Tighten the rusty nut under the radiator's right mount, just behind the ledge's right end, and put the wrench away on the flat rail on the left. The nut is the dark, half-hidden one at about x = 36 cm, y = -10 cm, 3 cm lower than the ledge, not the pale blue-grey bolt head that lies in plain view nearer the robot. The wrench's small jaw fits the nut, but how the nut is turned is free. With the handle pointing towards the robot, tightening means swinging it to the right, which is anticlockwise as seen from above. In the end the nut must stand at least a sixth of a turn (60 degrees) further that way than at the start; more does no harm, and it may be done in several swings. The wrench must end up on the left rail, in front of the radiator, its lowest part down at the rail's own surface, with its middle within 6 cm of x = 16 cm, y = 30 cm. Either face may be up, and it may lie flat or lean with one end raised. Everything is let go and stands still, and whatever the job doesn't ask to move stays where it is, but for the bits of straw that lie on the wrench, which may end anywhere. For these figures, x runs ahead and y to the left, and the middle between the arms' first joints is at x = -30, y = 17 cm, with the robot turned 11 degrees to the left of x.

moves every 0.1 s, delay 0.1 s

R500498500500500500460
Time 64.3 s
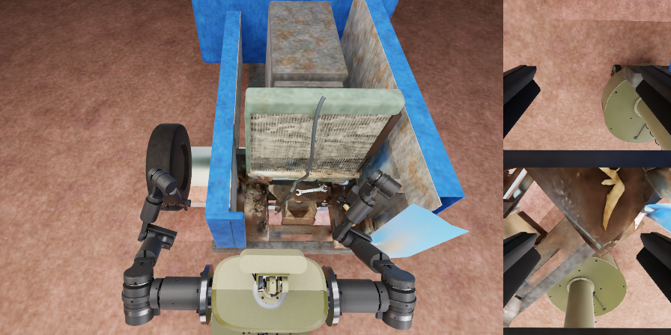C559 R620809375499600495573497431078e596773339 L413808379501600499600499501079e395773338

R500496499500499500460 L501498501
R500497499500499500460 L501498501
R501499499499500500460e496498501
R501500499499500500472e496498501
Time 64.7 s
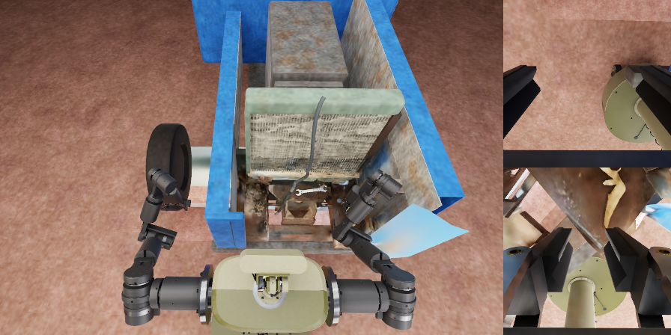C559 R620808375499600495573497431021e596773339 L413808379501600499600499501079e395773338

R500500499500500500487
hold
hold
Re501500500
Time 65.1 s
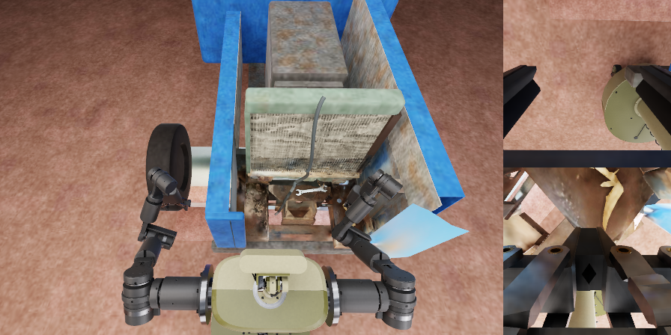C559 R620808375499600495572497431000e596772339 L413808379501600499600499501079e395773338

R500501500499501499500e500500500
R500501501500503499500e500501499
R499501503501504499500e499501499
R499501504501506499500e499501499
R499502504501507499500e499501499
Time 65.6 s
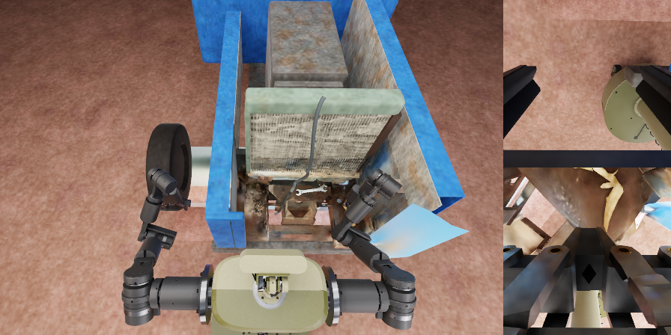C559 R620808376500600496568497426000e595773339 L413808379501600499600499501079e395773338

R498502505501508498500e498502498
R497502506502510498500e498502498
R497502507502511499500e497502498
R497503507502511499500e497501498
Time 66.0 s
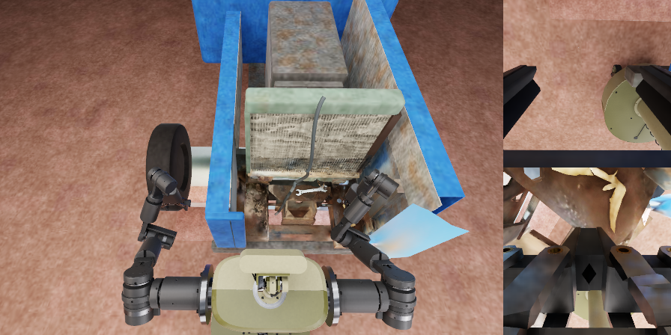C559 R619809378502600498556498417000e594773338 L413808379501600499600499501079e395773338

R496503508503513499500e497502497
R496503509503514499500e497503497
R495503509503514499500e497502497
R494503510504515499500e496503496
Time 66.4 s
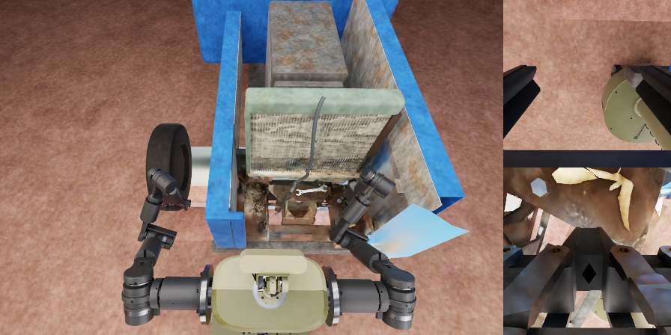C559 R618810382503600503536501407000e593774337 L413808379501600499600499501079e395773338

R494503511504516500500e496502496
R493503511504517500500e496502497
R492502511504517500500e496502496
R491502511505517501500e496502496
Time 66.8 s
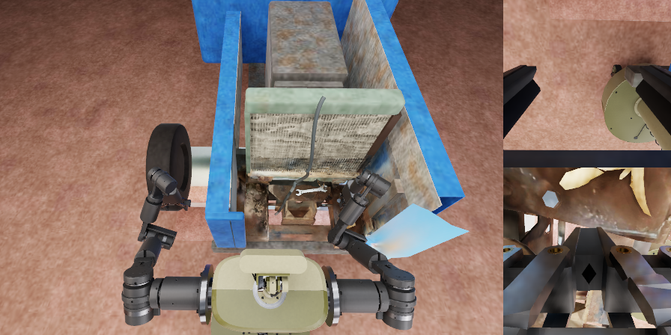C559 R615811388505600508510508401000e591775336 L413808379501600499600499501079e395773338

R490502512505518502500e496503496
R490502512505518502500e496502496
R489502512505518503500e496502496
R488502512505518503500e496502496
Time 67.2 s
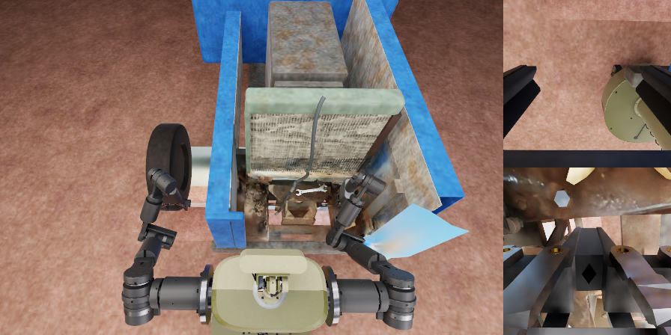C559 R611812393505599515480515403000e589776334 L413808379501600499600499501079e395773338

R488502512505518503500e496502496
R487501511505518504500e496502496
R487501511505518505500e496502497
R486501511504517506500e496501497
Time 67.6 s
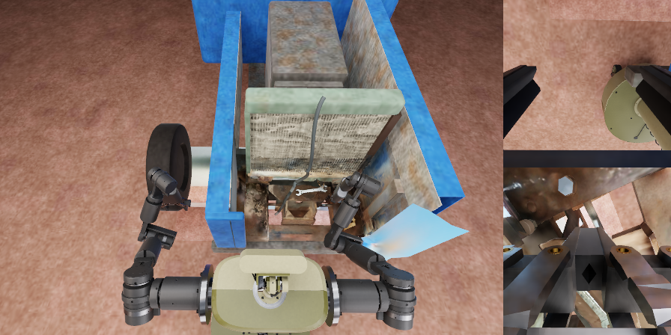C559 R605813399504598521451521415000e587777332 L413808379501600499600499501079e395773338

R486501511504517506500e497501497
R486500511504517506500e497502496
R485500510504516506500e496502496
R485500509504516506500e496502495
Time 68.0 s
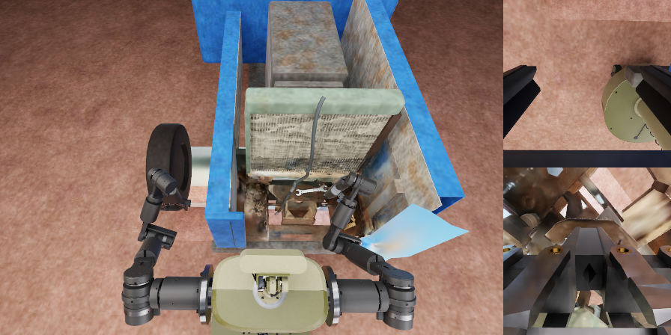C559 R599813404501596527428520434000e586777331 L413808379501600499600499501079e395773338

R486500509504515506500e496502496
R486499508503514506500e497501497
R487499507503514507500e497501497
R487499507503513506500e497501497
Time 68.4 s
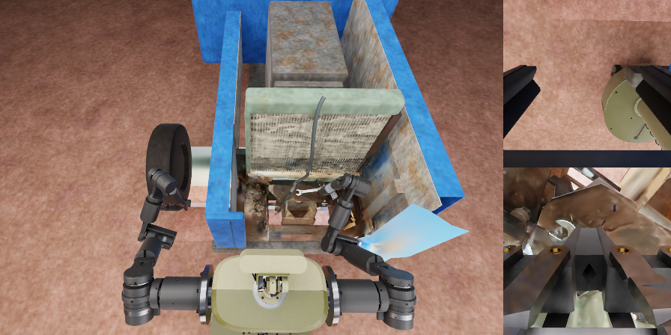C559 R593812408499595533412515454000e584778329 L413808379501600499600499501079e395773338

R488500506502512506500e498501498
R489499506502510506500e498501498
R489499505501509505500e498501498
R490499504501508505500e498501498
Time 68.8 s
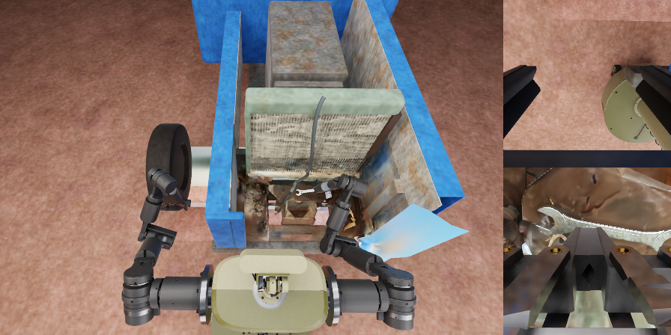C559 R588812411496593536404507472000e583778328 L413808379501600499600499501079e395773338

R492499503501507504500e499501497
R493500503501506503500e499501498
R495500502501505503500e499501498
R496500501501503502500e499501499
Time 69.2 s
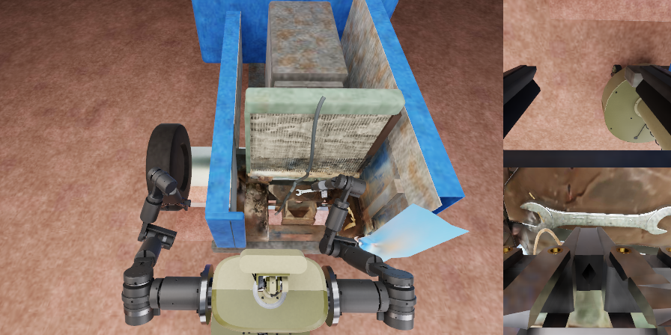C559 R585811412495592539401501483000e582778327 L413808379501600499600499501079e395773338

R498500501e500500500
Re500500501
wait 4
R499505503
R499510507
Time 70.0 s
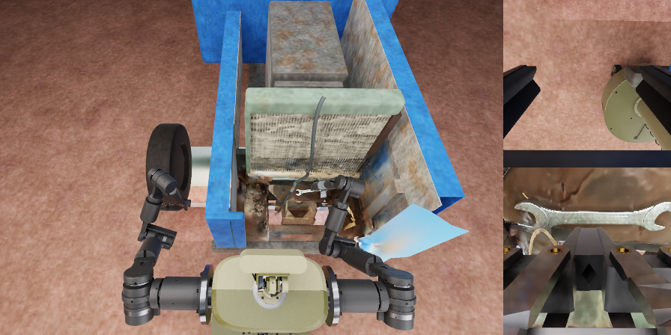C559 R584812413494592539401500485000e582779327 L413808379501600499600499501079e395773338

R499511508500499500500
R499511508
R500510509500498500500
R500510508
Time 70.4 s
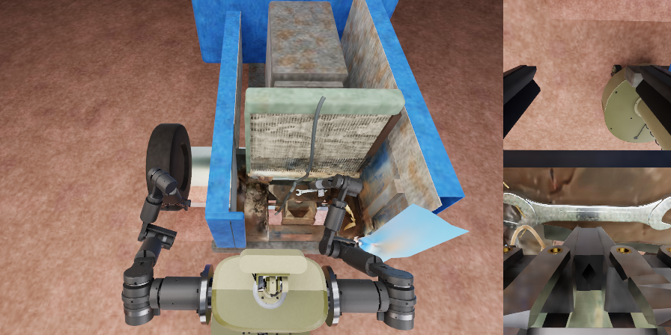C559 R582816416493592539402500483000e582779327 L413808379501600499600499501079e395773338

R500510506
R499509505
R500505498
R502502491
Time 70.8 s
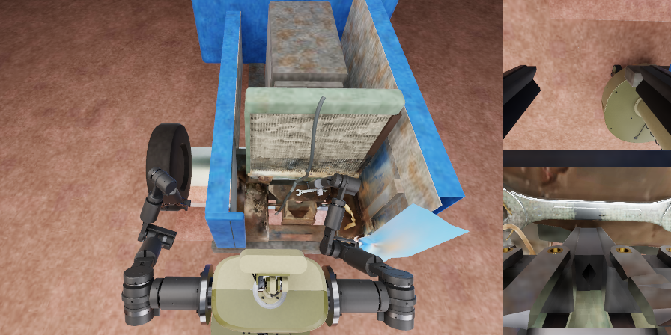C559 R582820419493592540402500482000e583779327 L413808379501600499600499501079e395773338

R502501493
R502500493
R502500491
R502501492
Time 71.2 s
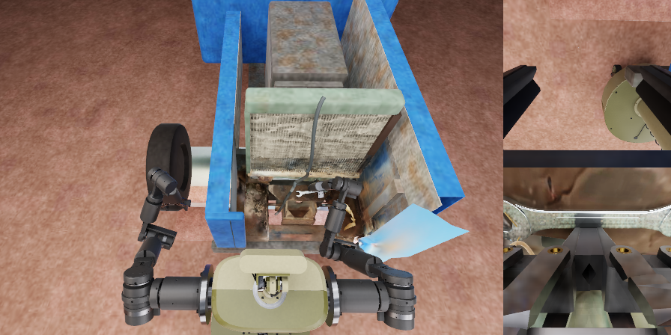C559 R583820415493592540402500482000e583781324 L413808379501600499600499501079e395773338

R502501493
R501501493
R501501493
R502500494
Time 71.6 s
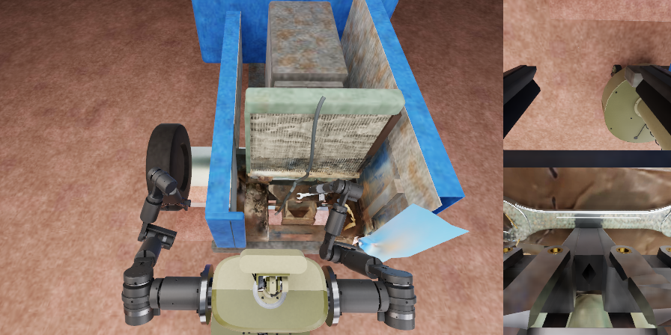C559 R583820412493592540402500482000e583783323 L413808379501600499600499501079e395773338

R501500495
R501500495
R501501495
R501501496
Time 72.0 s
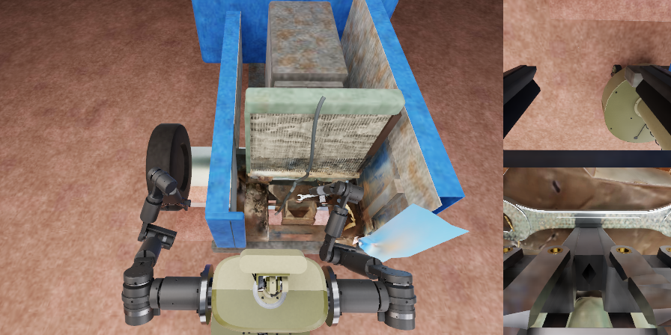C559 R584820410493592540402500482000e583784321 L413808379501600499600499501079e395773338

R501500496
R501500496
R500495500
R500489503
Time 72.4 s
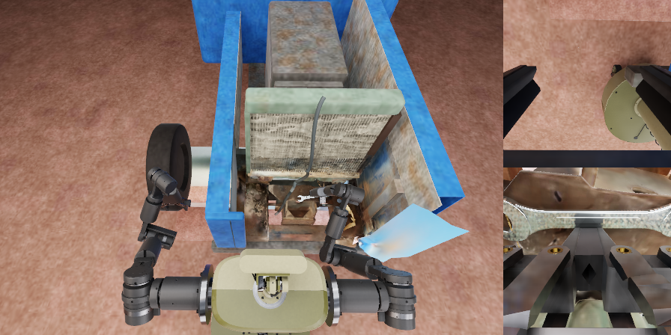C559 R584820409492592539402500482000e583784321 L413808379501600499600499501079e395773338

R500492502
R500498500
hold
hold
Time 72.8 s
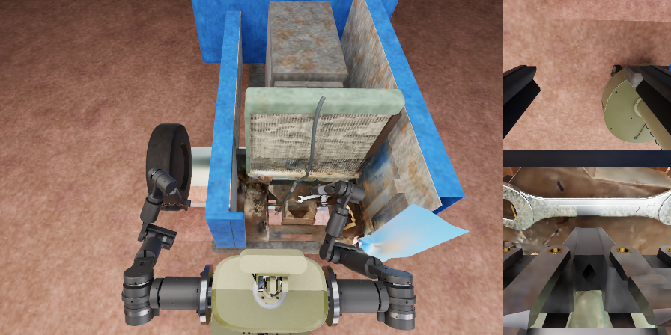C559 R584817410493592540402500482000e583783322 L413808379501600499600499501079e395773338

hold
R500494498499500500540
R501488497500500500540
R501487497500500500533
R501488496500500500513
R500493498
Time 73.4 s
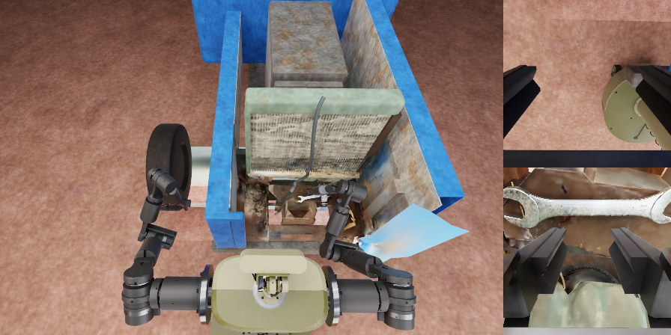C559 R585813408493592539402500482038e583782324 L413808379501600499600499501079e395773338

hold
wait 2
Re500499501
R501501500499497499500e501499502
R502502500498494498500e501498504
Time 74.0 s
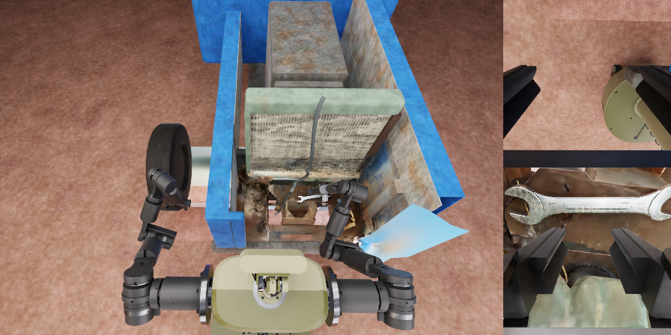C559 R585812408493592539402500481038e583781324 L413808379501600499600499501079e395773338

R503502499498493498500e501497504
R504502499498491497500e501497504
R504503499498488496500e501496506
R504503498497486496500e502496507
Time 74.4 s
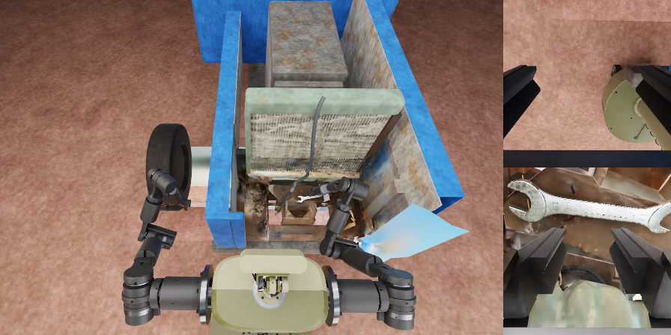C559 R585813407492593535406504467038e583780326 L413808379501600499600499501079e395773338

R505503498497485496500e502494508
R505503498497483495500e502494508
R504503497496482496500e503493509
R505503497496481497500e503492510
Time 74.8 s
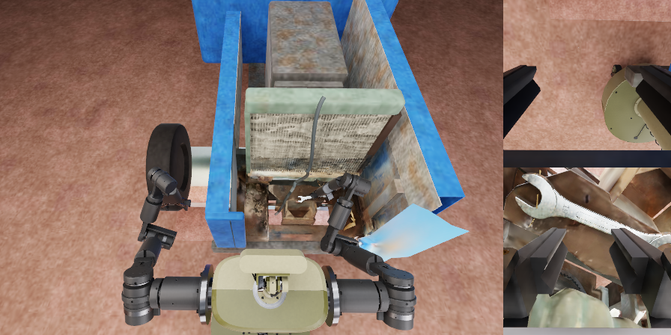C559 R587815406490596528418508444038e584777330 L413808379501600499600499501079e395773338

R505502497497480497500e503492509
R503501496497479497500e503492509
R502501496497479498500e503491510
R502500496497479499500e503491510
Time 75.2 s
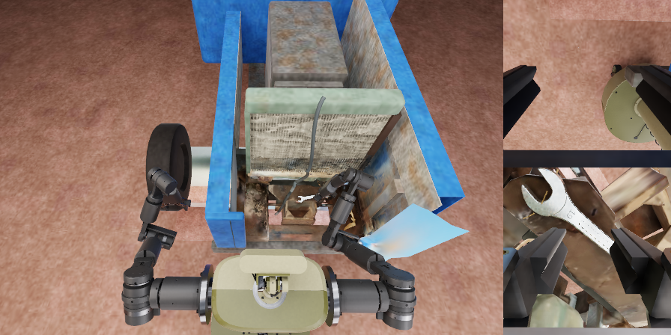C559 R589816404487597519441508420038e585774334 L413808379501600499600499501079e395773338

R502499496497478499500e503490510
R501499496498479500500e503491509
R500498496498480501500e503491508
R500498495498480501500e503491508
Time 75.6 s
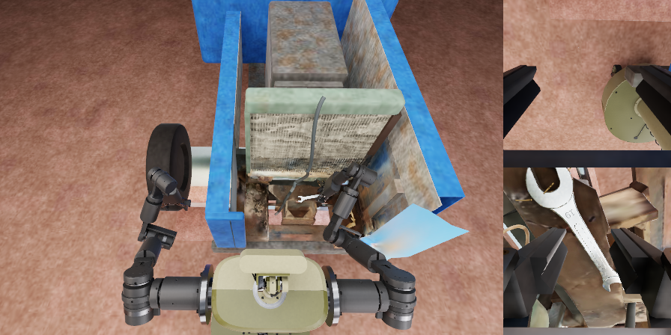C559 R589816402483598511472506404038e586770338 L413808379501600499600499501079e395773338

R500497496499481502500e502492507
R499497496499483502500e502492507
R499497496499485502500e502493506
R499497497500486502500e502494505
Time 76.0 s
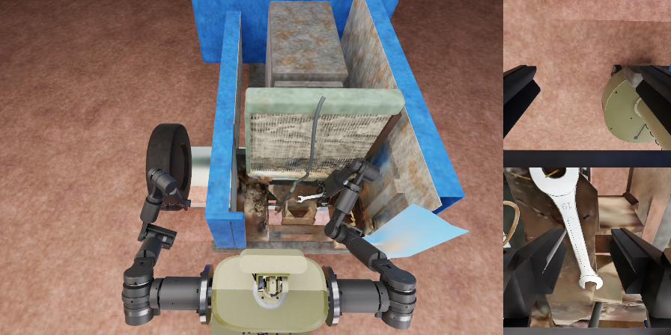C559 R589815400479598503501504400038e587766341 L413808379501600499600499501079e395773338

R499497498500488502500e502495504
R499498498500491502500e502496503
R499499498500494501500e501498502
R500499499500497501500e500498501
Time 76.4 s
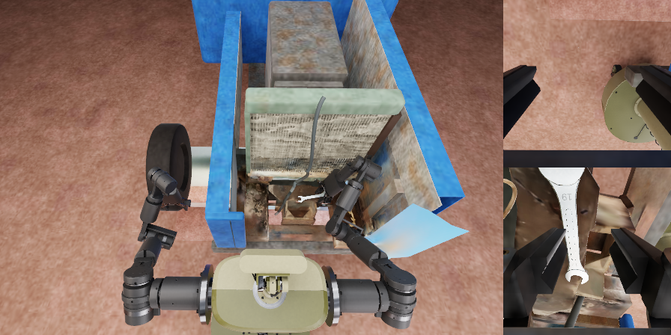C559 R588814399476597500517504402038e588764343 L413808379501600499600499501079e395773338

Re500499501
hold
hold
hold
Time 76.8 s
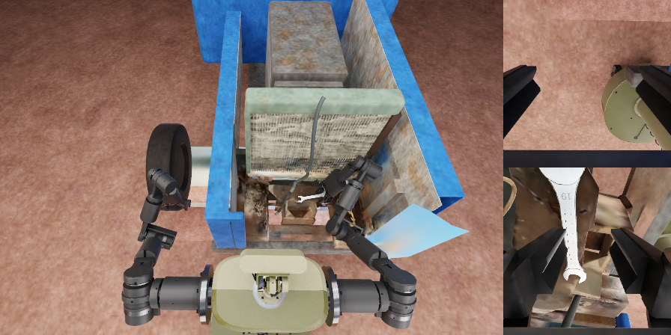C559 R588814399475597499519504402038e588764343 L413808379501600499600499501079e395773338

hold
R500502503
R500505505
R500506505
R500505505
R500504505e511504501
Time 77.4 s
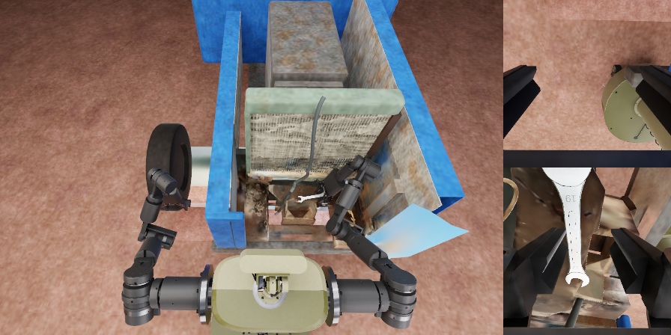C559 R588816400475597499519504402038e589764343 L413808379501600499600499501079e395773338

R500504504e513506500
R502504503
R501503503
R500503503
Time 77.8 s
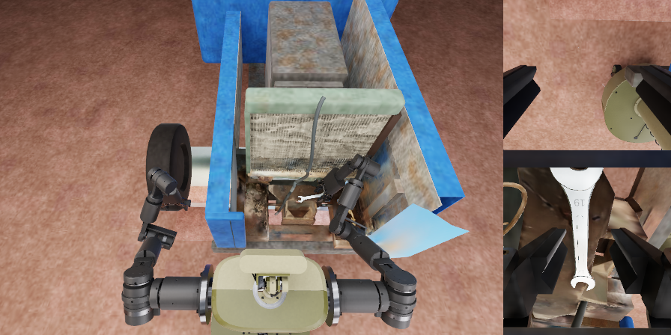C559 R588817402475597499519504402038e592765344 L413808379501600499600499501079e395773338

R500503503
R500502503
R500502502e508504500
R500502502e509504500
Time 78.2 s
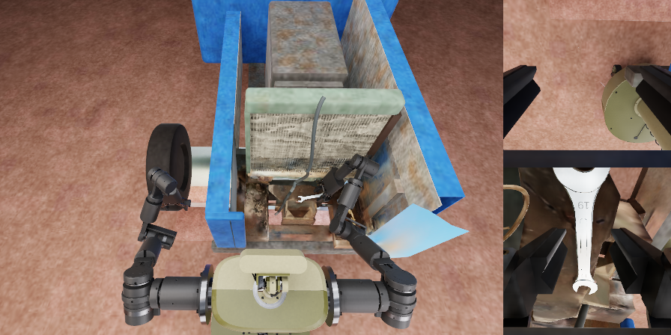C559 R588818404475597499519504402038e592765344 L413808379501600499600499501079e395773338

R501501502
R501502501
R500503500
R500502500
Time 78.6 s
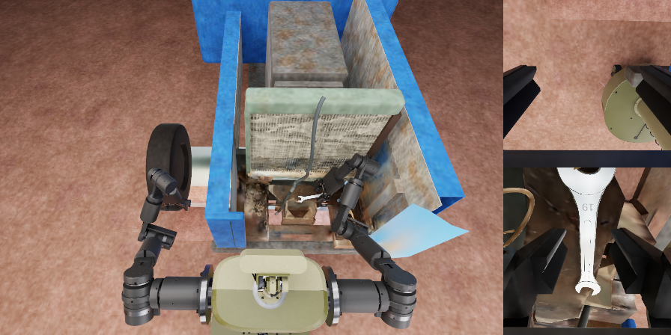C559 R588819404475597499519504402038e595765344 L413808379501600499600499501079e395773338

R500502500
R500503501
R501503501e507504499
R500502500e508504499
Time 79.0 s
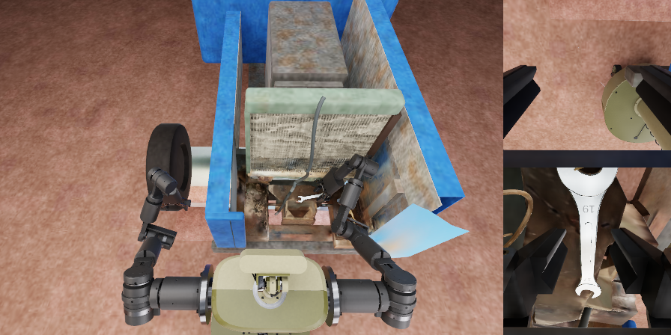C559 R588820405475597500519504402038e595766344 L413808379501600499600499501079e395773338

R500502500
R500502500
hold
hold
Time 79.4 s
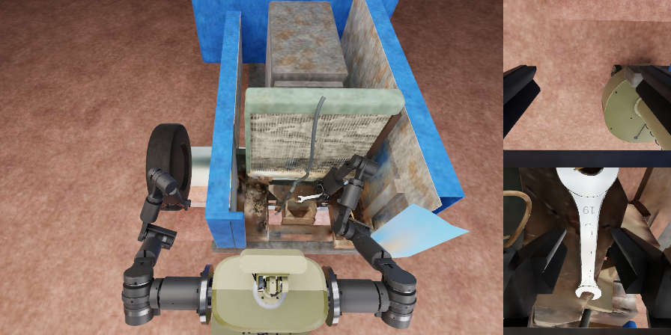C559 R588820404475597499519504402038e596767344 L413808379501600499600499501079e395773338

hold
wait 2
R500501500500501500462
R500501500500501500462
R500500500500500500474
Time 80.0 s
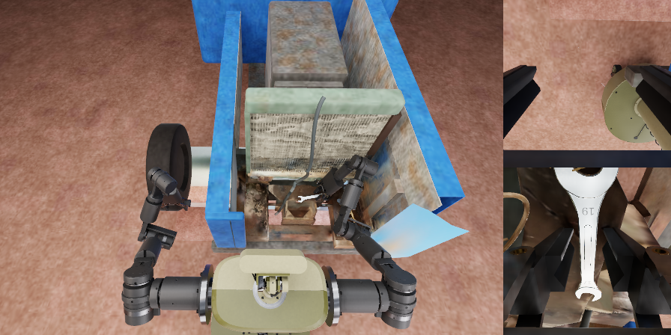C559 R588821404475597499518504402020e596767343 L413808379501600499600499501079e395773338

R501500500500499499487
R501499500500500500487
R500500500500500500487
R500494499500504499490
R500488499500508499490
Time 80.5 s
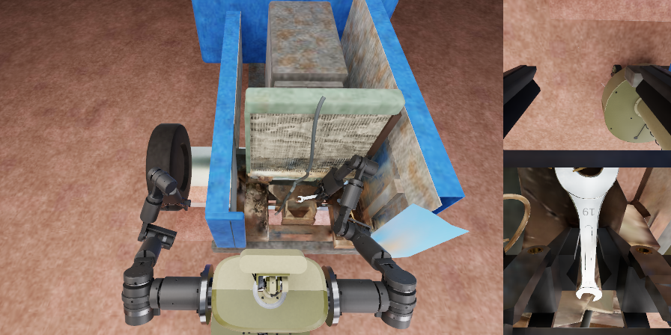C559 R589820404476597500517504401014e596767343 L413808379501600499600499501079e395773338

R501486499500509499490
R500490499500506499490
R500492496500508498490
R501490493500513497490
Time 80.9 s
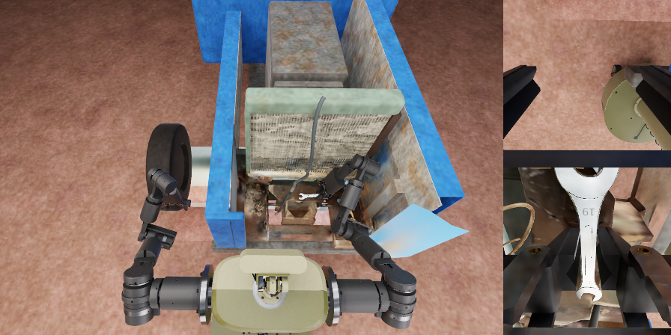C559 R590816404478597502504503400014e595767343 L413808379501600499600499501079e395773338

R500492494500510498490e500505496
R499497496500505499490e505505498
R501499497500503499490
R501500497499503499490
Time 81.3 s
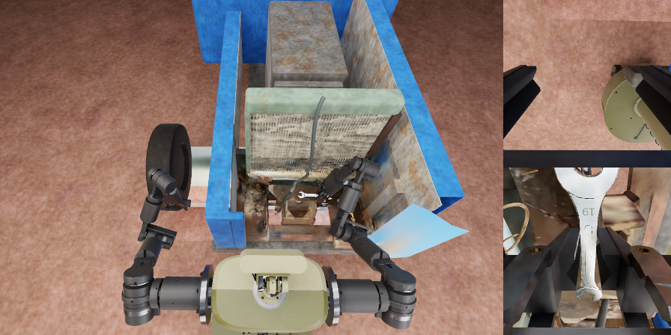C559 R589813401480598505492503400014e593768342 L413808379501600499600499501079e395773338

R500499497499503499490
R500499498
R501499498500502499490
R500499498500503499490e505504498
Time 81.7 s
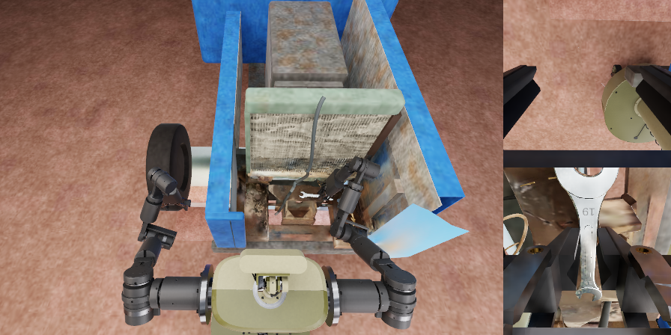C559 R590813401482598505487503401014e593768341 L413808379501600499600499501079e395773338

R499500498500503499490e506504499
R501500497
R501499497500502500490
R500499498499503500490
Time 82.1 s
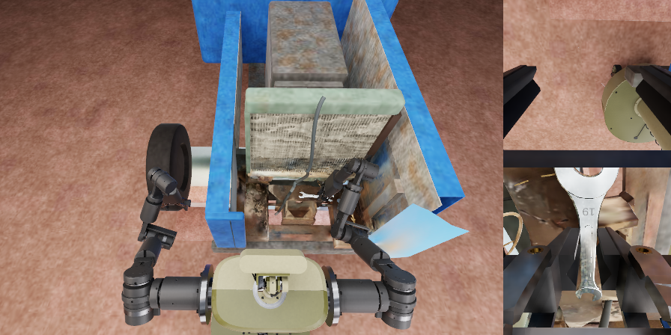C559 R589812399483598506484503401014e594770341 L413808379501600499600499501079e395773338

R500499498499502499490
R500499498500502499490
hold
hold
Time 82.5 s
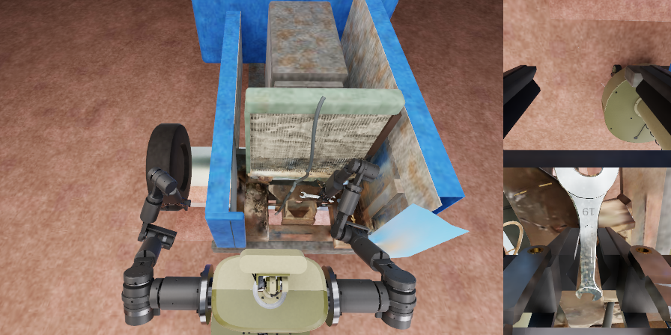C559 R590812399485599505480502402014e594770340 L413808379501600499600499501079e395773338

Re505502500
Re506502500
hold
hold
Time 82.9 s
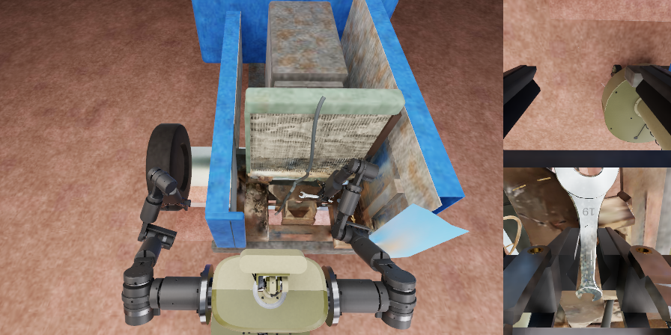C559 R589812399484599506480503402014e595770340 L413808379501600499600499501079e395773338

hold
R501499499500508500490
R502499498499517500490
R503499497499519499490
R502499496500518499490
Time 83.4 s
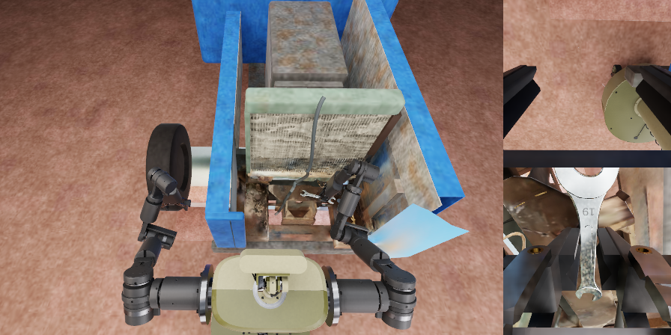C559 R591812398486599507464502407014e593771339 L413808379501600499600499501079e395773338

R503499496500518500490
R503499496499518500490e499504496
R504499495499518499490e501504497
R505499494499517499490
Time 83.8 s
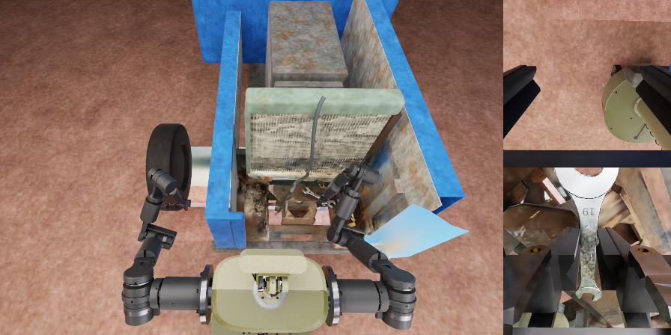C559 R592811396489599510439501421014e590772337 L413808379501600499600499501079e395773338

R506500494499518499490
R506500494499518499490
R507499493499518499490
R508499493498518499490e504503499
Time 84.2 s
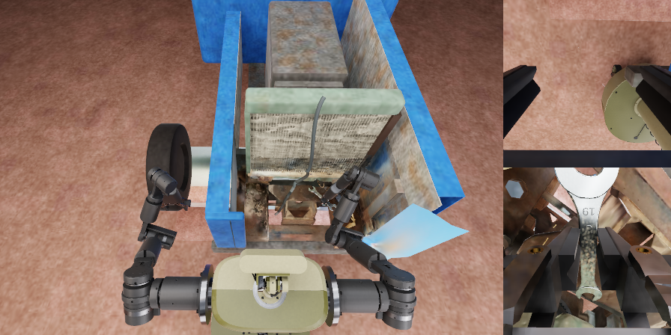C559 R596811394494599511419501442014e588773336 L413808379501600499600499501079e395773338

R508499493498518499490e507504500
R509500493499517499490
R510500494499517499490
R510500494499518500490
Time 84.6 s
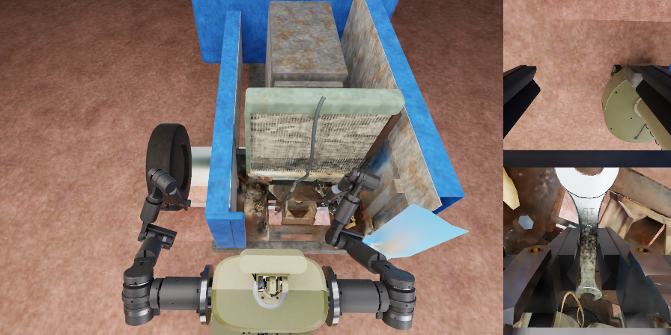C559 R599811391498600509406501466014e588774335 L413808379501600499600499501079e395773338

R511501495499518500490
R512502495498518500490e506502500
R507501496499510500490e508503501
R508502497500510500490
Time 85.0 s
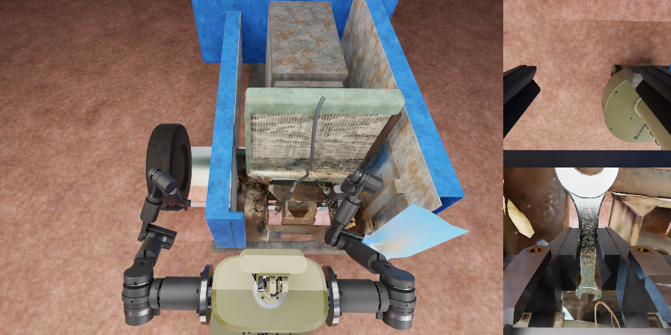C559 R603811388499600508400500492014e588774335 L413808379501600499600499501079e395773338

R511503496499516500490
R508502497499510500490
R506503498500511500490
R507505497500517500490
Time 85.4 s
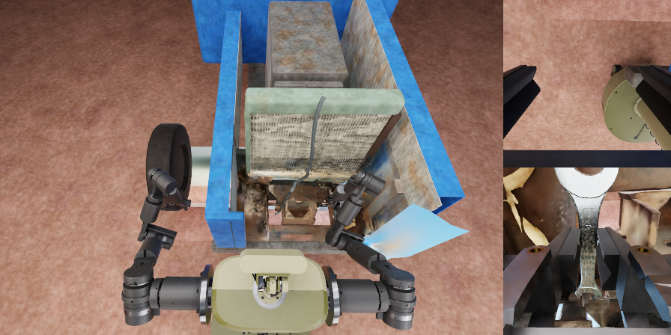C559 R607812387501600507401500510014e588774335 L413808379501600499600499501079e395773338

R503507500500512501490
R498507504500506501490e486494498
R497506505500504500490e485493499
R497506504500504500490
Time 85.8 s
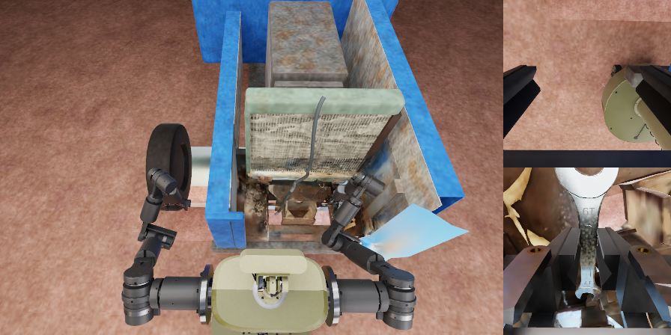C559 R608815387502600507404500526014e585774334 L413808379501600499600499501079e395773338

R498506504500504500490
R498505504500503500490
R498504503500503500490
R499504502500503500490
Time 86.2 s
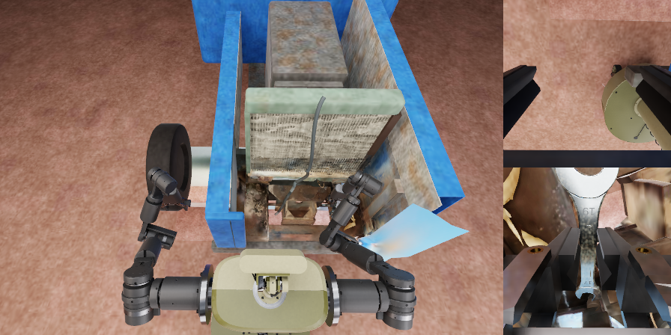C559 R608817389502600507405500532014e582773333 L413808379501600499600499501079e395773338

R499504503500502500490
R499503503500502500490e492495500
R499502501e492495500
R499501502
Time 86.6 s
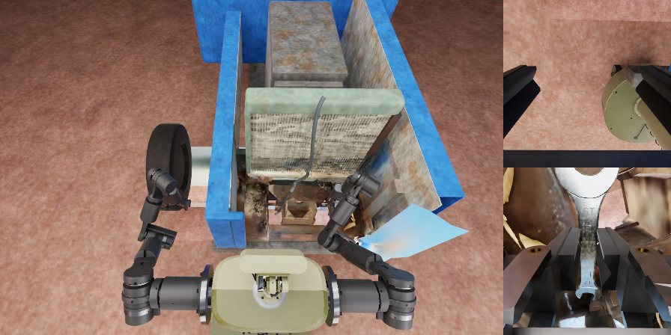C559 R607819390502600506406500535014e580772333 L413808379501600499600499501079e395773338

R499501503
R499501503
R500500502
R500500502
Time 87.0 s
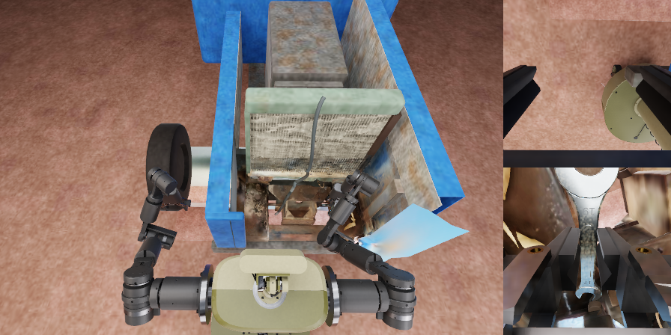C559 R607819391502600506406500535014e580771333 L413808379501600499600499501079e395773338

R500501503
R500500503
R500500502
R500500502e495495502
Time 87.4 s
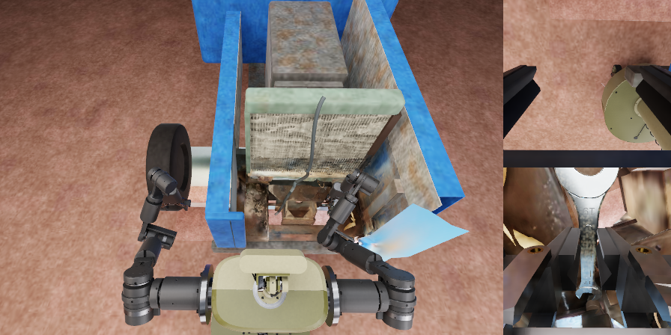C559 R607819392502600506406500535014e580771334 L413808379501600499600499501079e395773338

R500501502e495495502
R499501503
R500500503
R500500502
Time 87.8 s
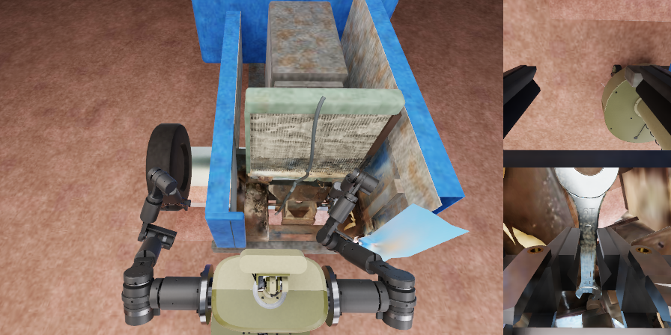C559 R607820393502600506406500535014e579770334 L413808379501600499600499501079e395773338

R500500501
hold
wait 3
R497504503
R495506506
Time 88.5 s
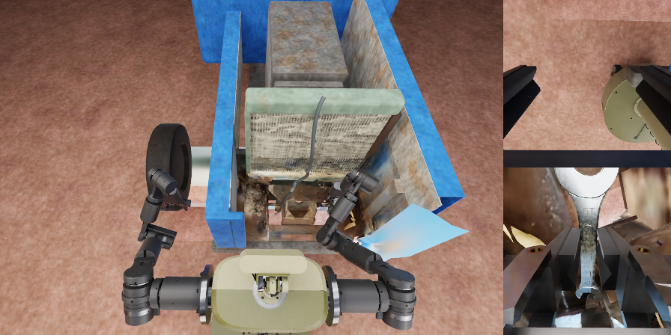C559 R607820394502600506406500535014e579769335 L413808379501600499600499501079e395773338

R496506505
R497506505
R498506505
R498504503
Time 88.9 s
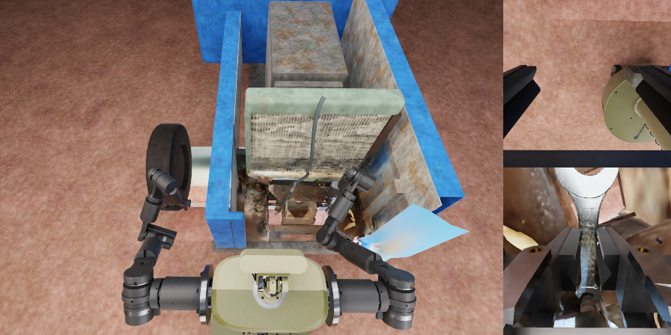C559 R606823396503600506406500535014e578769335 L413808379501600499600499501079e395773338

R500502504
R501501505
R500501503
R501500503
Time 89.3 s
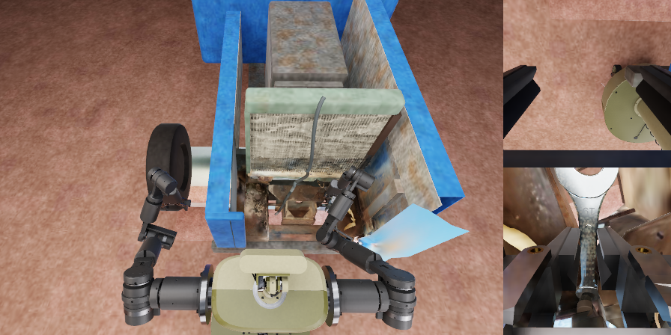C559 R606824398502600506406500535014e578768335 L413808379501600499600499501079e395773338

R502500504
R503500503
R502500502
R501500502e497495502
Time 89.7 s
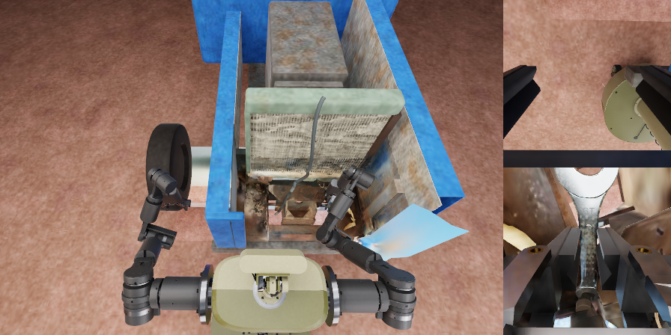C559 R606824399502600506406500535014e578767336 L413808379501600499600499501079e395773338

R502500503e497494503
R501499503
R501499503
R501500502
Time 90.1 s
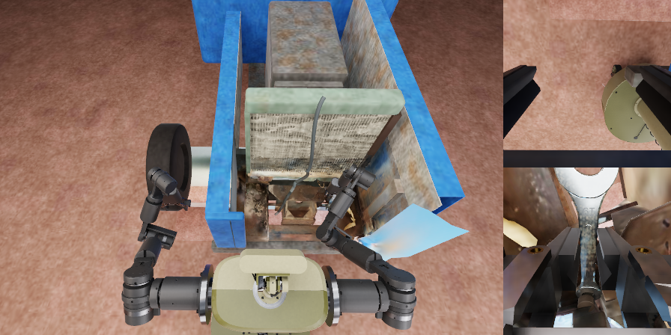C559 R607824400502600506406500535014e578766337 L413808379501600499600499501079e395773338

R502500501
R501500502
R500500503
R501500503
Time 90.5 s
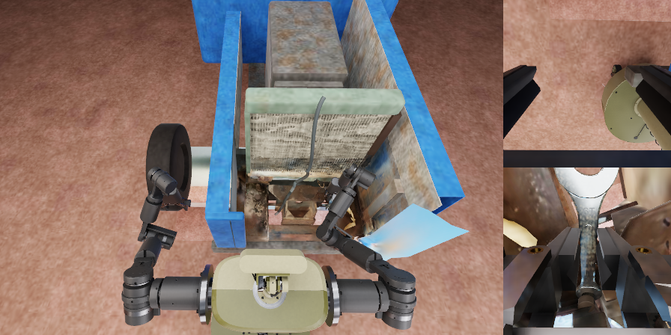C559 R607824400502600506406500535014e578765337 L413808379501600499600499501079e395773338

R501500503
R501499503
R501499502
R501500503
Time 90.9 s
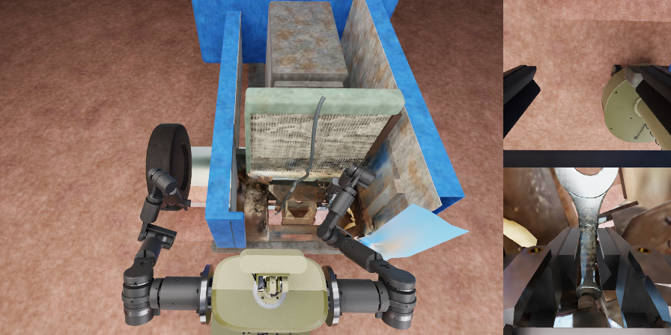C559 R607824400502600505406500535014e579765338 L413808379501600499600499501079e395773338

R501500504
R502500504e498495503
R502499504e497494503
R501499502
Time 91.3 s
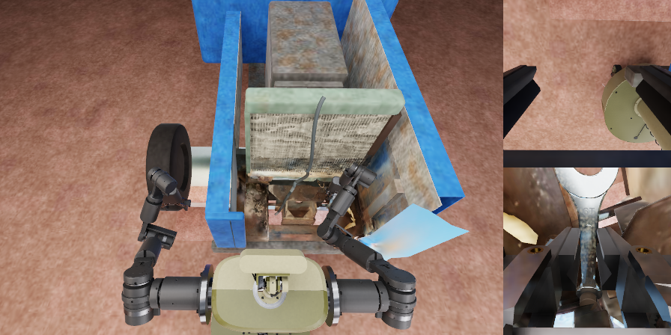C559 R608824402502600505406500534014e579764339 L413808379501600499600499501079e395773338

hold
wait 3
R505499500499495499490
R509499498499489499490
R508499498500488500490
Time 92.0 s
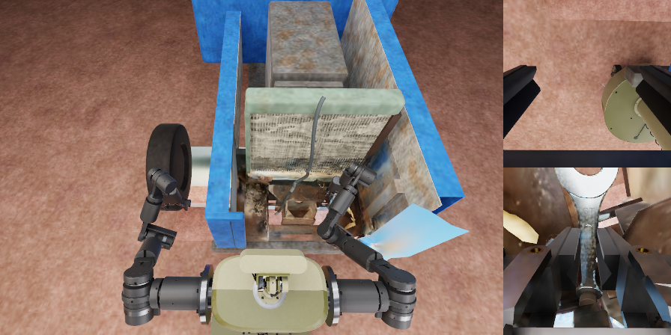C559 R609824401502600505405500530014e579764339 L413808379501600499600499501079e395773338

R507499499500489500490
R507499499499489499490
R507500499499490499490
R506499500500491500490e515508501
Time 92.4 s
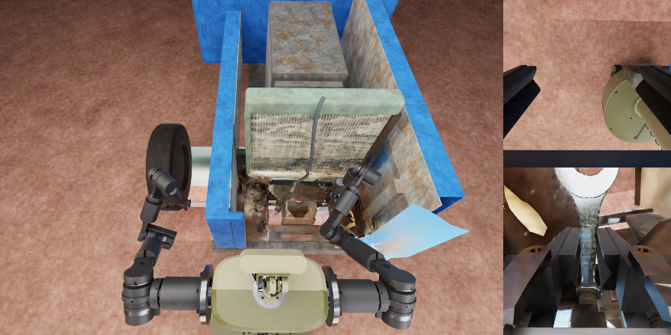C559 R613824401502600504401501515014e583766340 L413808379501600499600499501079e395773338

R505499501500492500490e517509501
R506500500499492499490
R505500500500493499490
R504499501500494500490
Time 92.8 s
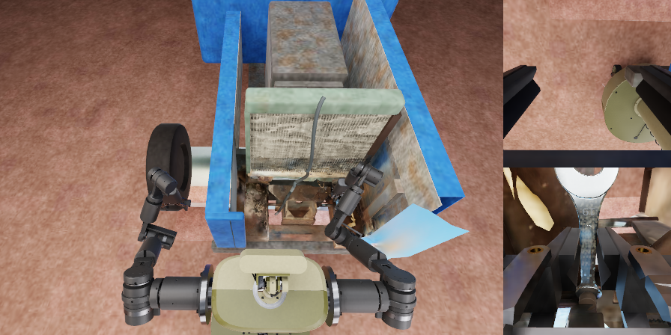C559 R615824400502600504400502504014e588768340 L413808379501600499600499501079e395773338

R504500501500494500490
R503499501500494500490e513506500
R502499501500495500490e514506500
R503500501500496500490
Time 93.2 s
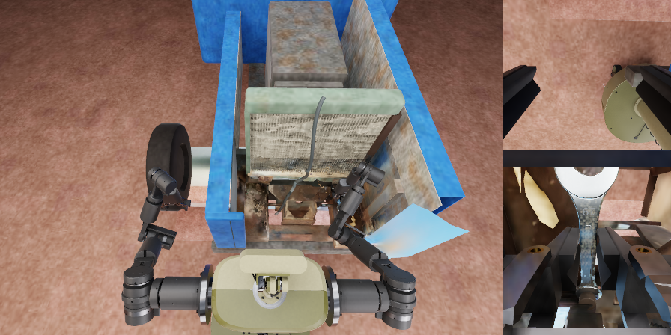C559 R616824400502600503400502497014e592770340 L413808379501600499600499501079e395773338

R502500501500496500490
R502499501500496499490
R502499501500496499490
R502500501500496500490e510504500
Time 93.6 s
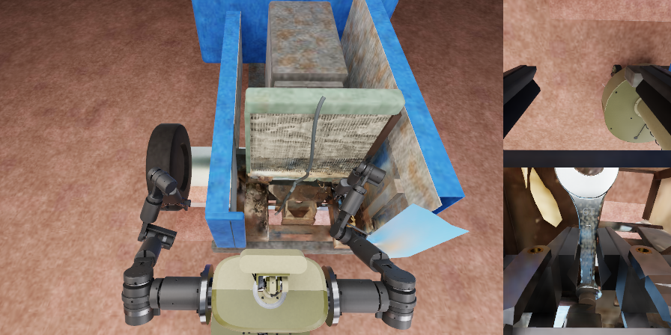C559 R618824400503600503400503492014e594770340 L413808379501600499600499501079e395773338

R502500501500496500490e512504500
R503500501500495500490
R502500501500496500490
R502499501500496500490
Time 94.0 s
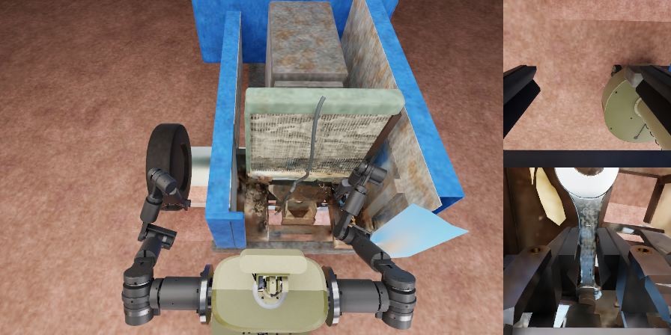C559 R619824400503600503401503487014e597771340 L413808379501600499600499501079e395773338

R502499501501496500490
R502500501500496500490
R502500501500496500490
hold
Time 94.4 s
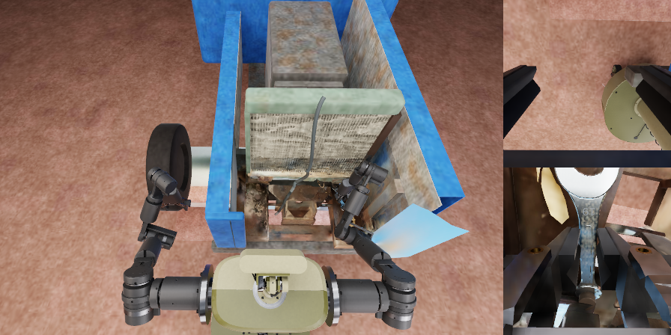C559 R620823401502600503402503483014e598771341 L413808379501600499600499501079e395773338

hold
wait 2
R500500501500498500490e499499500
R503499503500494499490e499498502
R507499505500490499490e500496503
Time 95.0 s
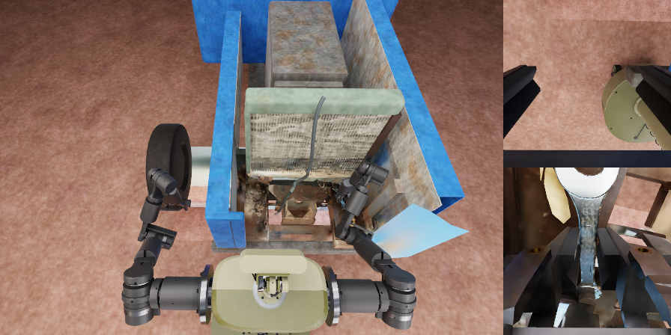C559 R620823401503600503402503479014e599771341 L413808379501600499600499501079e395773338

R510499508501486499490e500495504
R512499509501483499490e500493505
R513499510500482498490e501492506
R513498511501481498490e501491507
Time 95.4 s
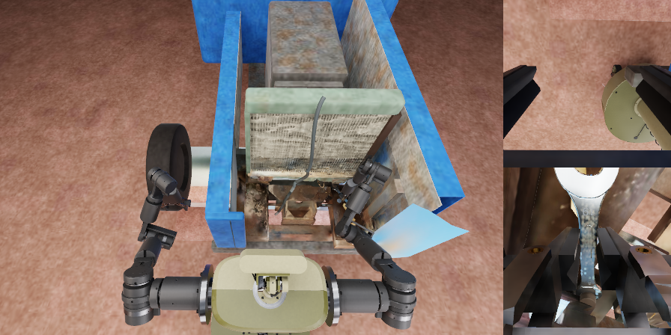C559 R626823403504600503410505456014e599769343 L413808379501600499600499501079e395773338

R513498510501481499490e500492506
R511499509500484499490e501492506
R509499508500486499490e500493505
R507499506500489499490e500495503
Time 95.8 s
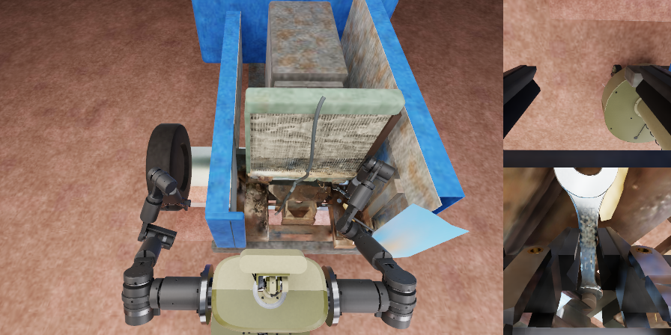C559 R631823406505600504426506433014e599766345 L413808379501600499600499501079e395773338

R504499503500494499490e500497502
R501499501e499499500
hold
hold
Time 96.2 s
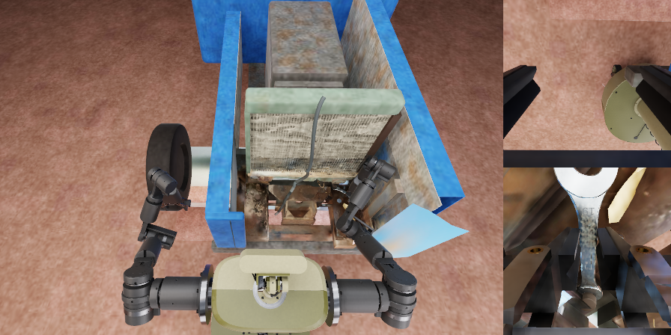C559 R632823407505600505432507427014e600764346 L413808379501600499600499501079e395773338

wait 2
R499500500500501501490
R499500499499503502490
R499500498498504502490
R498500498498503502490
R500499497
R501499496499500499490
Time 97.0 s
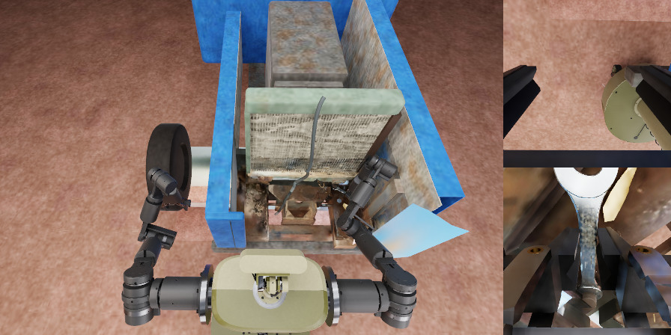C559 R632823407503600502428504431014e600763347 L413808379501600499600499501079e395773338

R501499493498502498490
R502498489498504499490
R500498487498507499490
R499499486498510498490
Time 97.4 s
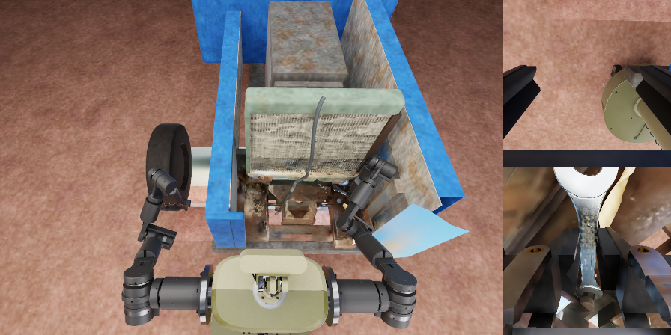C559 R633822403505600500425504434014e599763347 L413808379501600499600499501079e395773338

R499499488498508499490
R498497489498507500490e502504498
R499495488499508500490e503505497
R500496489499506500490
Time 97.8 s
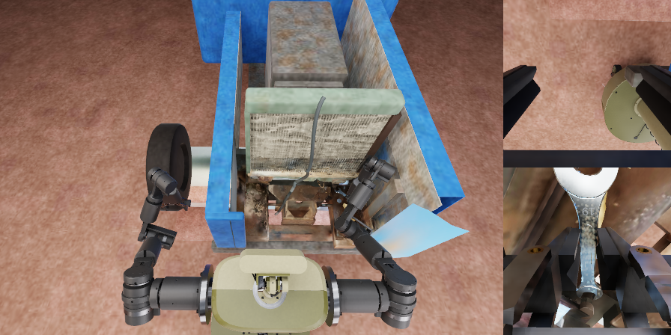C559 R631820399506600498417503444014e598764346 L413808379501600499600499501079e395773338

R500494490500501500490
R498490491501497500490
R497490491501496501490
R498490491501495501490
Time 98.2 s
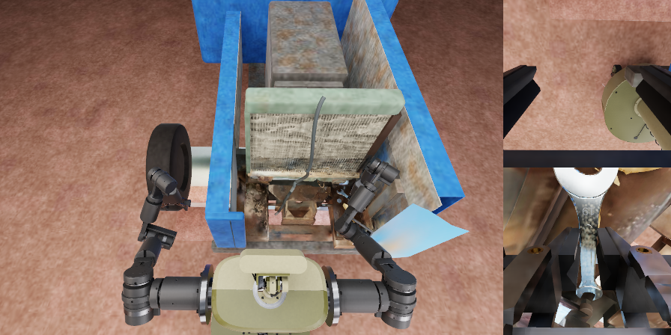C559 R632816395506600498417504445014e598766344 L413808379501600499600499501079e395773338

R499493494501497500490
R499493494501497500490
R498491492501496500490e506505498
R498490491501496500490e506505498
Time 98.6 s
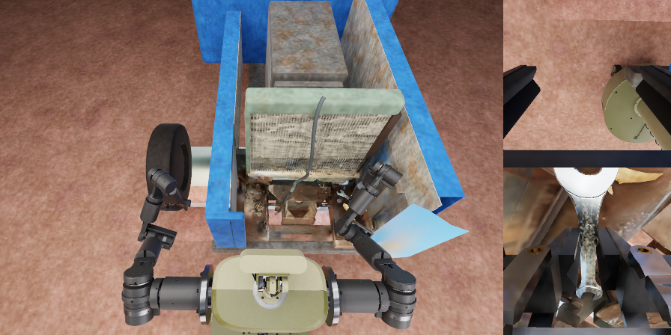C559 R631812392506600501420505440014e598768344 L413808379501600499600499501079e395773338

R498490491501496500490
R498493494500497501490
R500498497
hold
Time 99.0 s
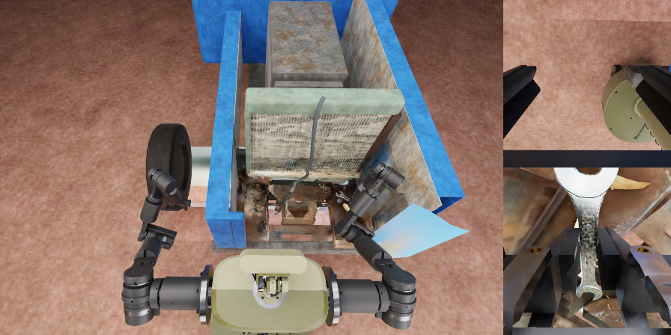C559 R630809389505600502423505436014e599769343 L413808379501600499600499501079e395773338

hold
hold
R478501498501499502490e492504495
R426501492502495509490e474510485
R374498476501489517490e458514474
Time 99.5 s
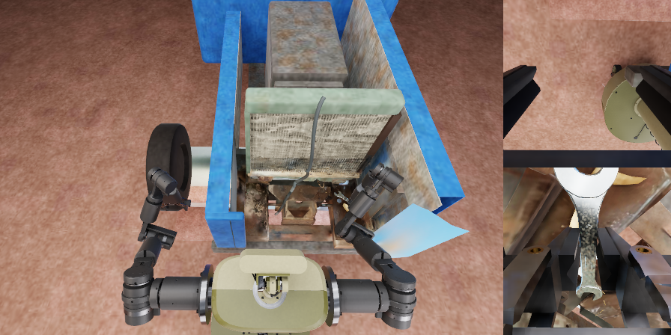C559 R622809388502600503424504435014e596770341 L413808379501600499600499501079e395773338

R353490455499486520490e451513467
R371483442498486519490e455509467
R419485454498489513490e471505477
R471494480499495504490e489501491
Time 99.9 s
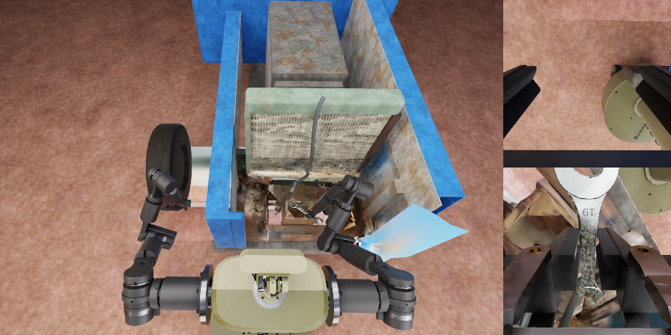C559 R568804371475597500438484423014e579775330 L413808379501600499600499501079e395773338

R495499497
hold
hold
hold
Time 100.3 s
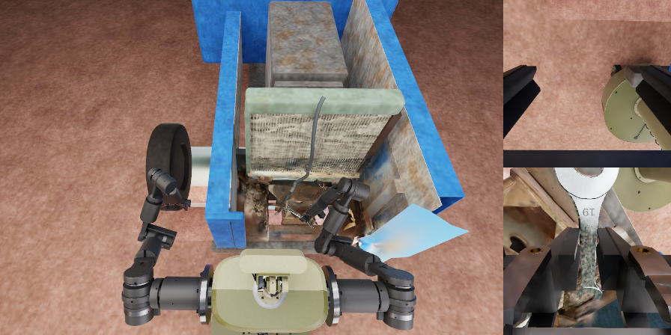C559 R564803368474596499440483422014e577775327 L413808379501600499600499501079e395773338

R498501502e500500499
R491505510502499498490e499500499
R482509520503498496490e498499498
R471513526504498496490e497498499
R461518528505498496490e497498498
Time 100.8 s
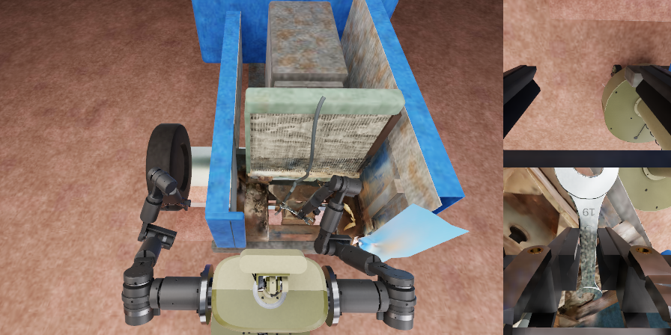C559 R558806374477597502440488421014e576775327 L413808379501600499600499501079e395773338

R452522526505498496490e497498498
R447525521505499497490e497498499
R447527514505499498490e498498499
R451529507504500498490e498498499
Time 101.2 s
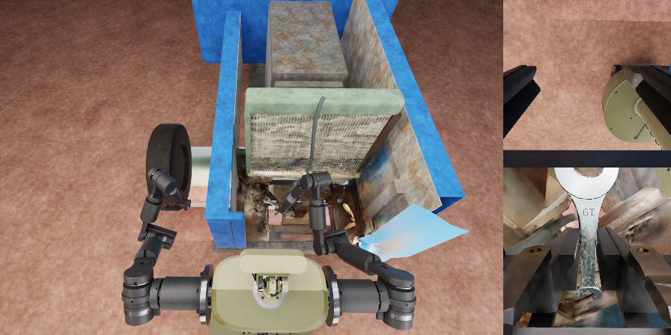C559 R537817385482598509440496420014e575774326 L413808379501600499600499501079e395773338

R459527502e498498500
R470522500501500500490e499498500
R483514499e500500499
R494505499e500500499
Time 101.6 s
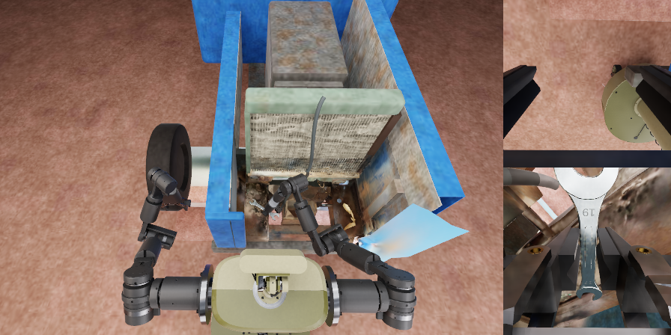C559 R522827386483598512440499420014e574773326 L413808379501600499600499501079e395773338

hold
hold
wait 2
R499504500501501500490
R499507501501502500490
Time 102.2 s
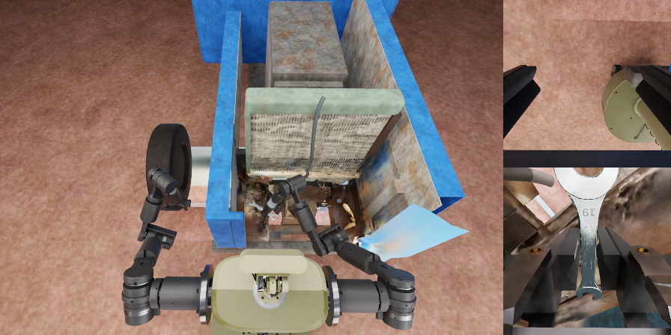C559 R521828386483598512439500420014e574773326 L413808379501600499600499501079e395773338

R499507500
R499507500500502500490
R499507500
R499506500
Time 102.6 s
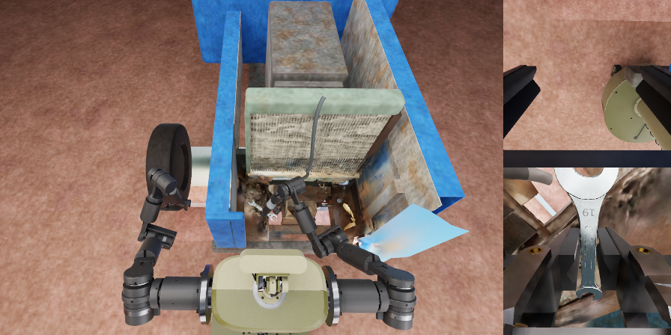C559 R520830386483598513437500422014e574774325 L413808379501600499600499501079e395773338

R499505500499501500490
R499504500
R499503500
R500504500500501500490
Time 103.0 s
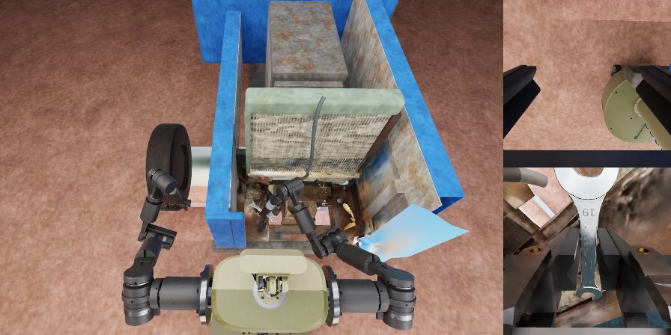C559 R520833386484598513437500422014e574775324 L413808379501600499600499501079e395773338

R500504500
R500503500
R499502501500501500490
R499502500
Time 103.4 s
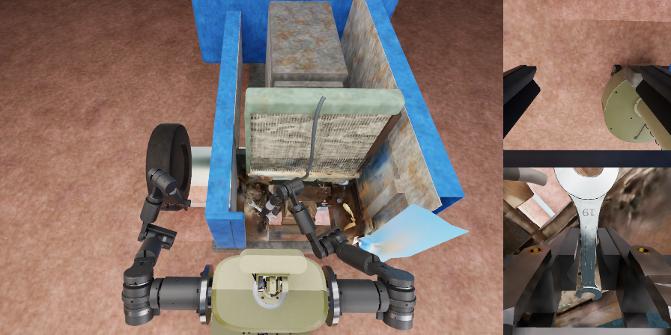C559 R519834386484598513436500423014e574775324 L413808379501600499600499501079e395773338

R500503500
R500503500
R500502500500501500490
R500502500
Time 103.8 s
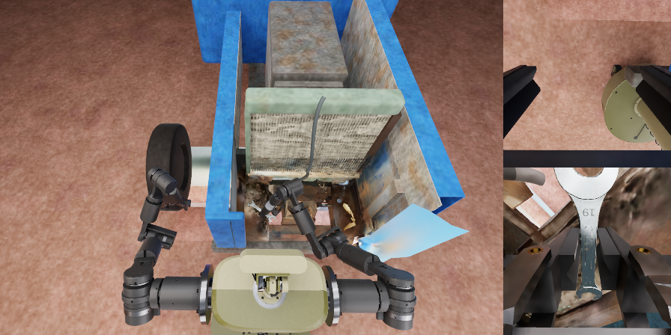C559 R519835386484598513435500424014e574775324 L413808379501600499600499501079e395773338

R500503500
R499503500
R499503500e495500496
R500502500500501500490e495500496
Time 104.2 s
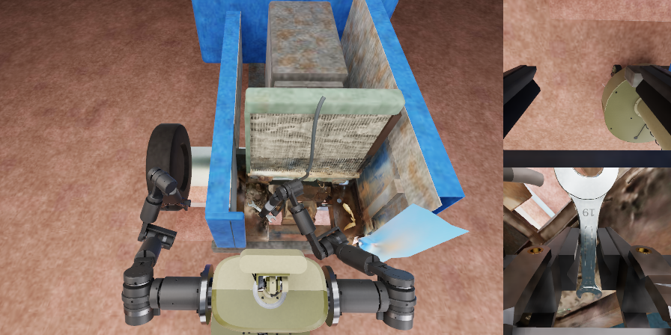C559 R519836386484598513435500424014e574775323 L413808379501600499600499501079e395773338

R500502500
hold
hold
hold
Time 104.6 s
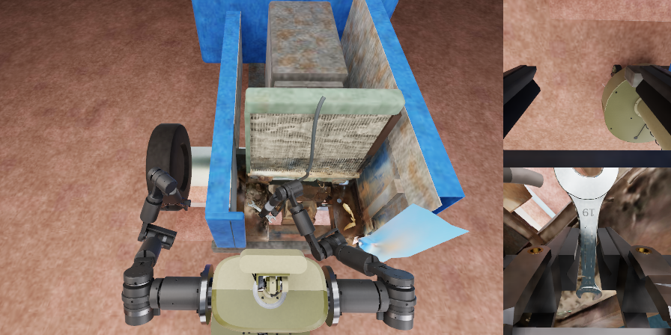C559 R519837387484598514434500425014e573775322 L413808379501600499600499501079e395773338

hold
R500499500500500500527
R500499500500500500527
R500499500500500500523
R500499500500500500506
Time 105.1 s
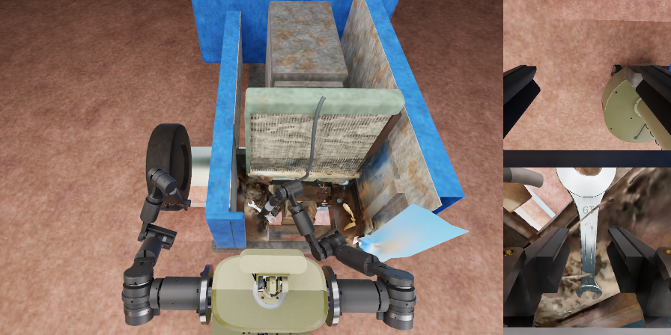C559 R519837387484598514434500425036e573775322 L413808379501600499600499501079e395773338

R500493500
R500488500
R499486500
R500487500
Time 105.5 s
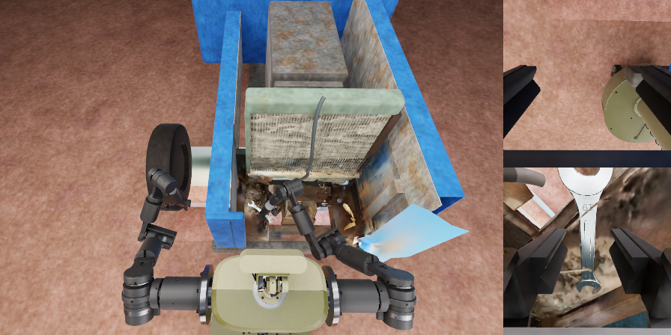C559 R519833386484598513434500425038e572774323 L413808379501600499600499501079e395773338

R501487499
R501487498
R502486498
R502486498
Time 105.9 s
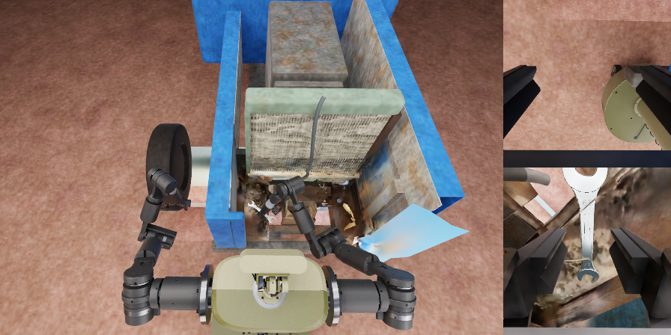C559 R520828386484598513434500425038e572773324 L413808379501600499600499501079e395773338

R502487499
R502487499
R502487498
R501493499
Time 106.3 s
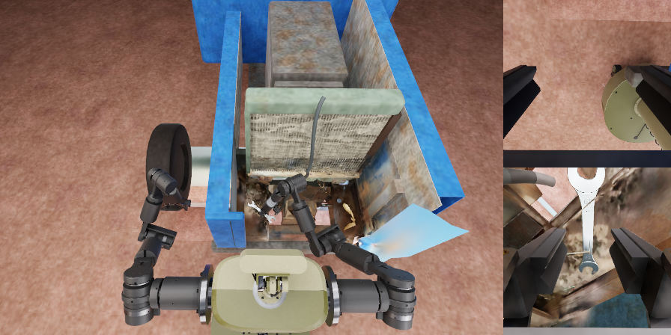C559 R521822385484598513434500425038e571772325 L413808379501600499600499501079e395773338

hold
hold
hold
hold
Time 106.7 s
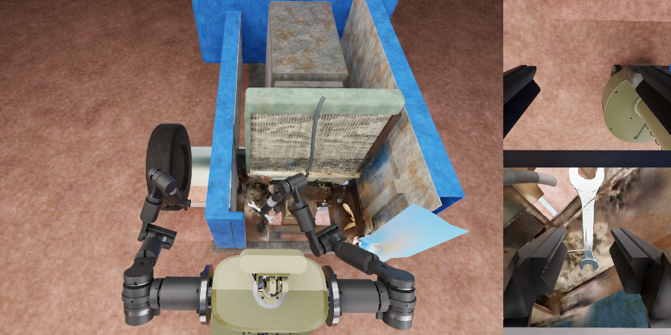C559 R521821385484598514434500425038e571771325 L413808379501600499600499501079e395773338

hold
hold
hold
hold
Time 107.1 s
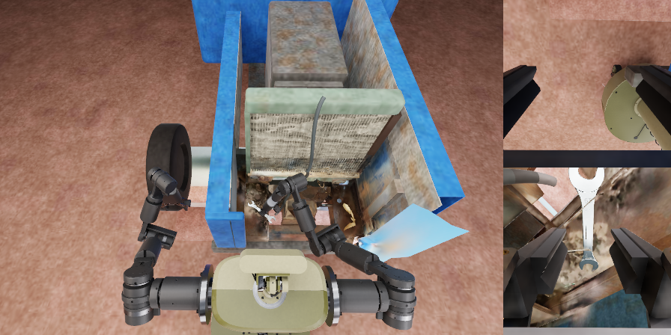C559 R521821385484598514434500425038e571771325 L413808379501600499600499501079e395773338

hold
hold
hold
hold
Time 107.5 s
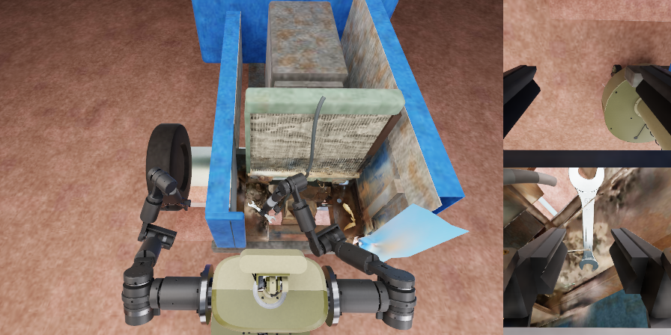C559 R521821385484598514434500425038e571771325 L413808379501600499600499501079e395773338

hold
hold
hold
hold
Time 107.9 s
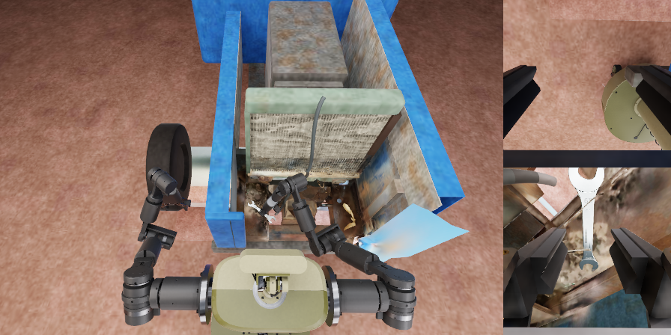C559 R521821385484598514434500425038e571771325 L413808379501600499600499501079e395773338

done
